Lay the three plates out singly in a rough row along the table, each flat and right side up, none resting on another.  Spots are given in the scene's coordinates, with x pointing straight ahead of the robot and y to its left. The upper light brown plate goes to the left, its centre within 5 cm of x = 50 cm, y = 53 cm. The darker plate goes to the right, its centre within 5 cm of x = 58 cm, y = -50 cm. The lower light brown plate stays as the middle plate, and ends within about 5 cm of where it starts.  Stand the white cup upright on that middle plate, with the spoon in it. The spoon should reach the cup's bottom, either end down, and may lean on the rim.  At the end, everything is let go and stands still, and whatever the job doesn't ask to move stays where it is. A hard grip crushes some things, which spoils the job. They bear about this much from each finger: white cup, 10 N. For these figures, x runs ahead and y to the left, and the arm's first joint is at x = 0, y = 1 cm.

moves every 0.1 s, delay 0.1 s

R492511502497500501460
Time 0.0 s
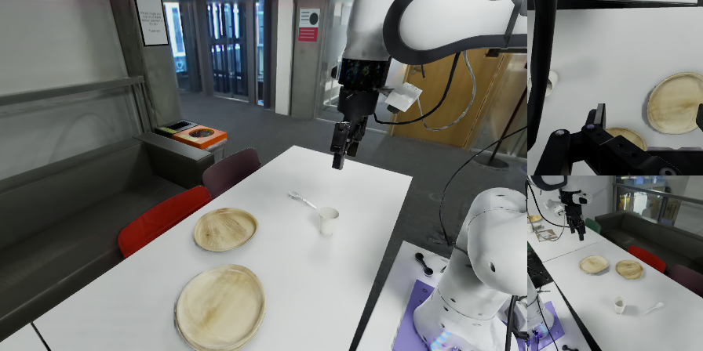C530 R545569379497600497441496419087e647514317

R484522505494499503460
R469541509489498506460
R457556513484497508460
R449568516480496509470
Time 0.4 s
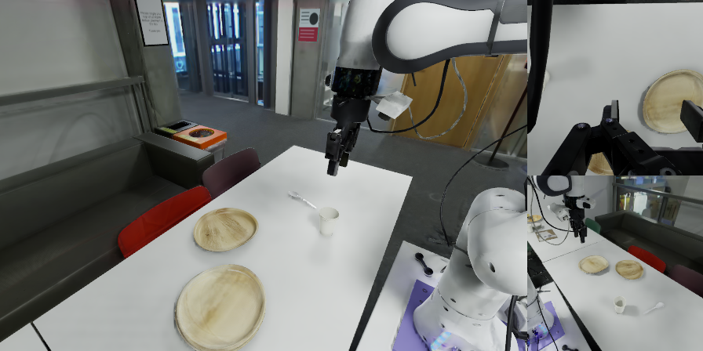C530 R540575380494600492442491419058e644512320

R445573517478496510481
R443575518478496510491
R442574518479496510500
R441573519479496510500
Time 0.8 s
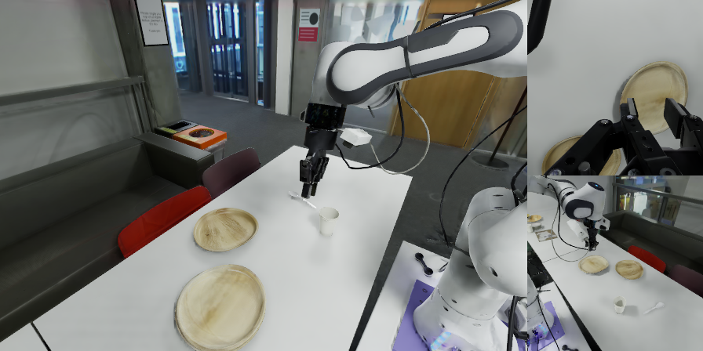C530 R526596384485595472446468422034e630506334

R439572520480496510500
R437571523480496510500
R436572525480496510500
R435573526481496510500
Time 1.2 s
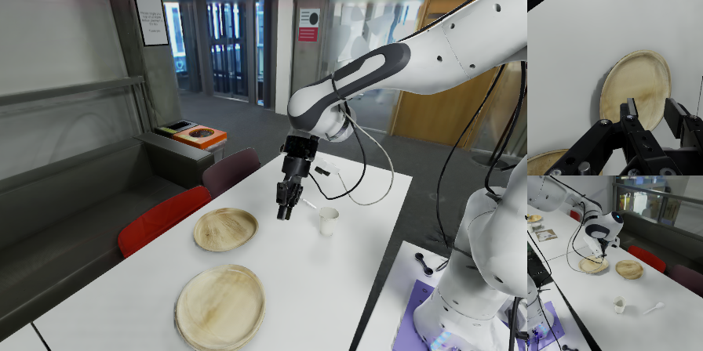C530 R511617387477584451453446430034e607505350

R435574526480496510500
R439569524481495510500
R444563524482495510500
R455547521486496508500
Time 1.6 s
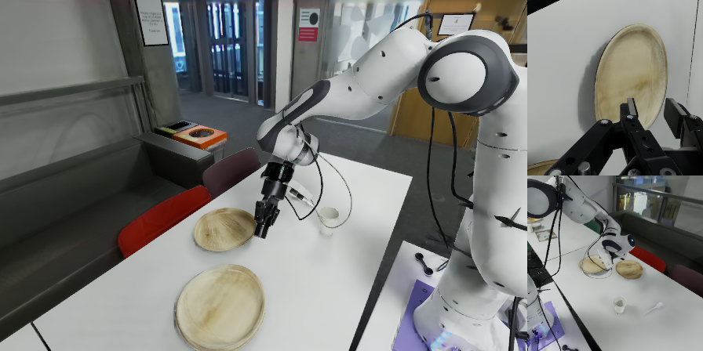C530 R495639392471572436460431440034e580516366

R464532517489497507500
R475513511493498506500
R483500507495499505500
R489492504497499504500
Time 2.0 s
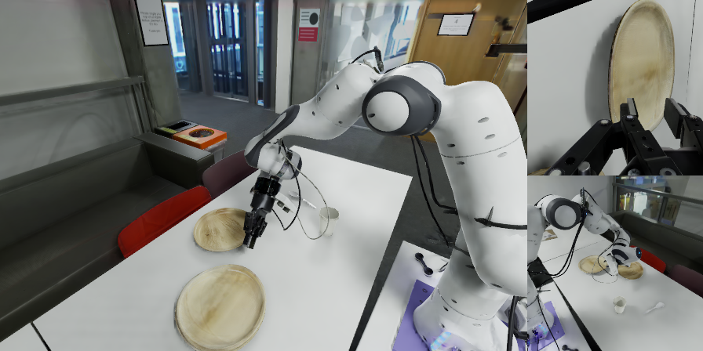C530 R486652397470564429464423447034e567529377

R493490503498499503500
R495491502498500503500
R497493501498500502500
R498495501
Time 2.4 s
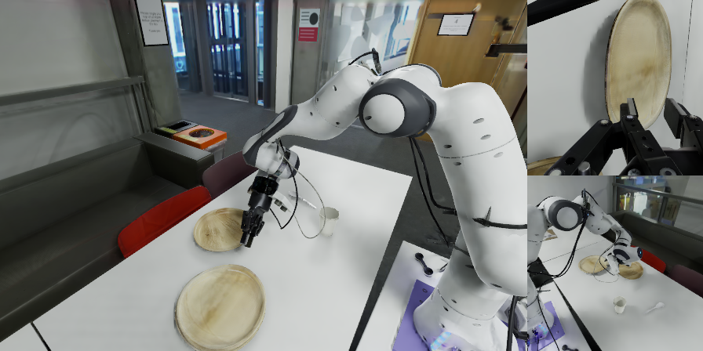C530 R485650397469563428466423447034e567530378

R499497501
hold
hold
hold
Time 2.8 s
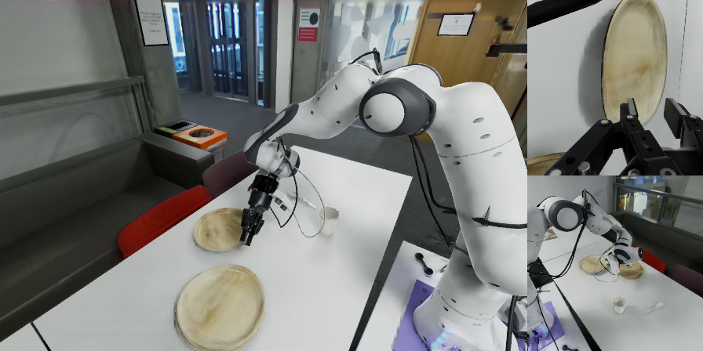C530 R485649397468561428466422448034e567530378

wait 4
R500513499
R499524498
R498539496
R497551496
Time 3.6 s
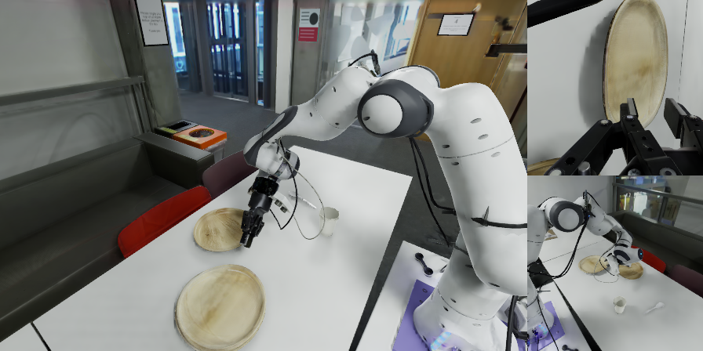C530 R485653396469560427467421449034e566532379

R494549494
R492543493
R491532492
R490523492
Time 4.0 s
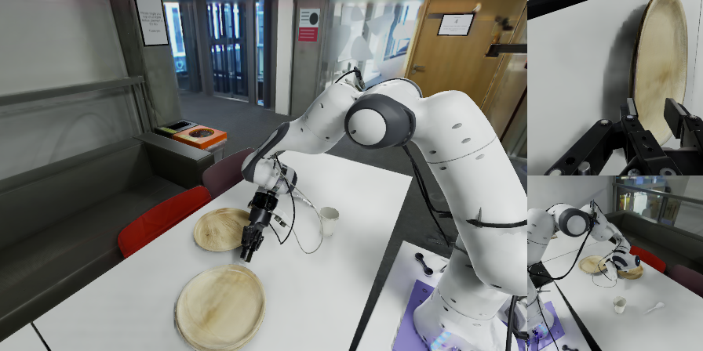C530 R484666393469560426467420450034e562538382

R492513496503500501500
R495507500503500501500
R497504503503500500500
R498503504503501500500
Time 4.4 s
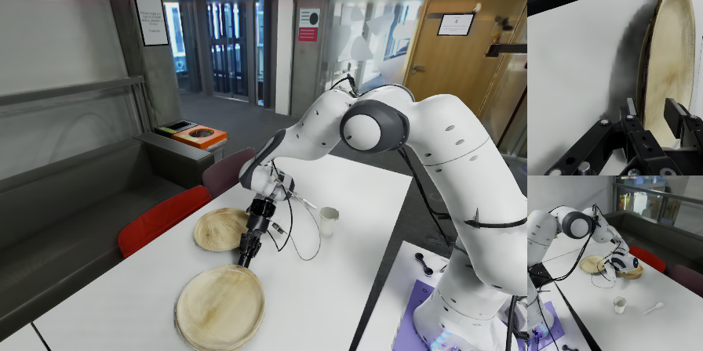C530 R483668391469559426468420449034e560540382

R498503503503501500500
R499503503503501499500
R499503501
hold
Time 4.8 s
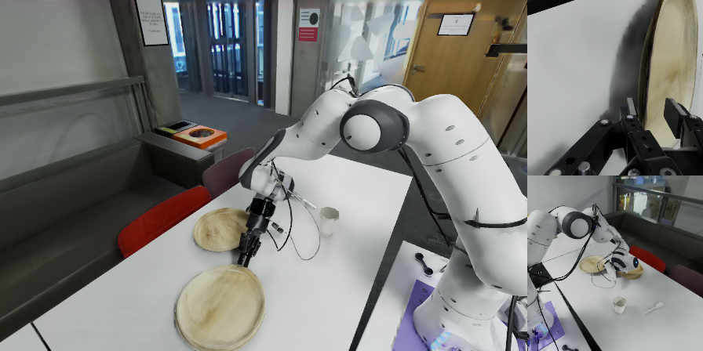C530 R482669392468560427468421448034e560540382

hold
hold
R502500499
R502499500
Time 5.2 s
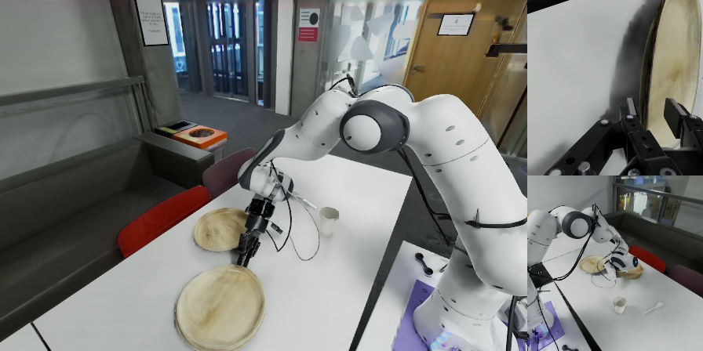C530 R482669392468562428468421447034e560540382

R503499500
R503499500
R503499500
R502499501
R501498501
R501498501
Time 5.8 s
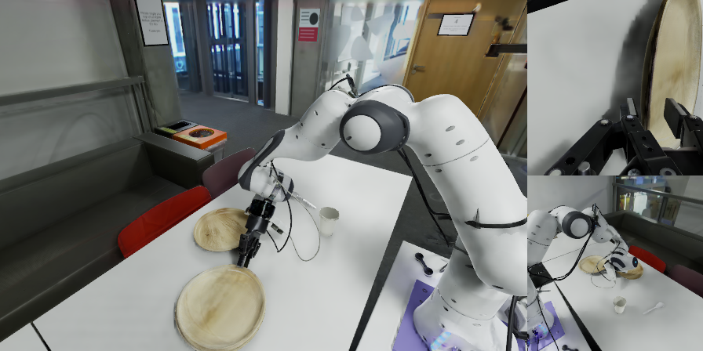C530 R482670392468562428467422447034e560540382

R501498500
R500498500
R500498500
R500498500
R500498500500500500466
R500498499500500500466
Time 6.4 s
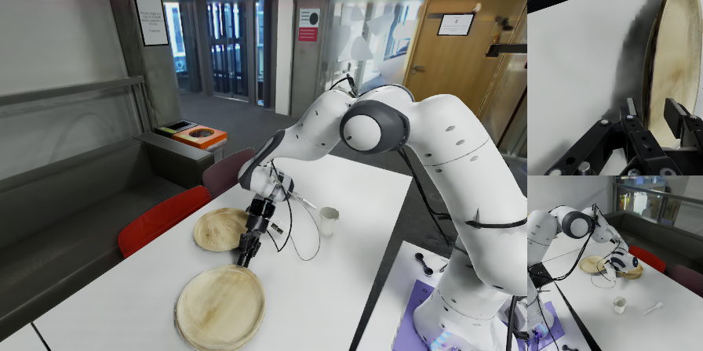C530 R482669392468562428467422448030e560540382

R501499499500500500469
R501499499500500500480
R501500499500500500490
hold
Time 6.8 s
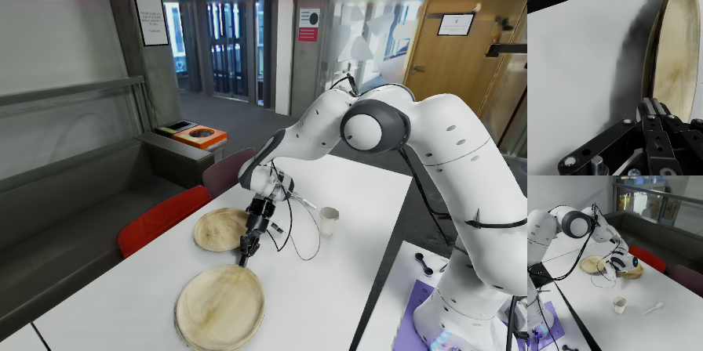C530 R482669392468562428467422448002e560540382

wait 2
R503500504
R506500508
R509500512
R511500515
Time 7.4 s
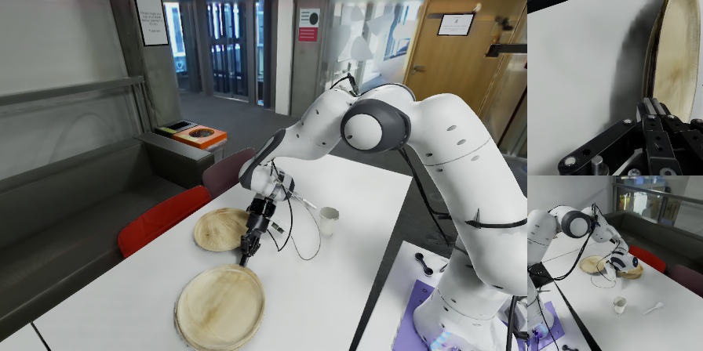C530 R483669393468562428466422448002e560540382

R513500516
R514500516
R512493512
R509485507
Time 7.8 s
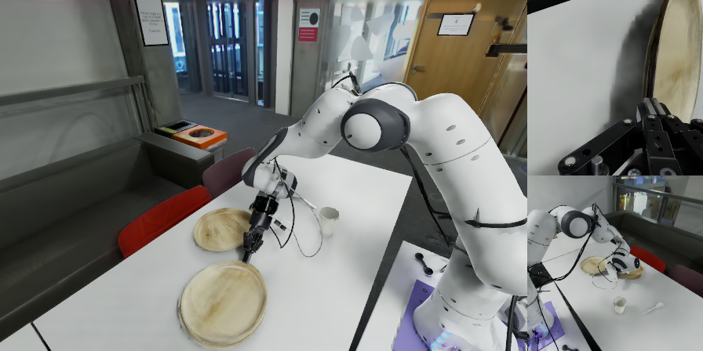C530 R485669397467563429464422448002e561539382

R506478503499497501498
R504473500498497501498
R504478499498498500498
R505485499
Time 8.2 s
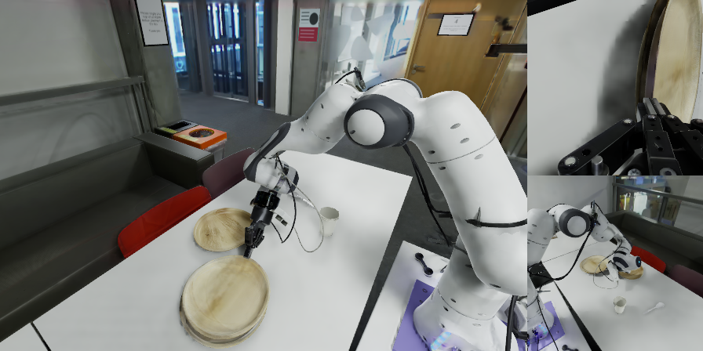C530 R485664398467563429466422447002e563537382

R505492499
R506496499
R505498499
R505498499
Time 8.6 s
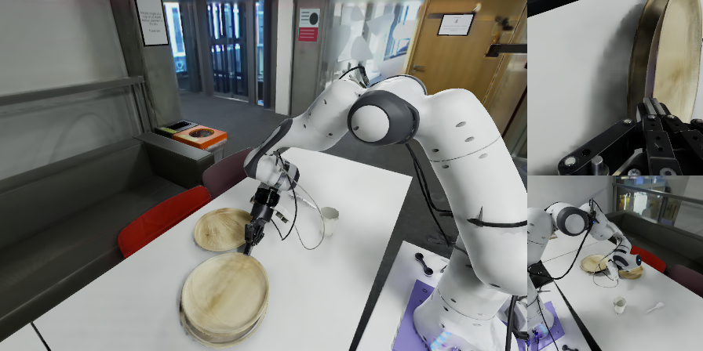C530 R486662398468563429466422447002e564536382

R503497500
R501498501
R500498501
R498499501
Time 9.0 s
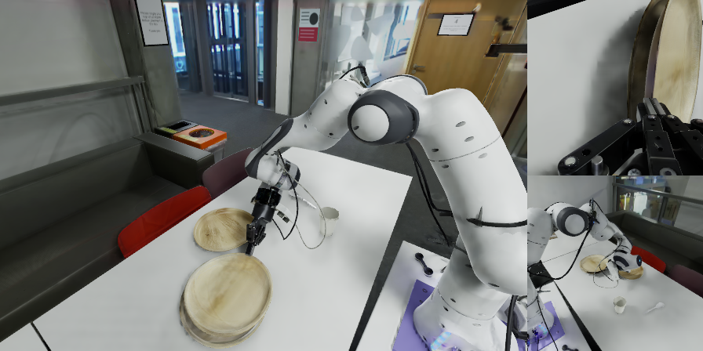C530 R487662398468562428466422448002e564536382

R497499500
R497499500
R497500500
R498500500
hold
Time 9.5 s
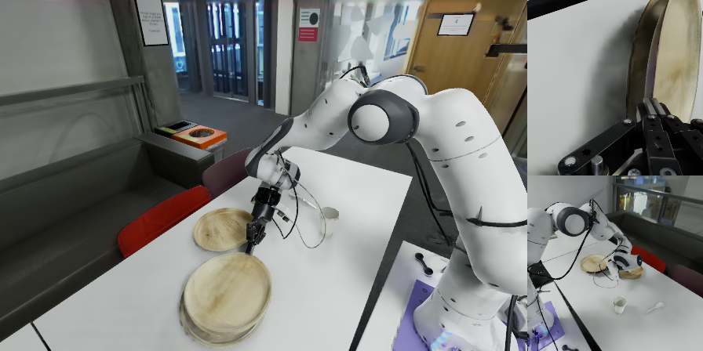C530 R487661398468562428466422448002e564535382

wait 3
R494490495
R489478490
R473471473500496500498
R460467458500492501498
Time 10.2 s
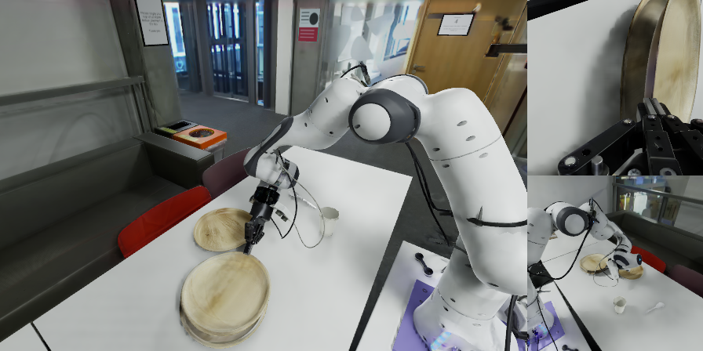C530 R485659396468561427466421448002e564535381

R448475444501489500498
R441485436502486500498
R438497433502485499498
R436506435502485499498
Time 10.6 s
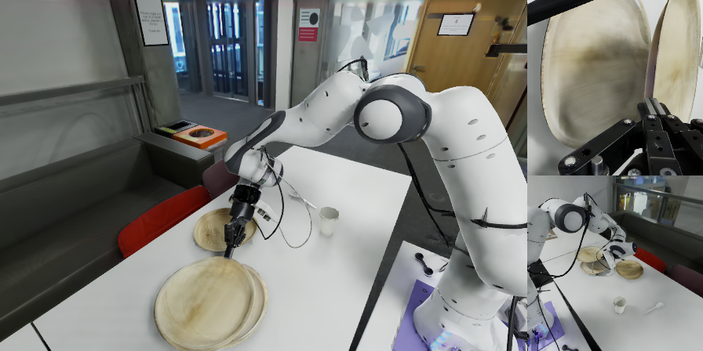C530 R468648378477561424474421445002e560535375

R434517439501485499498
R433525442501485500498
R432532443500485500498
R432536442500485500498
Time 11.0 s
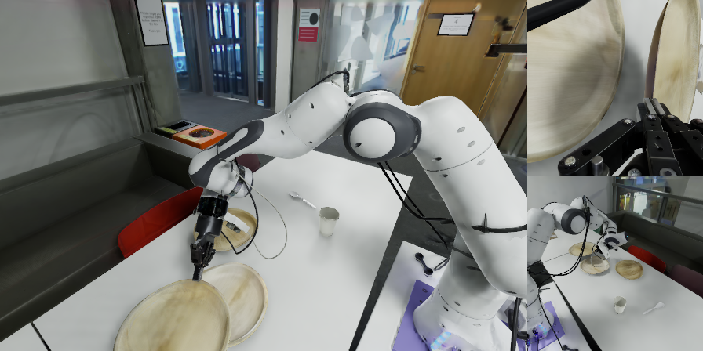C530 R453649360487562422482422441002e553542371

R438541448500486500498
R444546454500487500498
R460549471500491500498
R475551485499495500498
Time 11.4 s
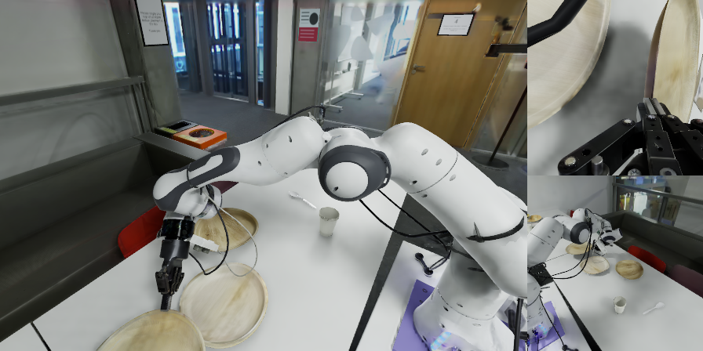C530 R437656345498562422489422439002e542560368

R486543495
R493532498
R495522497
R496516496
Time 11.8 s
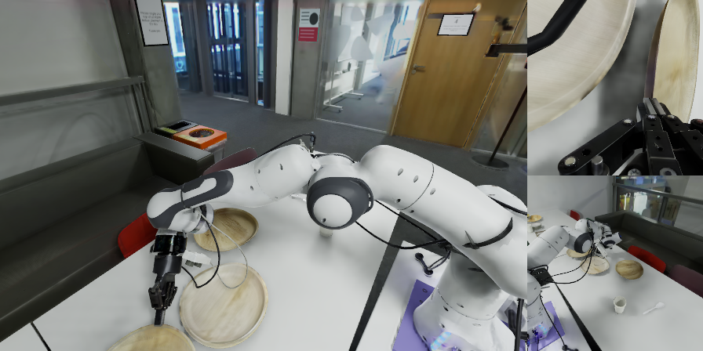C530 R432668343499561421490421439002e538575367

R498512494
R499510494
R500509493500498499522
R500509493500498499522
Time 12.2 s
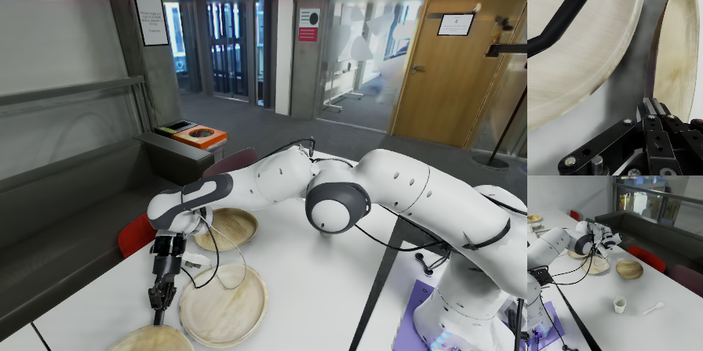C530 R432668344499561421491421439003e538578367

R501509493500498499520
R501510492500498500510
R501510493
R500508494
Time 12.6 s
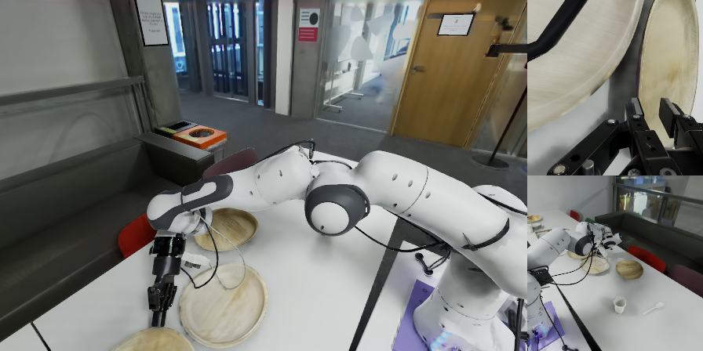C530 R432670343500561421491421439024e538580367

R499504496
hold
hold
R500498503
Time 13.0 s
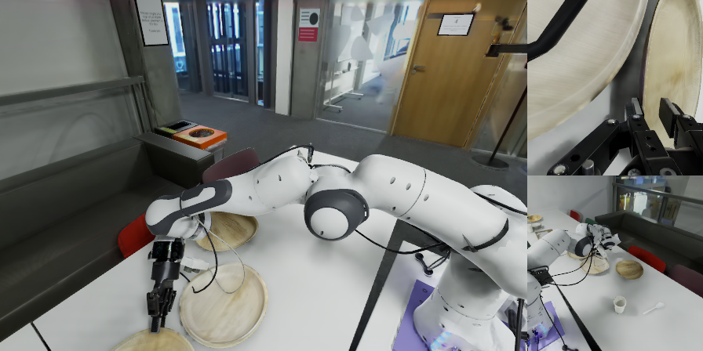C530 R431671341501561421491421439024e537581366

R501499503
R502500502
R503500502
R502500501
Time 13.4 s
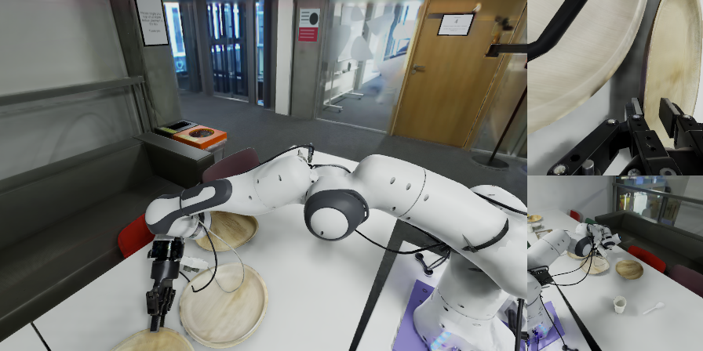C530 R431671342500561421492421439024e537581366

R502500500
R502499499
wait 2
R502491510
R502483520
R508471532500507500500
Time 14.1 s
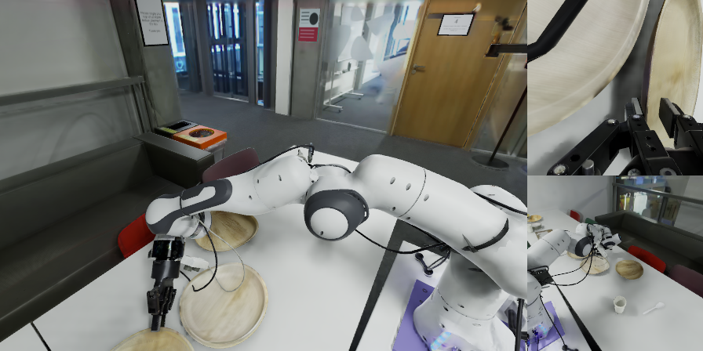C530 R432670343501562421491422439024e538580367

R509470531500509500500
R518461537499516500500
R528456542499524500500
R528465531499521501500
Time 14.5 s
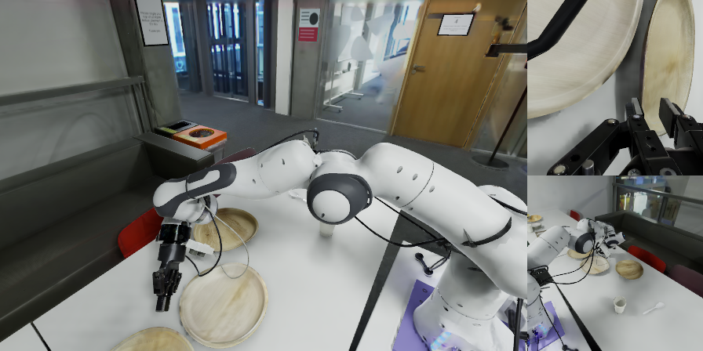C530 R432662355491562422485422440024e541569371

R543463535499526499500
R556475540499531498500
R562480550500536499500
R572485558500538499500
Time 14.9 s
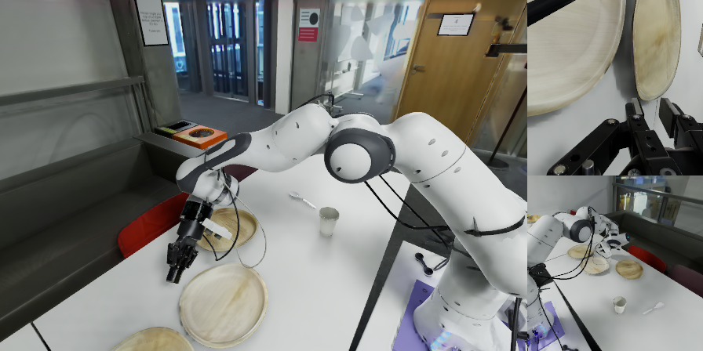C530 R438653368472561425472421446024e549550374

R577490560500539498500
R576491560500539499500
R571489560501539499500
R567488560501538499500
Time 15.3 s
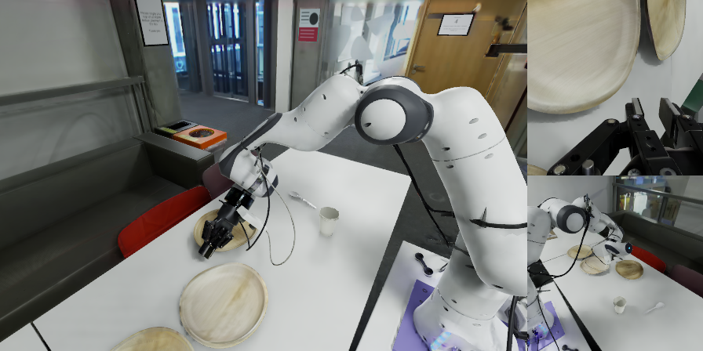C530 R459651392443560443451420464024e564531376

R564487560501538499500
R561489561501538499500
R560491562501539499500
R558500563501539500500
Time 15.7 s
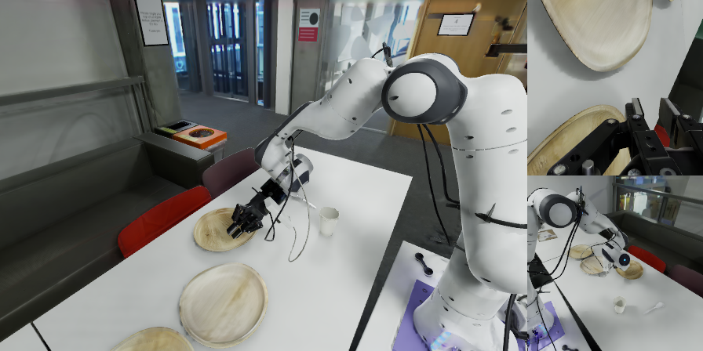C530 R474649410428560466442420483024e574523375

R557508563501539500500
R551516556500536499500
R545522550500532499500
R532520535500524499500
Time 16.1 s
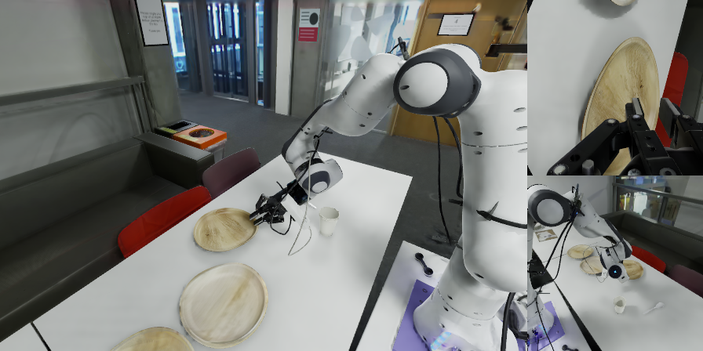C530 R493652432420560500441420509024e580520375

R521518525500517499500
R510514514500510498500
R503511507500506498500
R500507504500503498500
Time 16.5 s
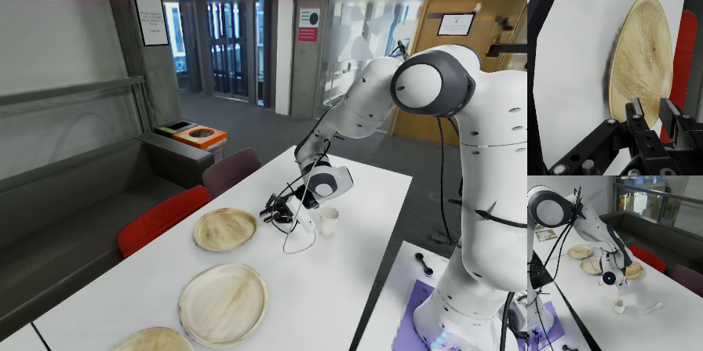C530 R498655437420559510443420517024e580520377

R499506503
R498505503
R498505503
R497505502
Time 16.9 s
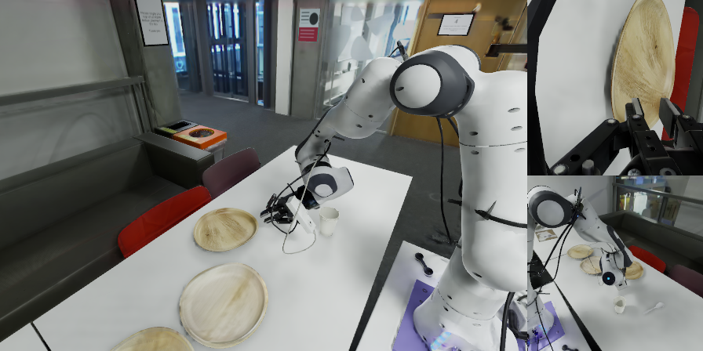C530 R499656438420560511443420517024e580520377

R496504501
R496503501
R498502501
hold
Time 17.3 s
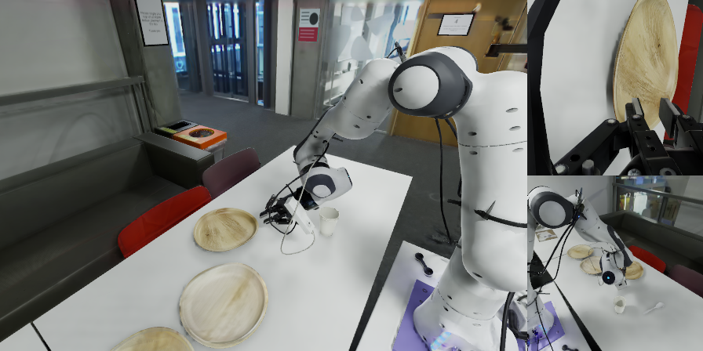C530 R498657438421561512442421518024e579521377

hold
hold
hold
hold
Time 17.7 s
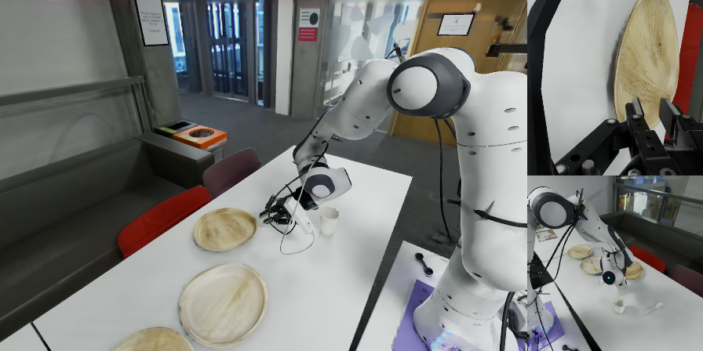C530 R498657438421561512442421518024e579521378

hold
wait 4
R498511496500502501500
R496524493500505501500
R492535491500506501500
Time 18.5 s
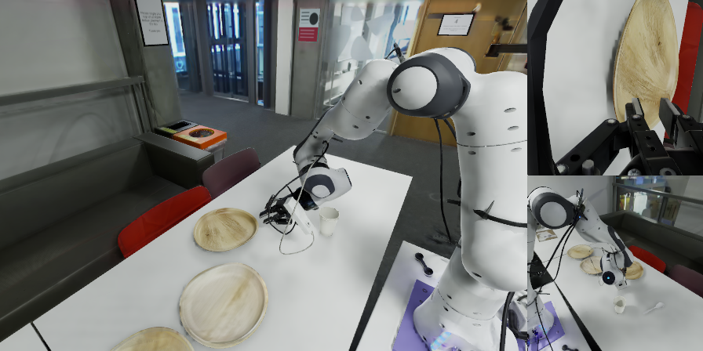C530 R498658438421560514443420519024e578522379

R489542490500505500500
R483538494
R478531500
R476524504
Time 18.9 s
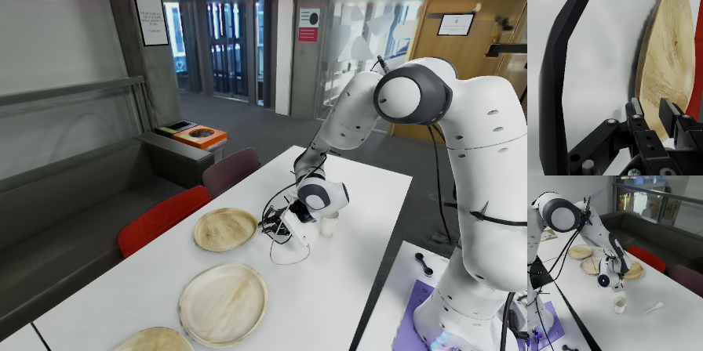C530 R495669435422560518443421522024e573527381

R476519506
R482513505
R488509503
R493506502500500500476
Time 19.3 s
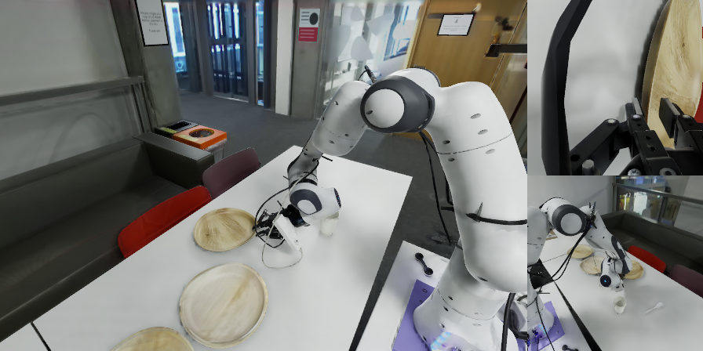C530 R491672436422560518444420522024e570531383

R496503501500500500476
R498502500500500500479
R500501500500500500490
hold
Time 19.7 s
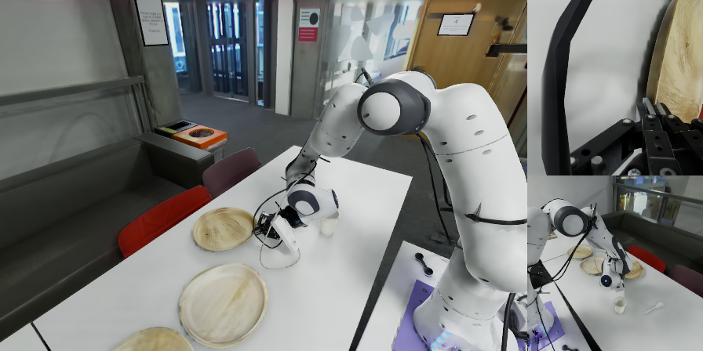C530 R489673436422560517444420522002e568532383

hold
R501499502
R500498501
R499486500
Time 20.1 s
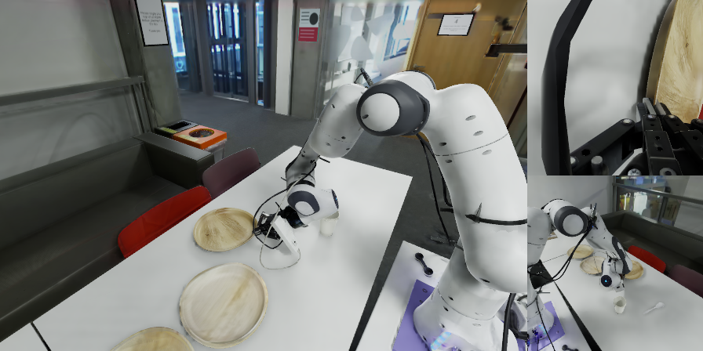C530 R490673437422560518444420522002e568532383

R499473499
R500461499
R502452498
R505460495
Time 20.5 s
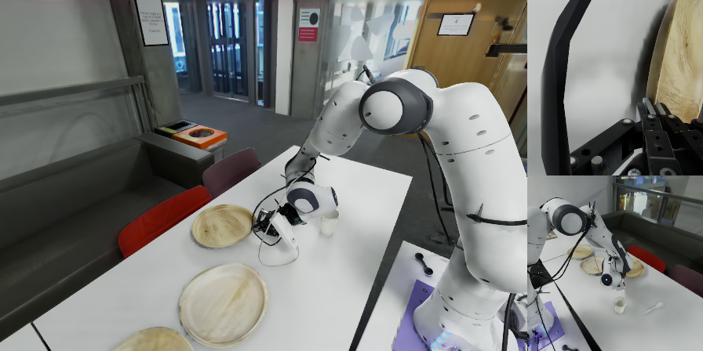C530 R488668439421559519445419521002e570530382

R507472492
R508485490
R509493490498499498498
R508496491498499498498
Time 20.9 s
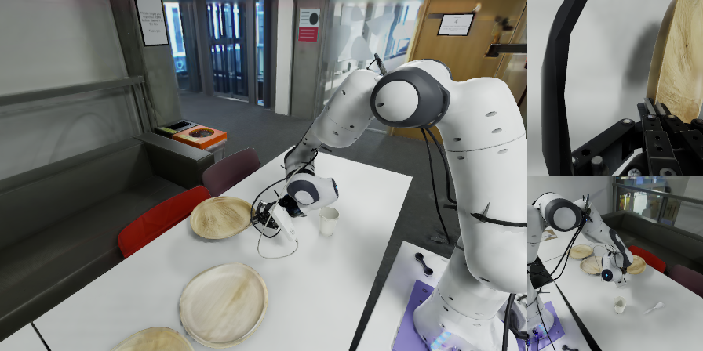C530 R487662439421558520445419521002e572526379

R508496492498499498498
R506494493
R503494495
R501495497
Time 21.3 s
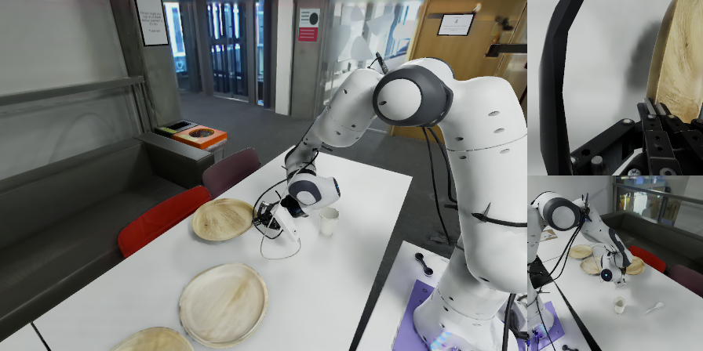C530 R489661437422560518444420522002e573525378

R500497498
hold
R499502499
R499503500
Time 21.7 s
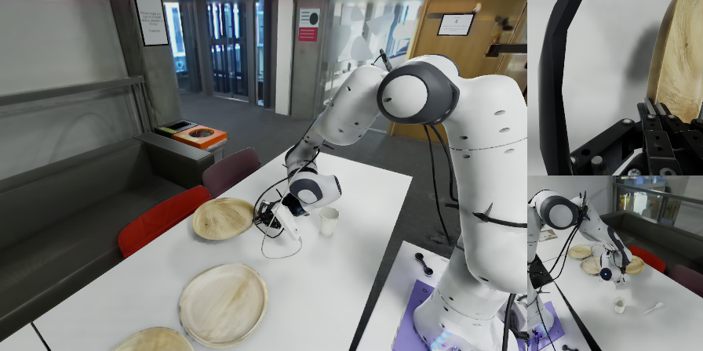C530 R490660437422560518444420522002e574524377

R499502501
R499502502
R499502502
R499502502
R499502502
R499502502
R506496513500501500498
R513490523500503500498
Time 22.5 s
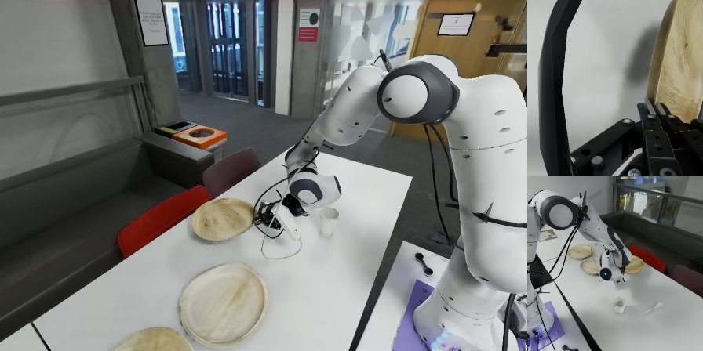C530 R490660436422560518444420522002e574524378

R527480541500507500498
R538470555501509501498
R550465564501511501498
R557463566501513501498
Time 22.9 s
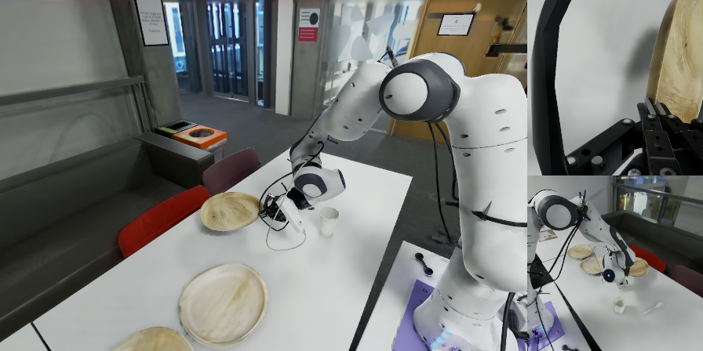C530 R499656450424560523445421526002e578523379

R563469563500513501498
R566475557500513501498
R570484551500512501498
R573490547500512501498
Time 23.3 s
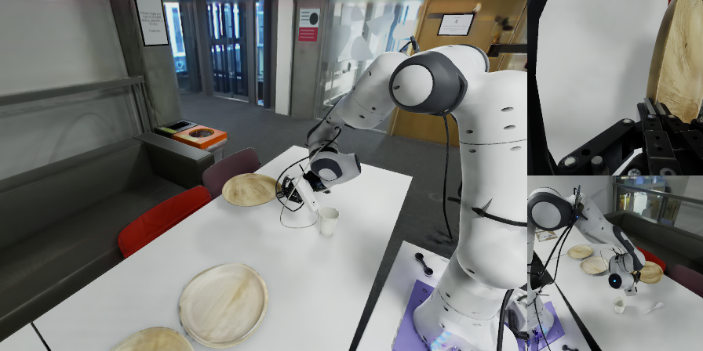C530 R516649468428560533448421532002e584520381

R575497542499511502498
R575501539499511503498
R576507536500510503498
R577512535500510503498
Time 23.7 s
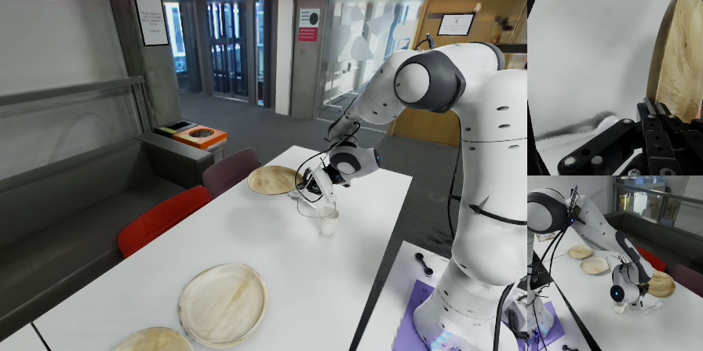C530 R539648483433561543452421539002e590520385

R577518535500510502498
R577520536500510502498
R576521538500509502498
R575521541501509502498
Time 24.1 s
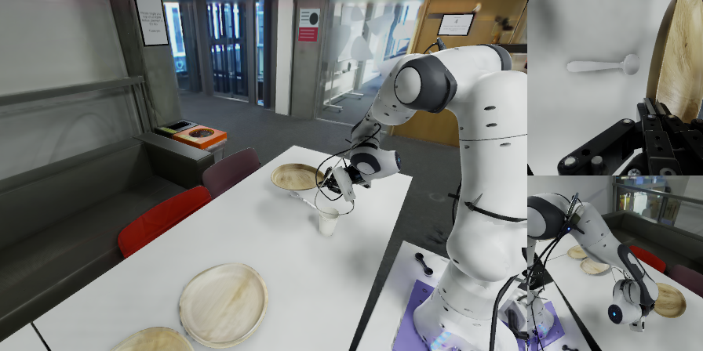C530 R564653492439561550458421545002e595522390

R575521543501509502498
R575521544501510502498
R567526540500508502498
R558530537500507501498
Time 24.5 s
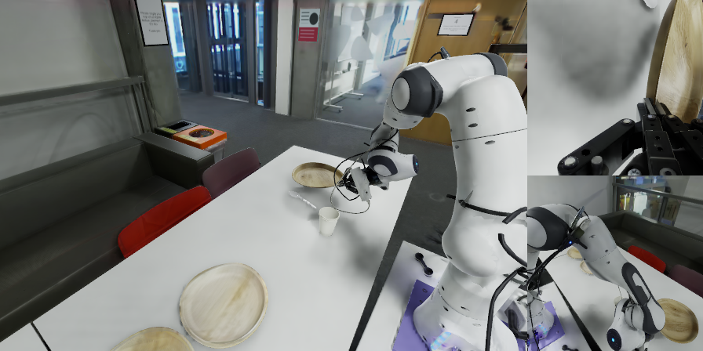C530 R588658503445561558464421549002e600528398

R536535526500504501498
R517538518
R503531512
R497523510
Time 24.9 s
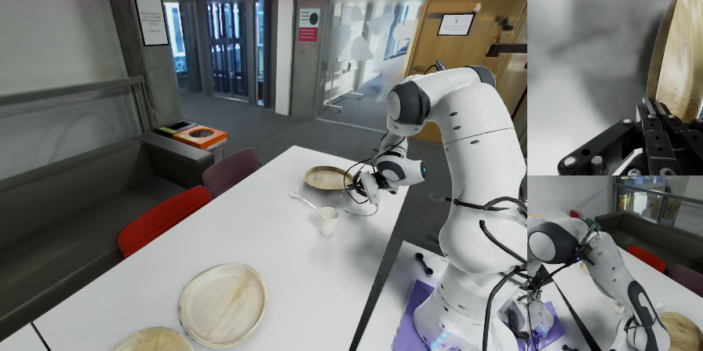C530 R601669508448562559467422552002e602536406

R497515510
R497510509503499501498
R497505508503499501498
R498503507503499501498
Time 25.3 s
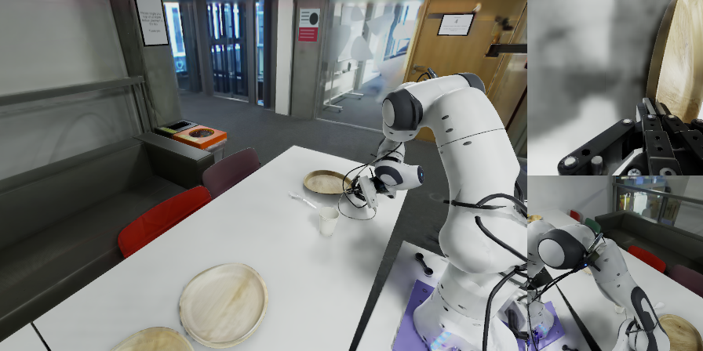C530 R601673509448562559467422553002e601539409

R499502506503499501522
R499501506503500501522
R499501506503500501519
R499500506503500501509
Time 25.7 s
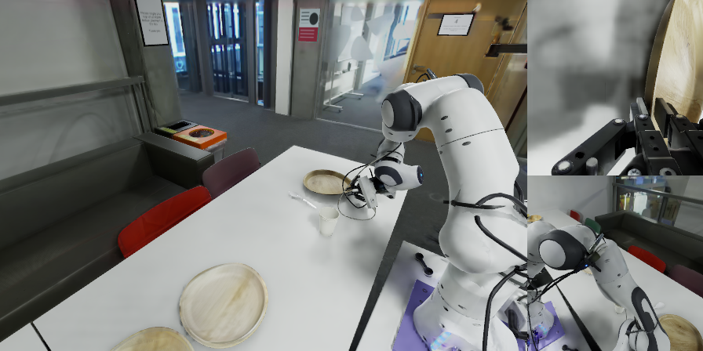C530 R601673510448561559467422553023e601540409

R499501505503499500500
R500501503
R501501502
R502500501
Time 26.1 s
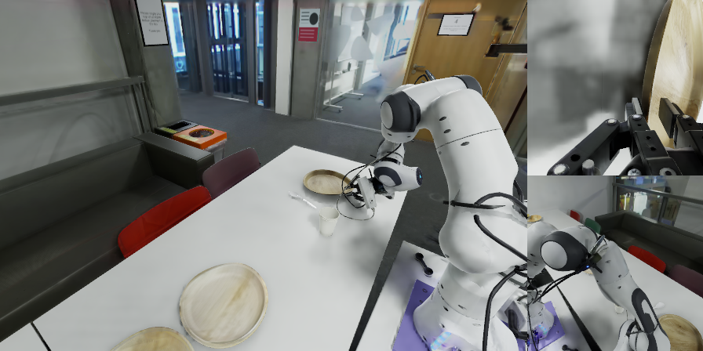C530 R600673511447560560467420551023e601541410

R502499500
R502498500
R501498500
hold
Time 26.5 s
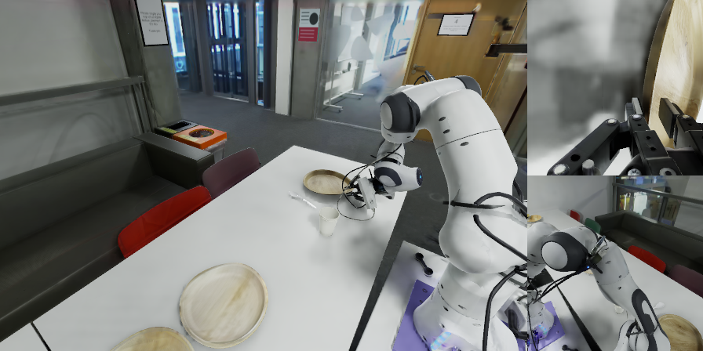C530 R600673511447560560467420550023e601541410

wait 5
R505492491
R512485483
R508478466492499505540
R501472450484497509540
R487469435473495516540
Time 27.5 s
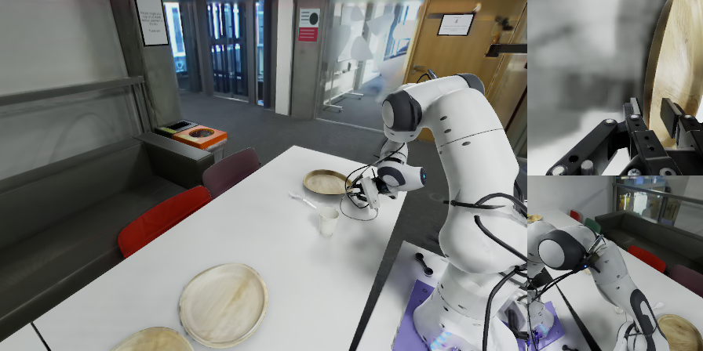C530 R603672508446561558467421552031e602539408

R477467427466495520540
R471470422461495522540
R470474420459496522532
R470482420458496521522
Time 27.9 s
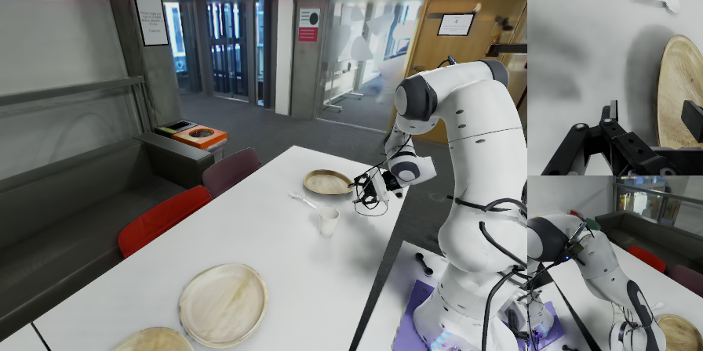C530 R597665490431564534476436573070e606531403

R471488421458496521513
R471495422458495521500
R472500423457495520500
R476505432461495518500
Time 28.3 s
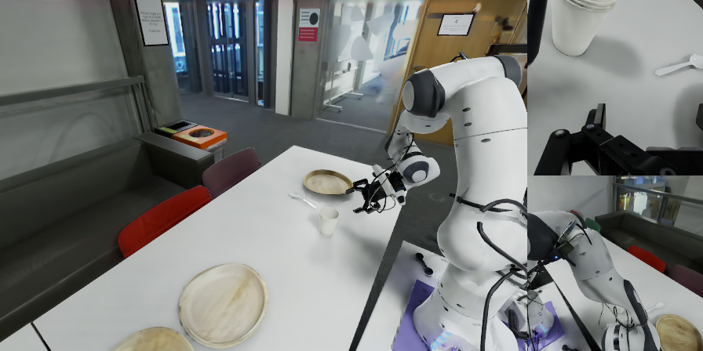C530 R587661467416554505482464592087e608529401

R478509441464495515500
R484510457472496511500
R489508469478497508500
R495505484486498504500
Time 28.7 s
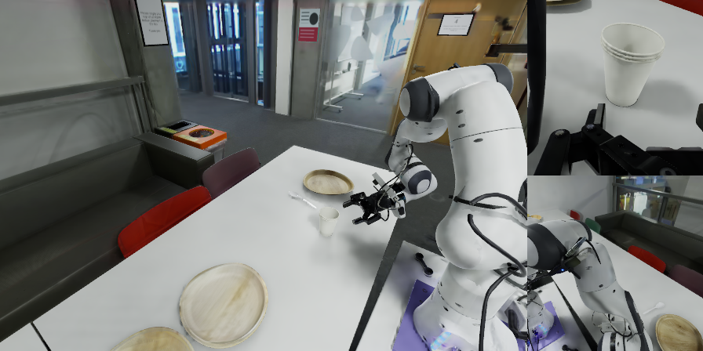C530 R580663449408537486482492598087e610534406

R498502493491498501500
R500500498493498500500
R501499500494498499500
R501499500495499499500
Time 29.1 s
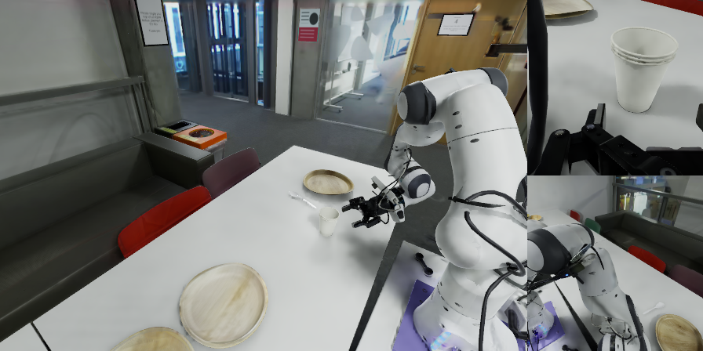C530 R579663447408534484481496598087e610536407

R501500499495499499500
R501501499496499500500
hold
hold
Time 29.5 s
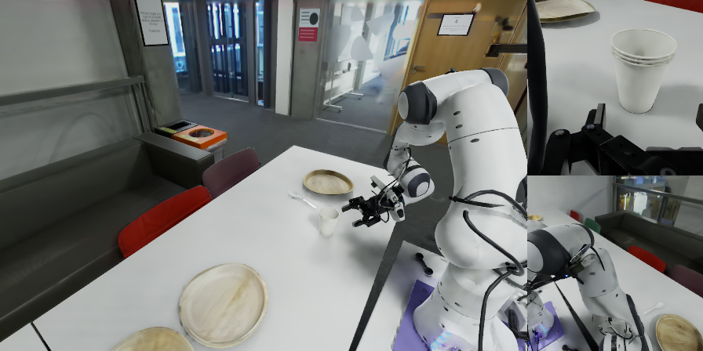C530 R579663447408534482480500598087e611536408

hold
hold
hold
hold
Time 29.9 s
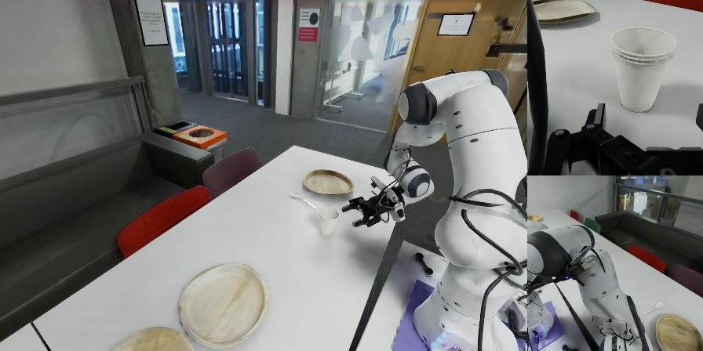C530 R579663447408534481480501598087e611536408

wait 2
R491505498
R482510496
R468516494
R458522493
R455522492502501498500
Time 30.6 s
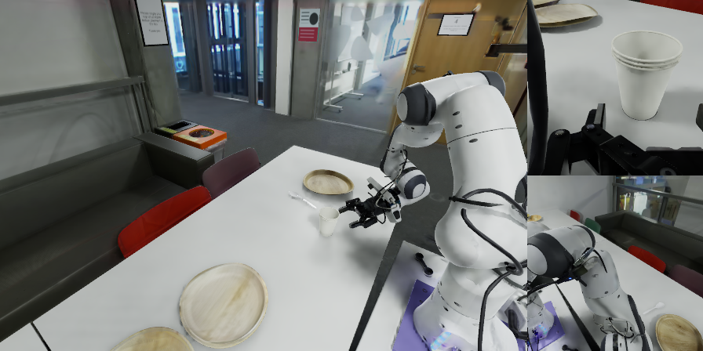C530 R574664446407532480479501598087e610537409

R455519490502501497500
R464513491503502497500
R473508493503502497500
R486505496503503497480
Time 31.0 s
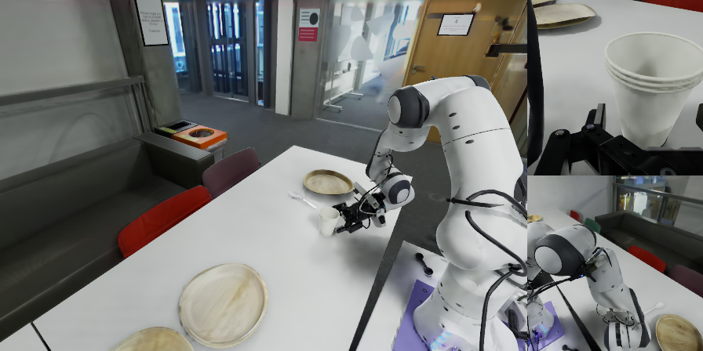C530 R561669444408531478478502598087e605539409

R495503498503503497480
R500502499503503497483
R501502499503503497494
R501501499503503497500
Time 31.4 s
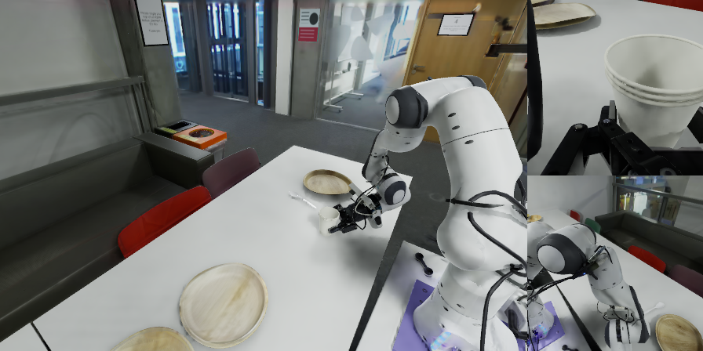C530 R559669443408532478478502598067e604539409

R501501499503503498500
R500490498503502498500
R500479497502501499500
R499468498
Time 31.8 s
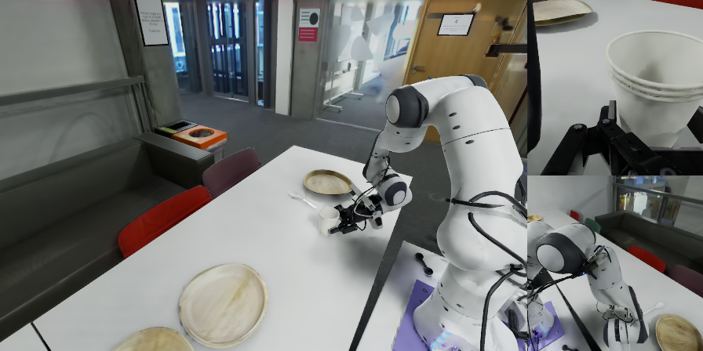C530 R559669443407533481480501598067e604537408

R500461499
R501460499
R502461497
R503472496499499498500
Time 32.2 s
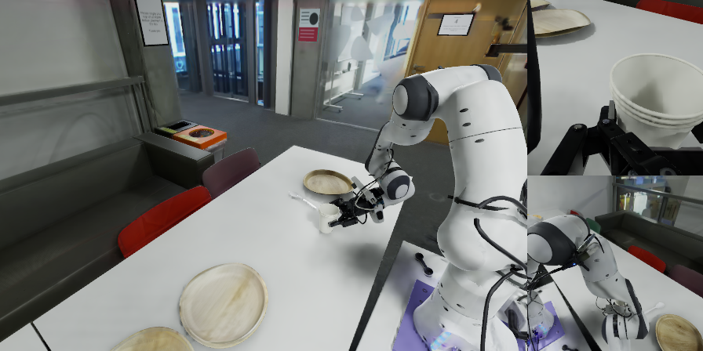C530 R558659444407532483482498598067e605531403

R503483495498499497500
R503492495498499497500
R503498495497498498500
R503499495497498498500
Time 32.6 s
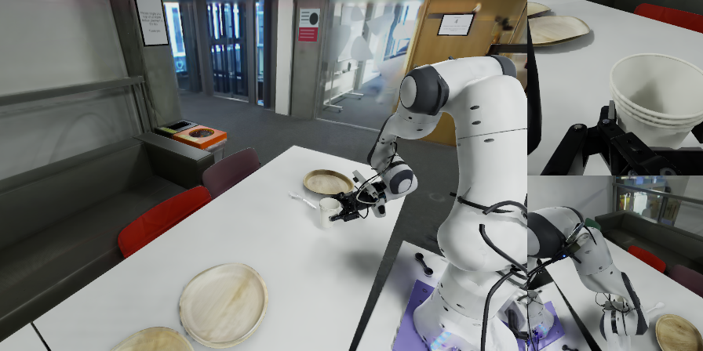C530 R558655444407533484482498598067e605527399

R503500496498498498500
R502499498
R501498499
R500498500
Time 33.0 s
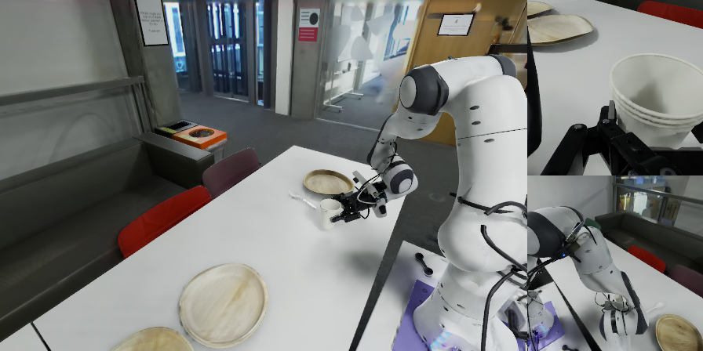C530 R559655443408534482481500598067e605527399

R500498501
hold
hold
hold
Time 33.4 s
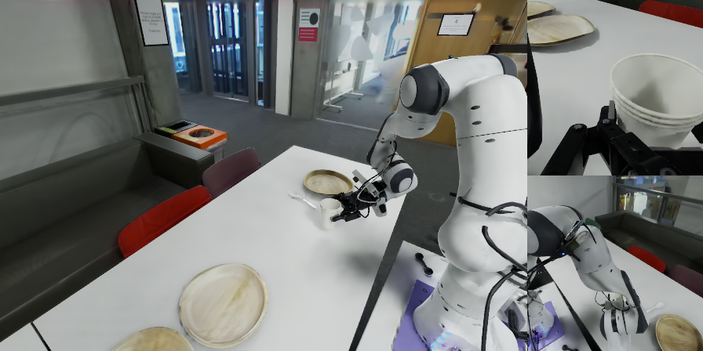C530 R559654443408535481480500598067e604526398

hold
R490500492500498500500
R480500483500497500500
R462500467500494500500
R447500454500492500500
R436499445501491500500
R431498442501491500500
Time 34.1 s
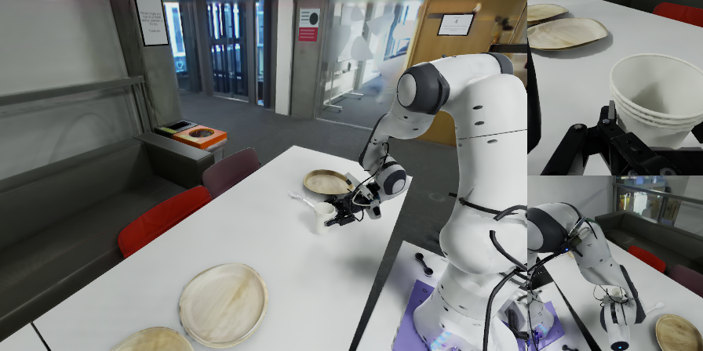C530 R547655432410534473472502596067e600525395

R431498441502491500500
R433497441502491501500
R434497442503492501500
R435498443503492501500
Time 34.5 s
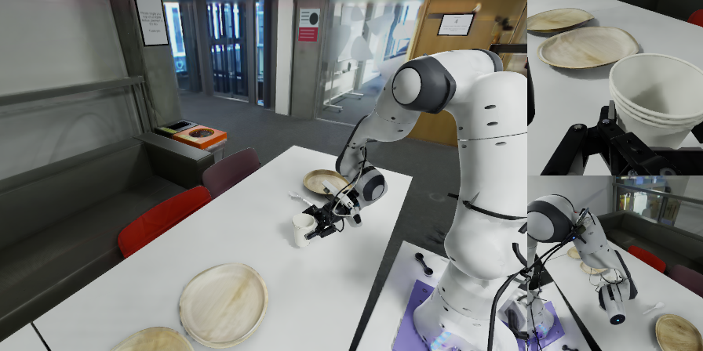C530 R528654416414534463462503592067e593523390

R435498443503492501500
R434498443503491501500
R434499443502491501500
R433499444502491501500
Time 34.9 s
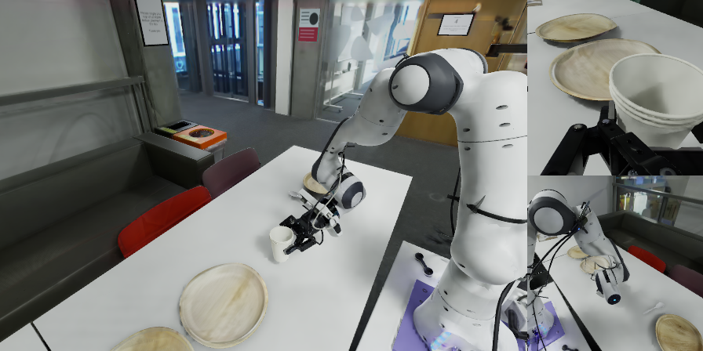C530 R508654398418534454452502587067e585522384

R431499446501491501500
R430500448501492501500
R428501448500492501500
R427504448499492500500
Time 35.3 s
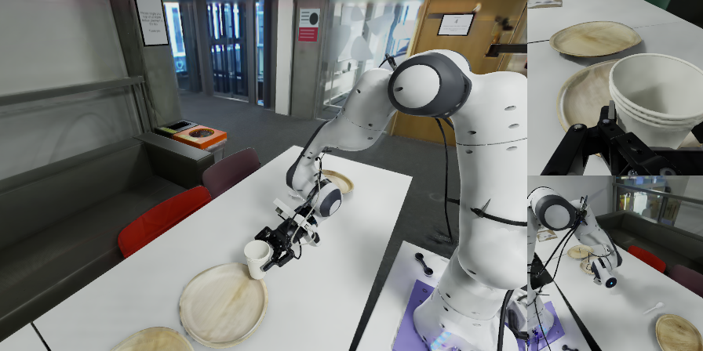C530 R487651377425535444441499580067e577522378

R433511454499493500500
R440518460499494500500
R457531476498497501500
R472542490
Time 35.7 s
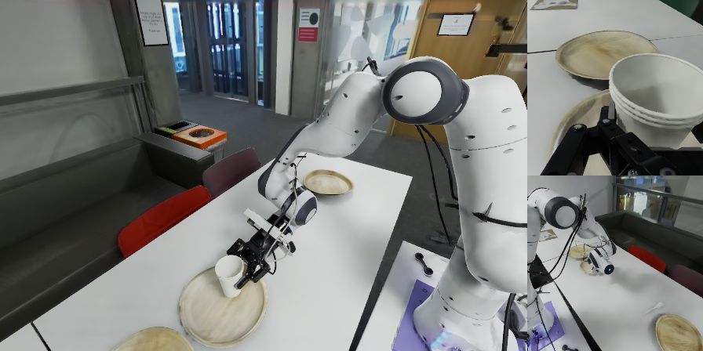C530 R471652363431536438433499574067e570526375

R483543501497502501500
R488540505498503502500
R490533506499503503500
R490527506500503503500
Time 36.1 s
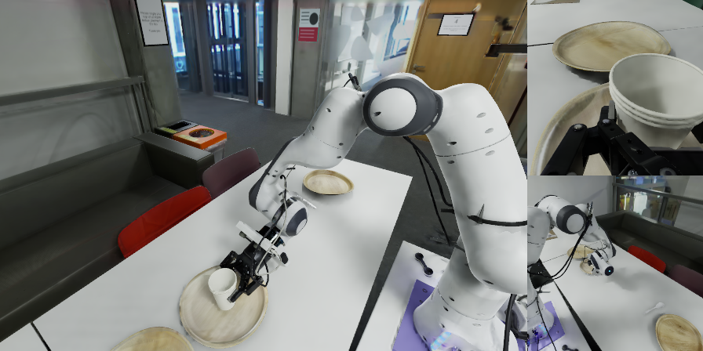C530 R469661362432536437432502574067e564532378

R491518505500502503520
R491512505500502503520
R492508505500502503516
R493507504500502503507
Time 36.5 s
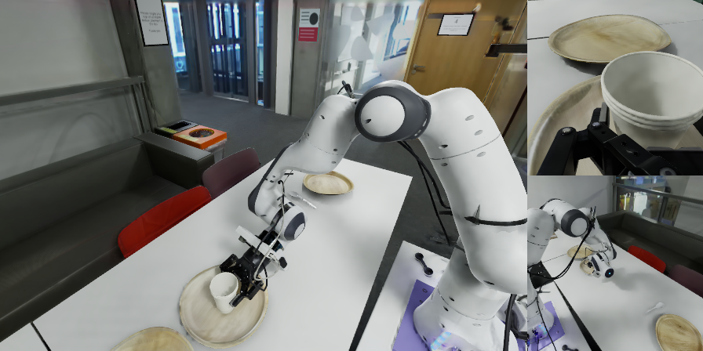C530 R469665362432536437433502574084e562535379

R494507503500502503500
R494507503500502503500
R495507503500502503500
R496505502
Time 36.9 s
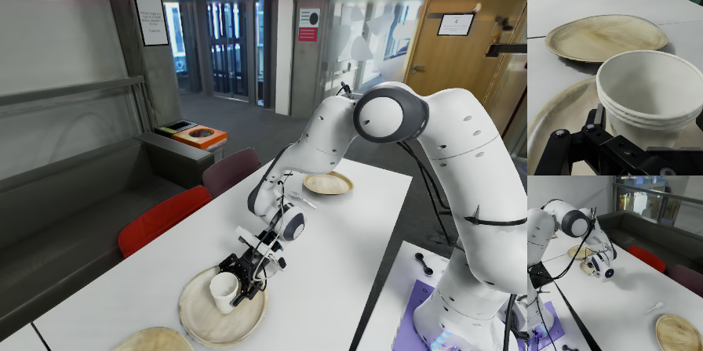C530 R468666363431536437433501574087e562536380

R497503501
R498499499
R498496498
R499495498
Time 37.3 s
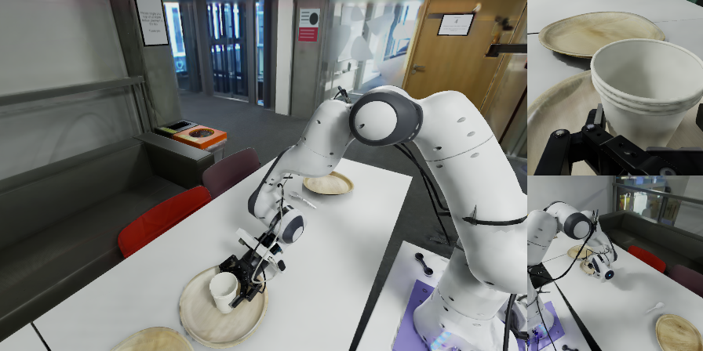C530 R467668363429535438434500575087e561538381

R500496498
R501497499
R502498499
R502498500
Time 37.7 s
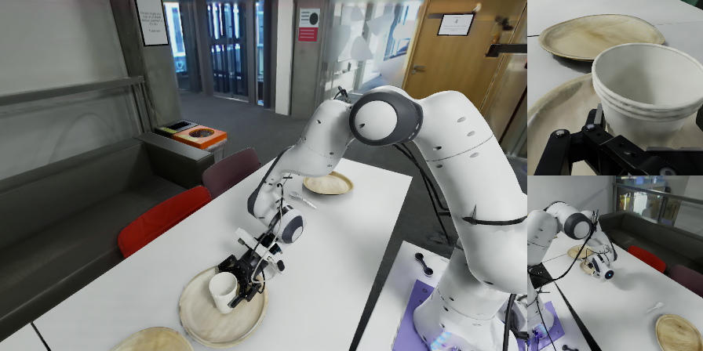C530 R467667363429534438434500575087e561538381

R502498500
R502498499
R502499499
R510500499
R517500500
R528500508
R535498517
R543495531500501499500
R548492540501502498500
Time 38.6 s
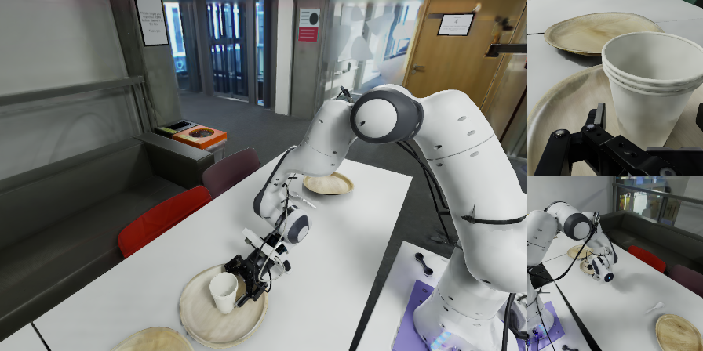C530 R472668365428534439435500576087e563537383

R550486553500509494500
R550481560500516490500
R551476565499522487463
R550474568499526484463
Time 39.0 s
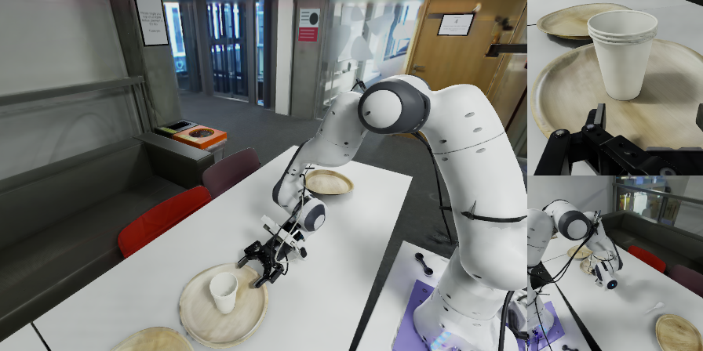C530 R485667382424537447444503583085e570533386

R550477571499528483466
R549479571498529482477
R549485572498530482487
R549489573498530482500
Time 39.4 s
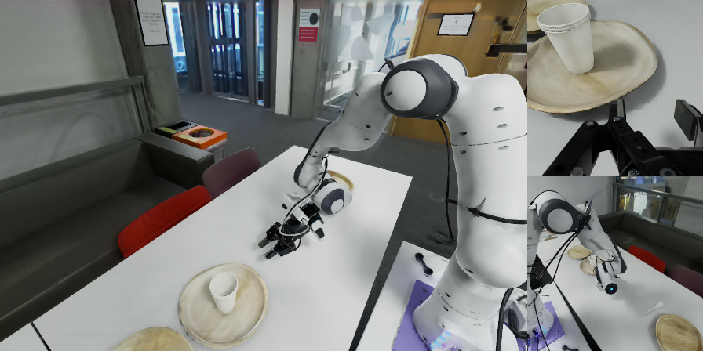C530 R499662405418548468469510595051e580523383

R549493573498530483500
R548495573498530484500
R548497574497530484500
R547498575497530484500
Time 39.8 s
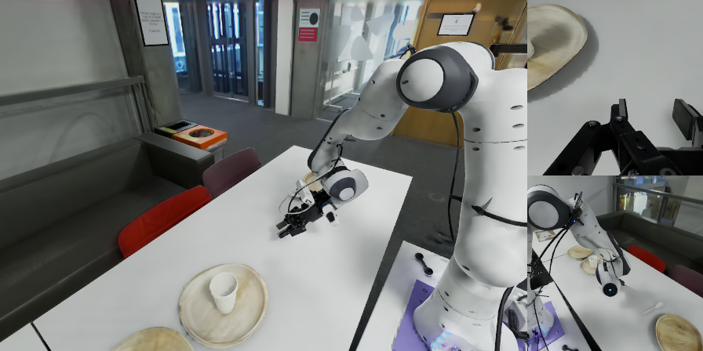C530 R516661429422563495504514599050e586519380

R546498578498531484500
R544497581498531485500
R543497582499531485500
R543499583499531485500
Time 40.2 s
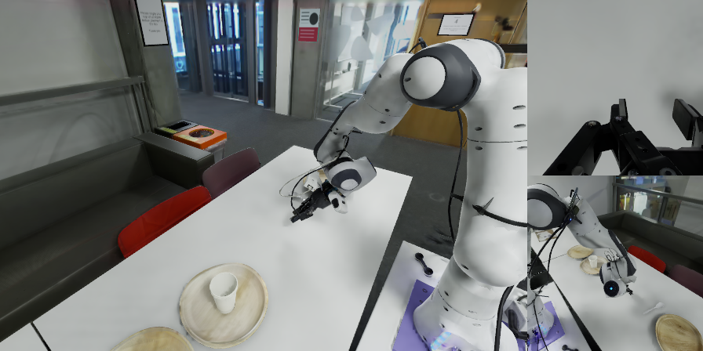C530 R531660451434574515535512593050e588518380

R543502584499530485500
R543505584498530485500
R540508579498527485500
R536509574499525486500
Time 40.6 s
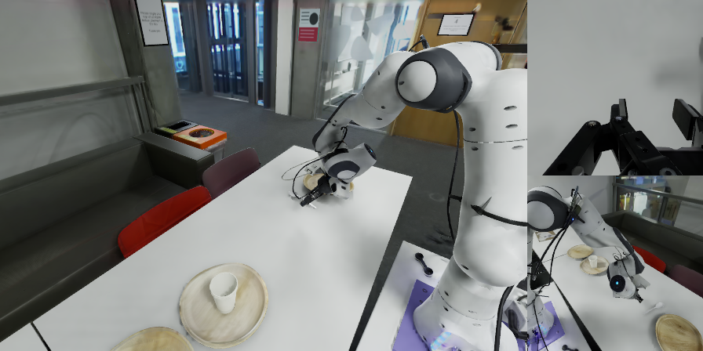C530 R543659470450581530560508580050e587520382

R526509559500519489500
R517508546500515491500
R509506531500509494500
R503504521501505496500
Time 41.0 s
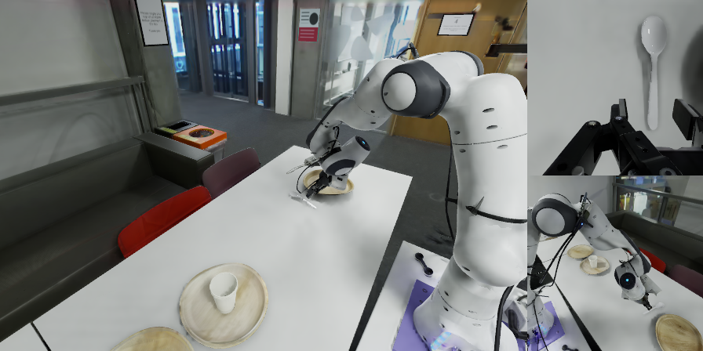C530 R552660484464586536574503567050e585524387

R499502515502503497500
R498500512502502497500
R498499511502502498500
R498499510502502498500
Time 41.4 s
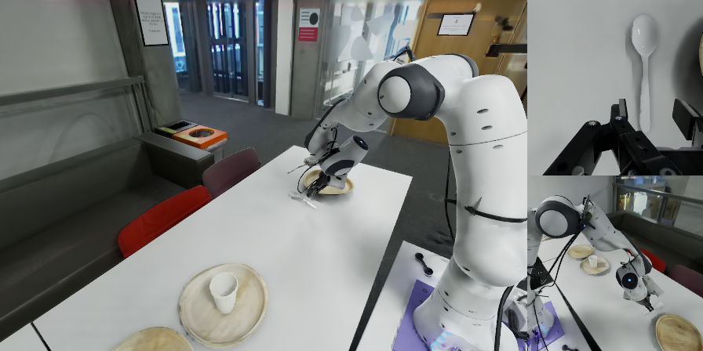C530 R553661487466587537575502566050e584526389

R498500508
R498501506
R499502503
hold
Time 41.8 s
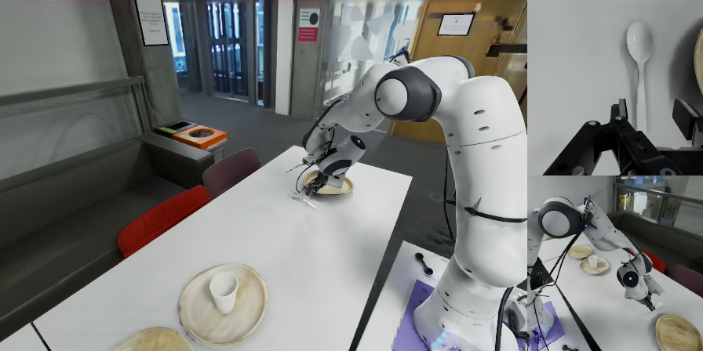C530 R552661489468586539576500564050e582527389

hold
hold
hold
hold
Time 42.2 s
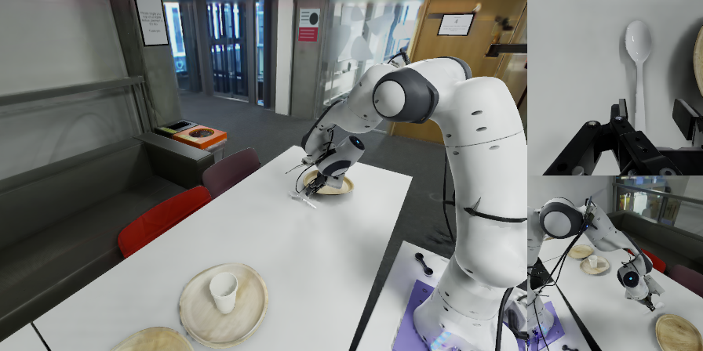C530 R552661489468587539577500564050e582527389

R500498499
R500498499
R500498499
R500499499
R500499499
R497509502
R494520506
R492532510
R489541514
R489540514
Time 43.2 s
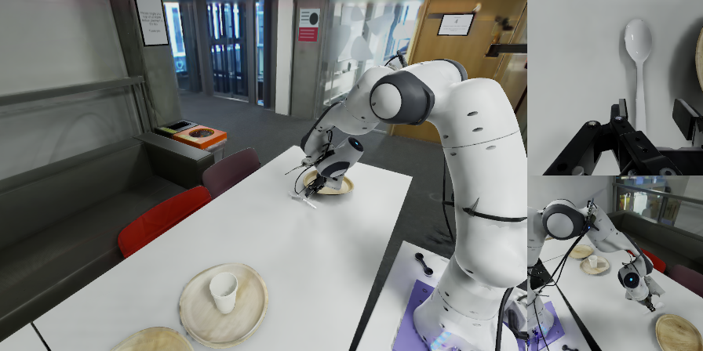C530 R552665490469587539577500564050e580529391

R490535513
R491528512
R492521511
R493514508
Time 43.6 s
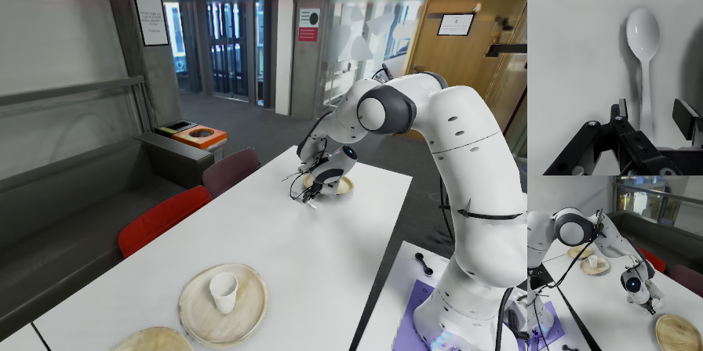C530 R550674492470587538577499564050e577536395

R494509506
R495506504
R496505503
R497505502500499502460
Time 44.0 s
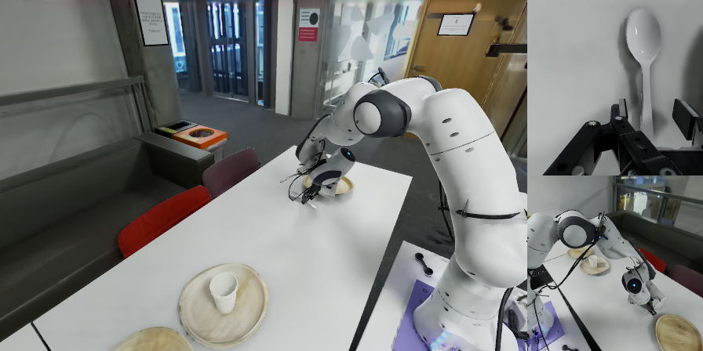C530 R550675493470587538577499564050e576538397

R497505501500499501460
R498504501500499501460
R498503501500500501464
R498502501500500501474
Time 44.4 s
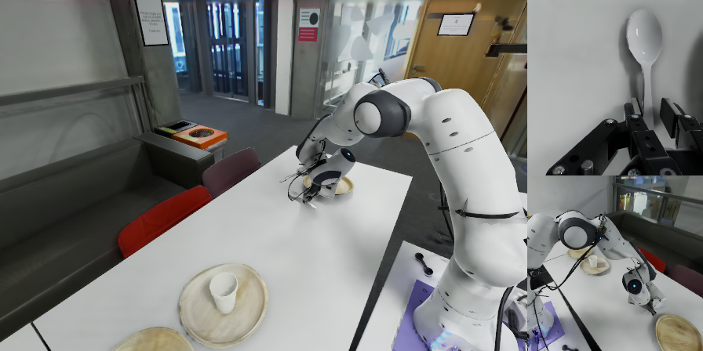C530 R549676494469587538577500564021e576539397

R499500500500500500484
R499500500500500500491
R500500499500500500491
R500500499500500500491
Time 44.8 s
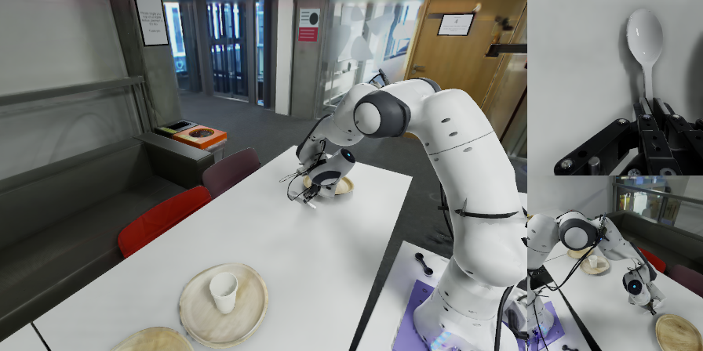C530 R549676494468587538577500564009e577539398

hold
R500490499
R500480499
R500470499
R501461498
R503466495
R505475492
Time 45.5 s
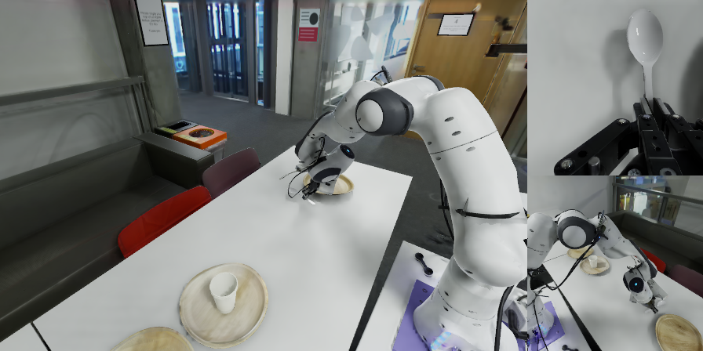C530 R547670497467586539576499565009e577537397

R506485490
R507491489
R506494490
R506493491
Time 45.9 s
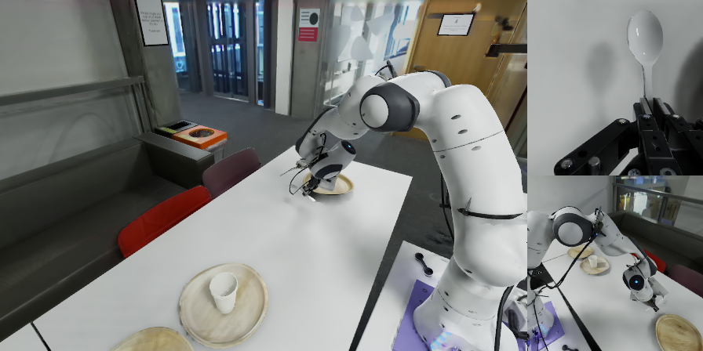C530 R547668496467586539576500565009e578535395

R504492493
R502493494
R500495496
R499498498
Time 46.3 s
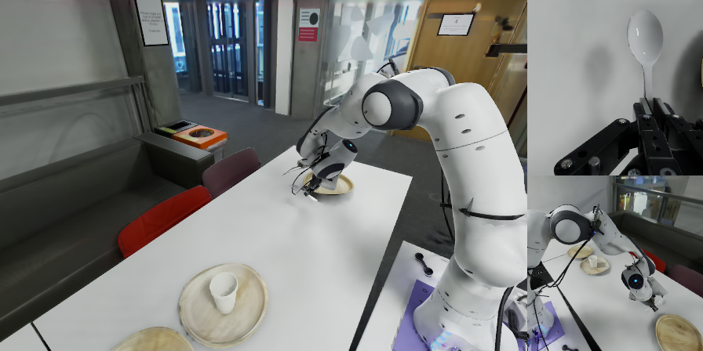C530 R549666494468587539577500564009e579533394

hold
R500502502
R500502502
R500502502
R500502502
R499502502
R499502502
R499502502
R500502502
R493497491500495496491
R487492480501491491491
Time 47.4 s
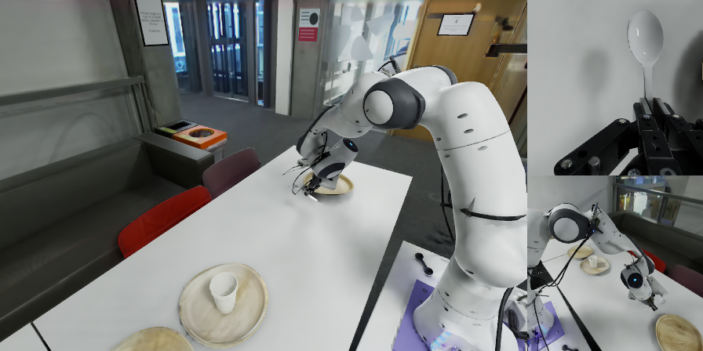C530 R549666493468587538576500565009e578532391

R475483458502484485491
R466474440503479479491
R460464425504475476491
R460459419504474475491
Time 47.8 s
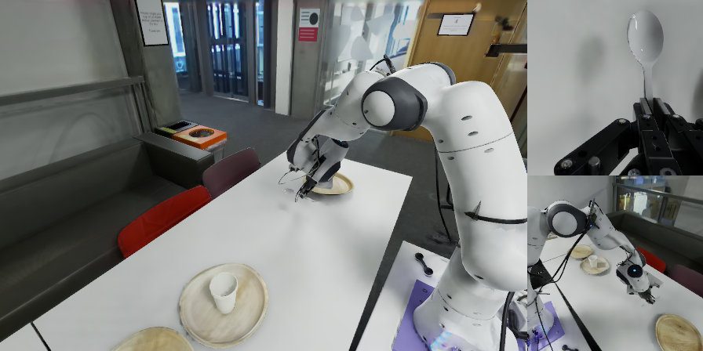C530 R541664485475591533563489577009e574530385

R474466436503482483491
R478468438503482484491
R491478457501487489491
R486475453501484486491
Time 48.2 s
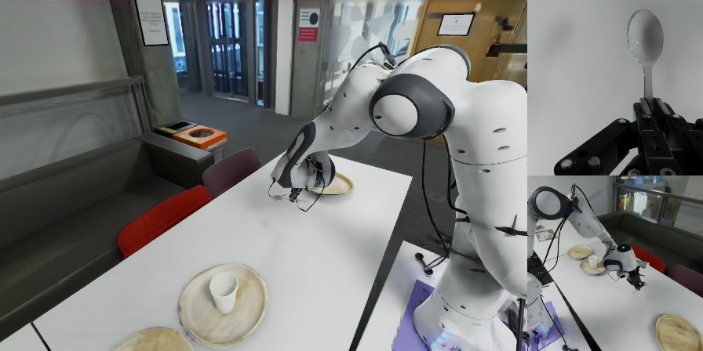C530 R529654464490594533537473589009e568523363

R488479463500488490491
R477473451501483486491
R467469440501478482491
R459464429502473478491
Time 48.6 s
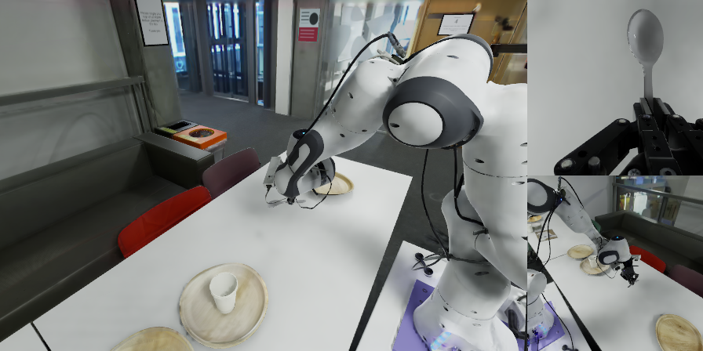C530 R526649454499595533521468593009e567520351

R453462422502471477491
R452463422503470477491
R453462426503470476491
R452460431503470475491
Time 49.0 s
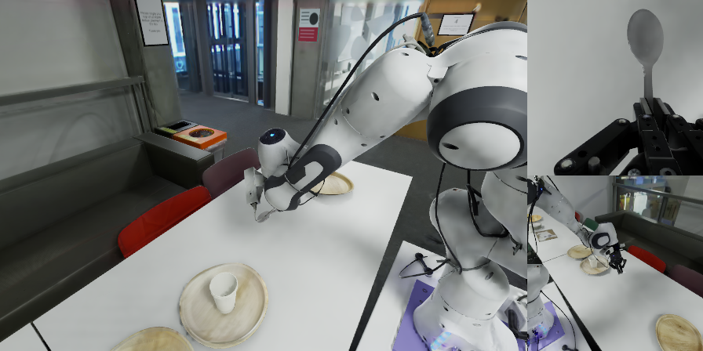C530 R513640431513593535485467593009e570518333

R451459434504470475491
R449458435504469475491
R448458434504467474491
R447459432503466473491
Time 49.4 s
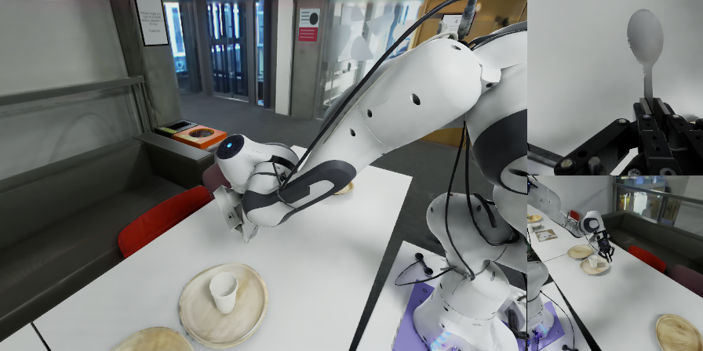C530 R501630409526587543451473583009e573518322

R446461430503466473491
R448465434502469474491
R451468439502471476491
R460476454502477481491
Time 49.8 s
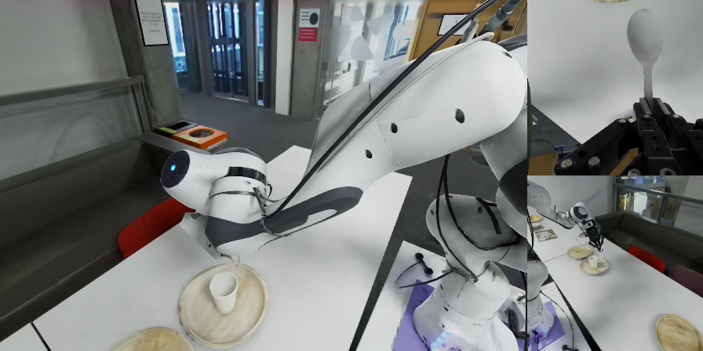C530 R489619388533578554424488564009e572522315

R468483467501482485491
R478491483500488491491
R484496492499492494491
R488499497498494496491
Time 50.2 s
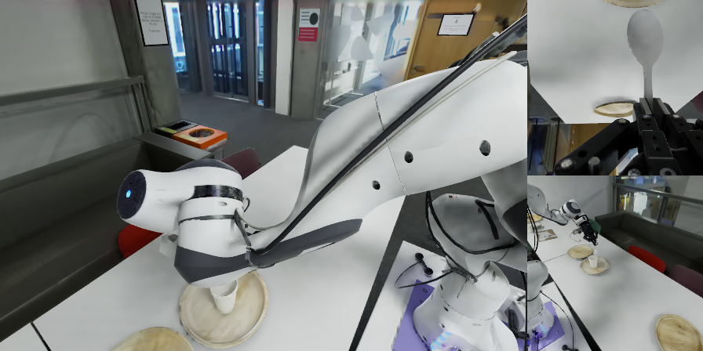C530 R482614378534571561415497552009e570526310

R489500497497495497491
R489501495497496498491
R489501494497496498491
R491501494497497499491
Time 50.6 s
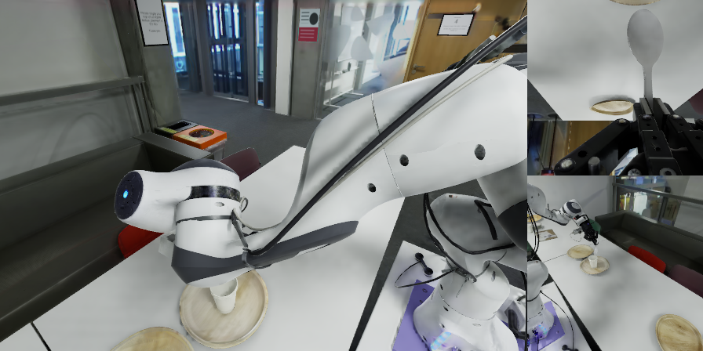C530 R481613379534571562413498550009e569526310

R494501495498498499491
R497501497
R499501499
hold
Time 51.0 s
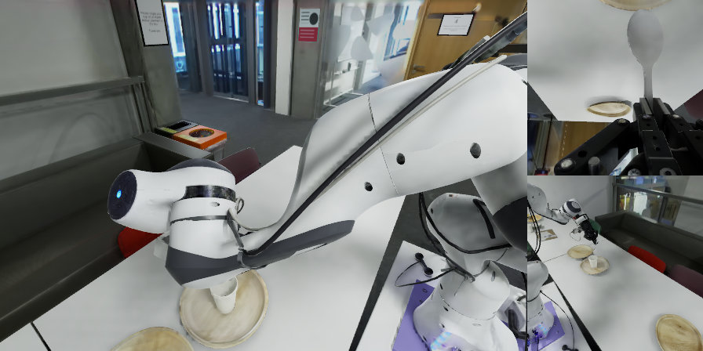C530 R479613378534571561412500548009e568527311

hold
R501502499
R501502499
hold
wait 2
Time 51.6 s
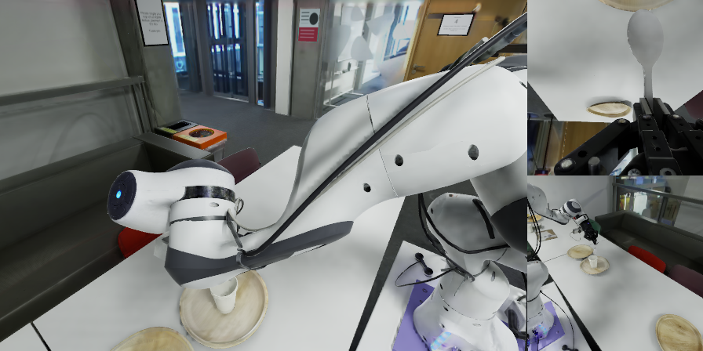C530 R479614378534572561412501548009e568527311

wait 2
R495506490
R489512479
R485526474
R483538473
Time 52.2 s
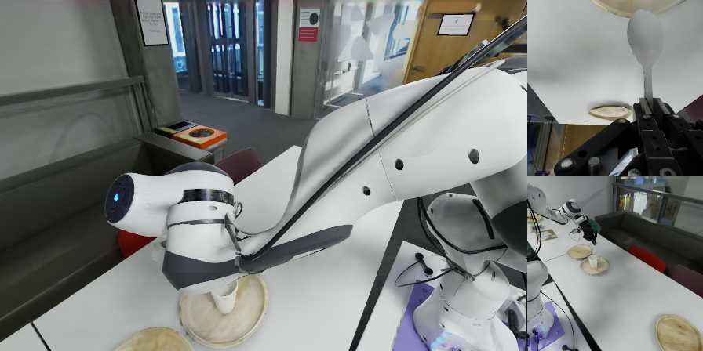C530 R478616374533573560412501548009e567528310

R487549483
R491556494503501501491
R492558502503501502491
R493557505502501503491
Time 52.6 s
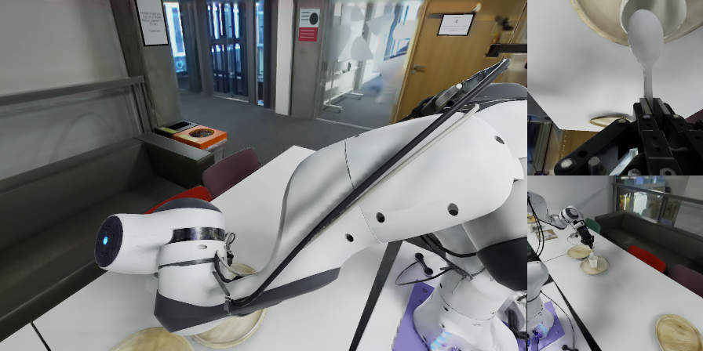C530 R476631368535572560412503547009e562536307

R494547504502501503491
R495537503501501503491
R495526501501500503491
R495520500501500504491
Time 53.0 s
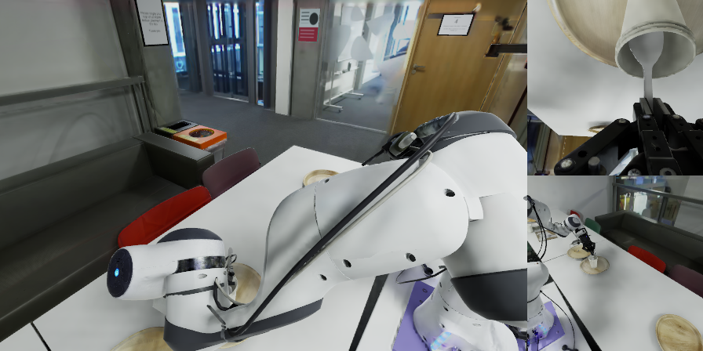C530 R476643369535571561412503548009e558542305

R494512499500500504519
R495507499500501504519
R496503500500501503518
R495502500500501503509
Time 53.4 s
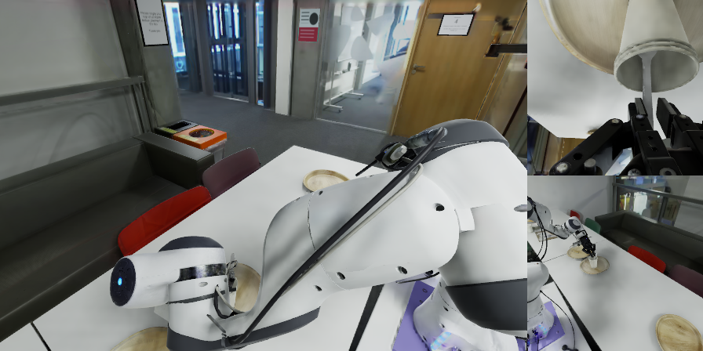C530 R476647369535571561412503547023e556543305

R495502500500501503500
R495502500500501503500
R496502500
R498501500
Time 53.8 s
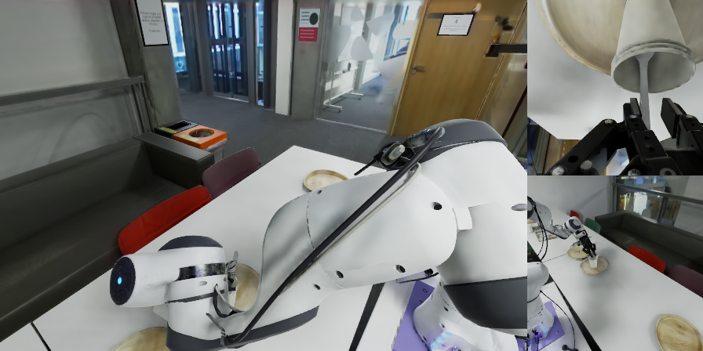C530 R475647369534571561412501548028e556543305

hold
hold
hold
hold
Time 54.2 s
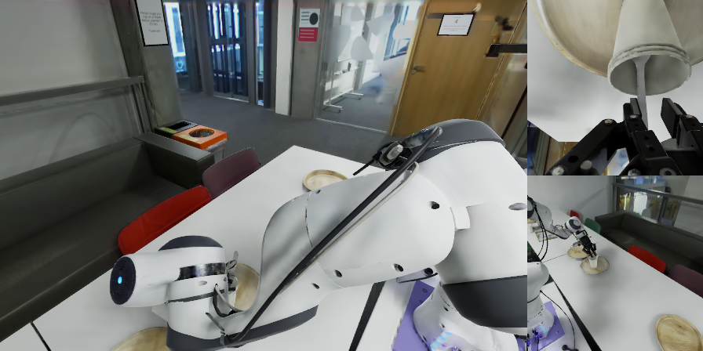C530 R475648369534572561412500548028e556543305

hold
R498489494
R494478488
R490459479
R489442471
R489426468501500499540
R489418467501500499540
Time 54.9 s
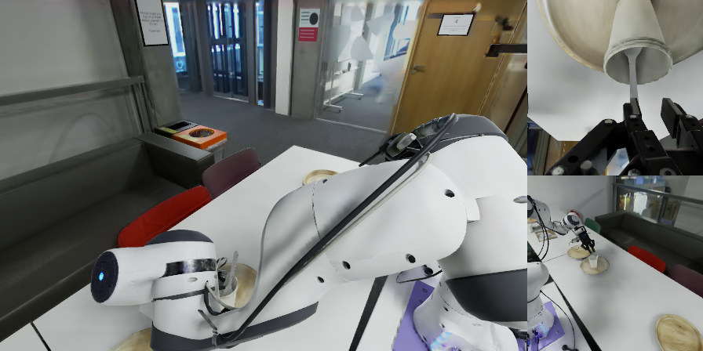C530 R469636362532573560412499548031e557541306

R493421473501500498540
R495428479501500498540
R499446487501499497537
R501461493502499496527
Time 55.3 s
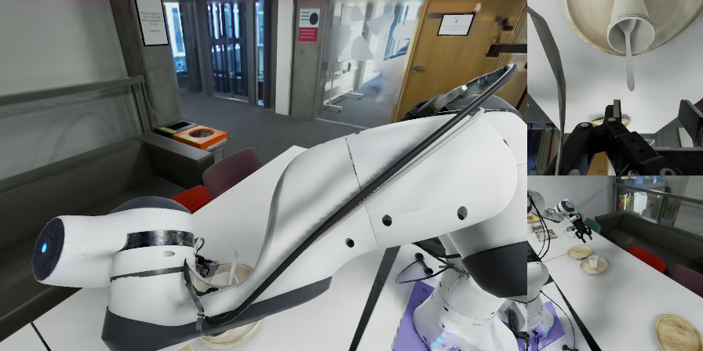C530 R466617355532574560413498549065e560537308

R503478497502499496518
R504488500502498496508
R505494501502498496500
R505495502502498496500
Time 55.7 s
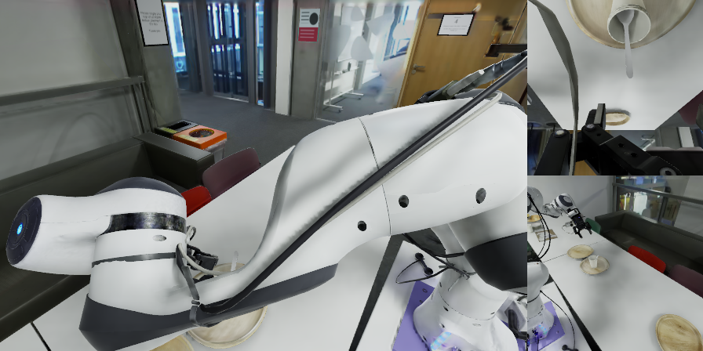C530 R465610353532574560413498549087e561535309

R505496502502498496500
R505496501501498496500
R505496501501499496500
R503497500
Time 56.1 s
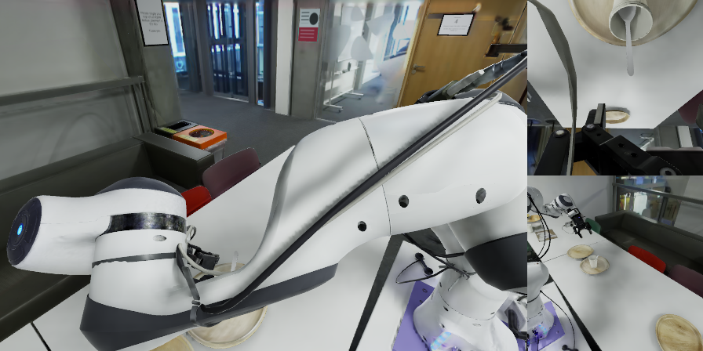C530 R466610354533573560412500548087e561535308

R501498500
hold
hold
hold
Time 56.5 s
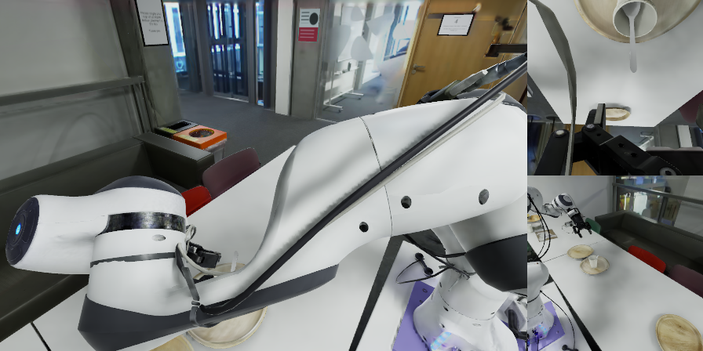C530 R467609354534572561412501548087e561536308

hold
hold
hold
hold
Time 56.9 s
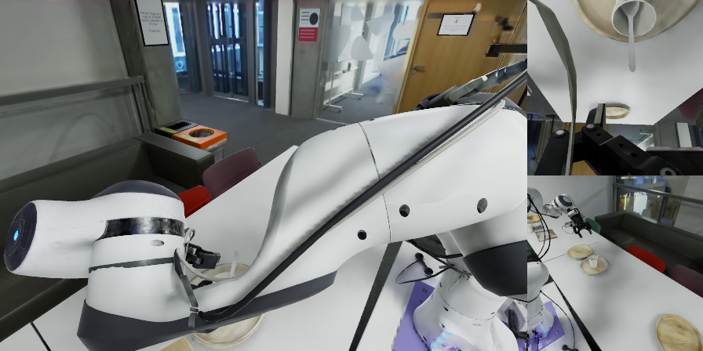C530 R466609354534571561412500548087e560536308

hold
hold
hold
hold
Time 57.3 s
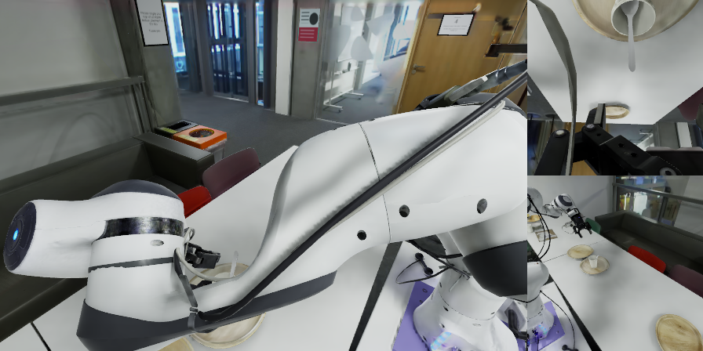C530 R466609354534571561412500548087e560536308

hold
hold
hold
hold
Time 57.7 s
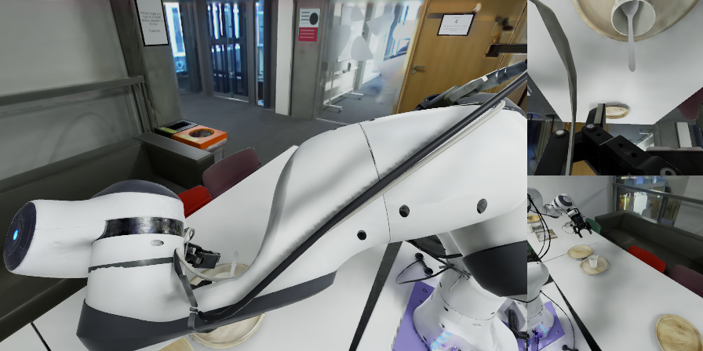C530 R466609354534571561412500548087e560536308

hold
hold
hold
hold
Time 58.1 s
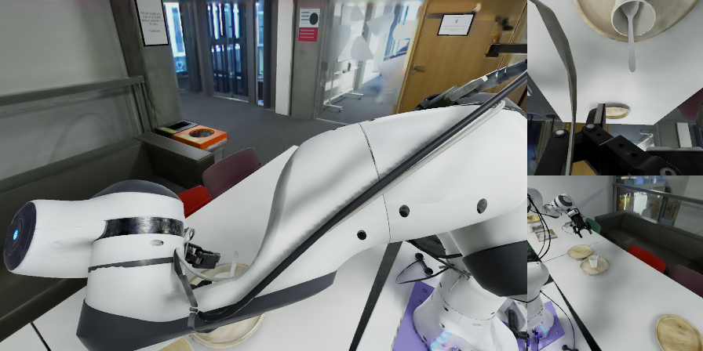C530 R466609354534571561412500548087e560536308

done
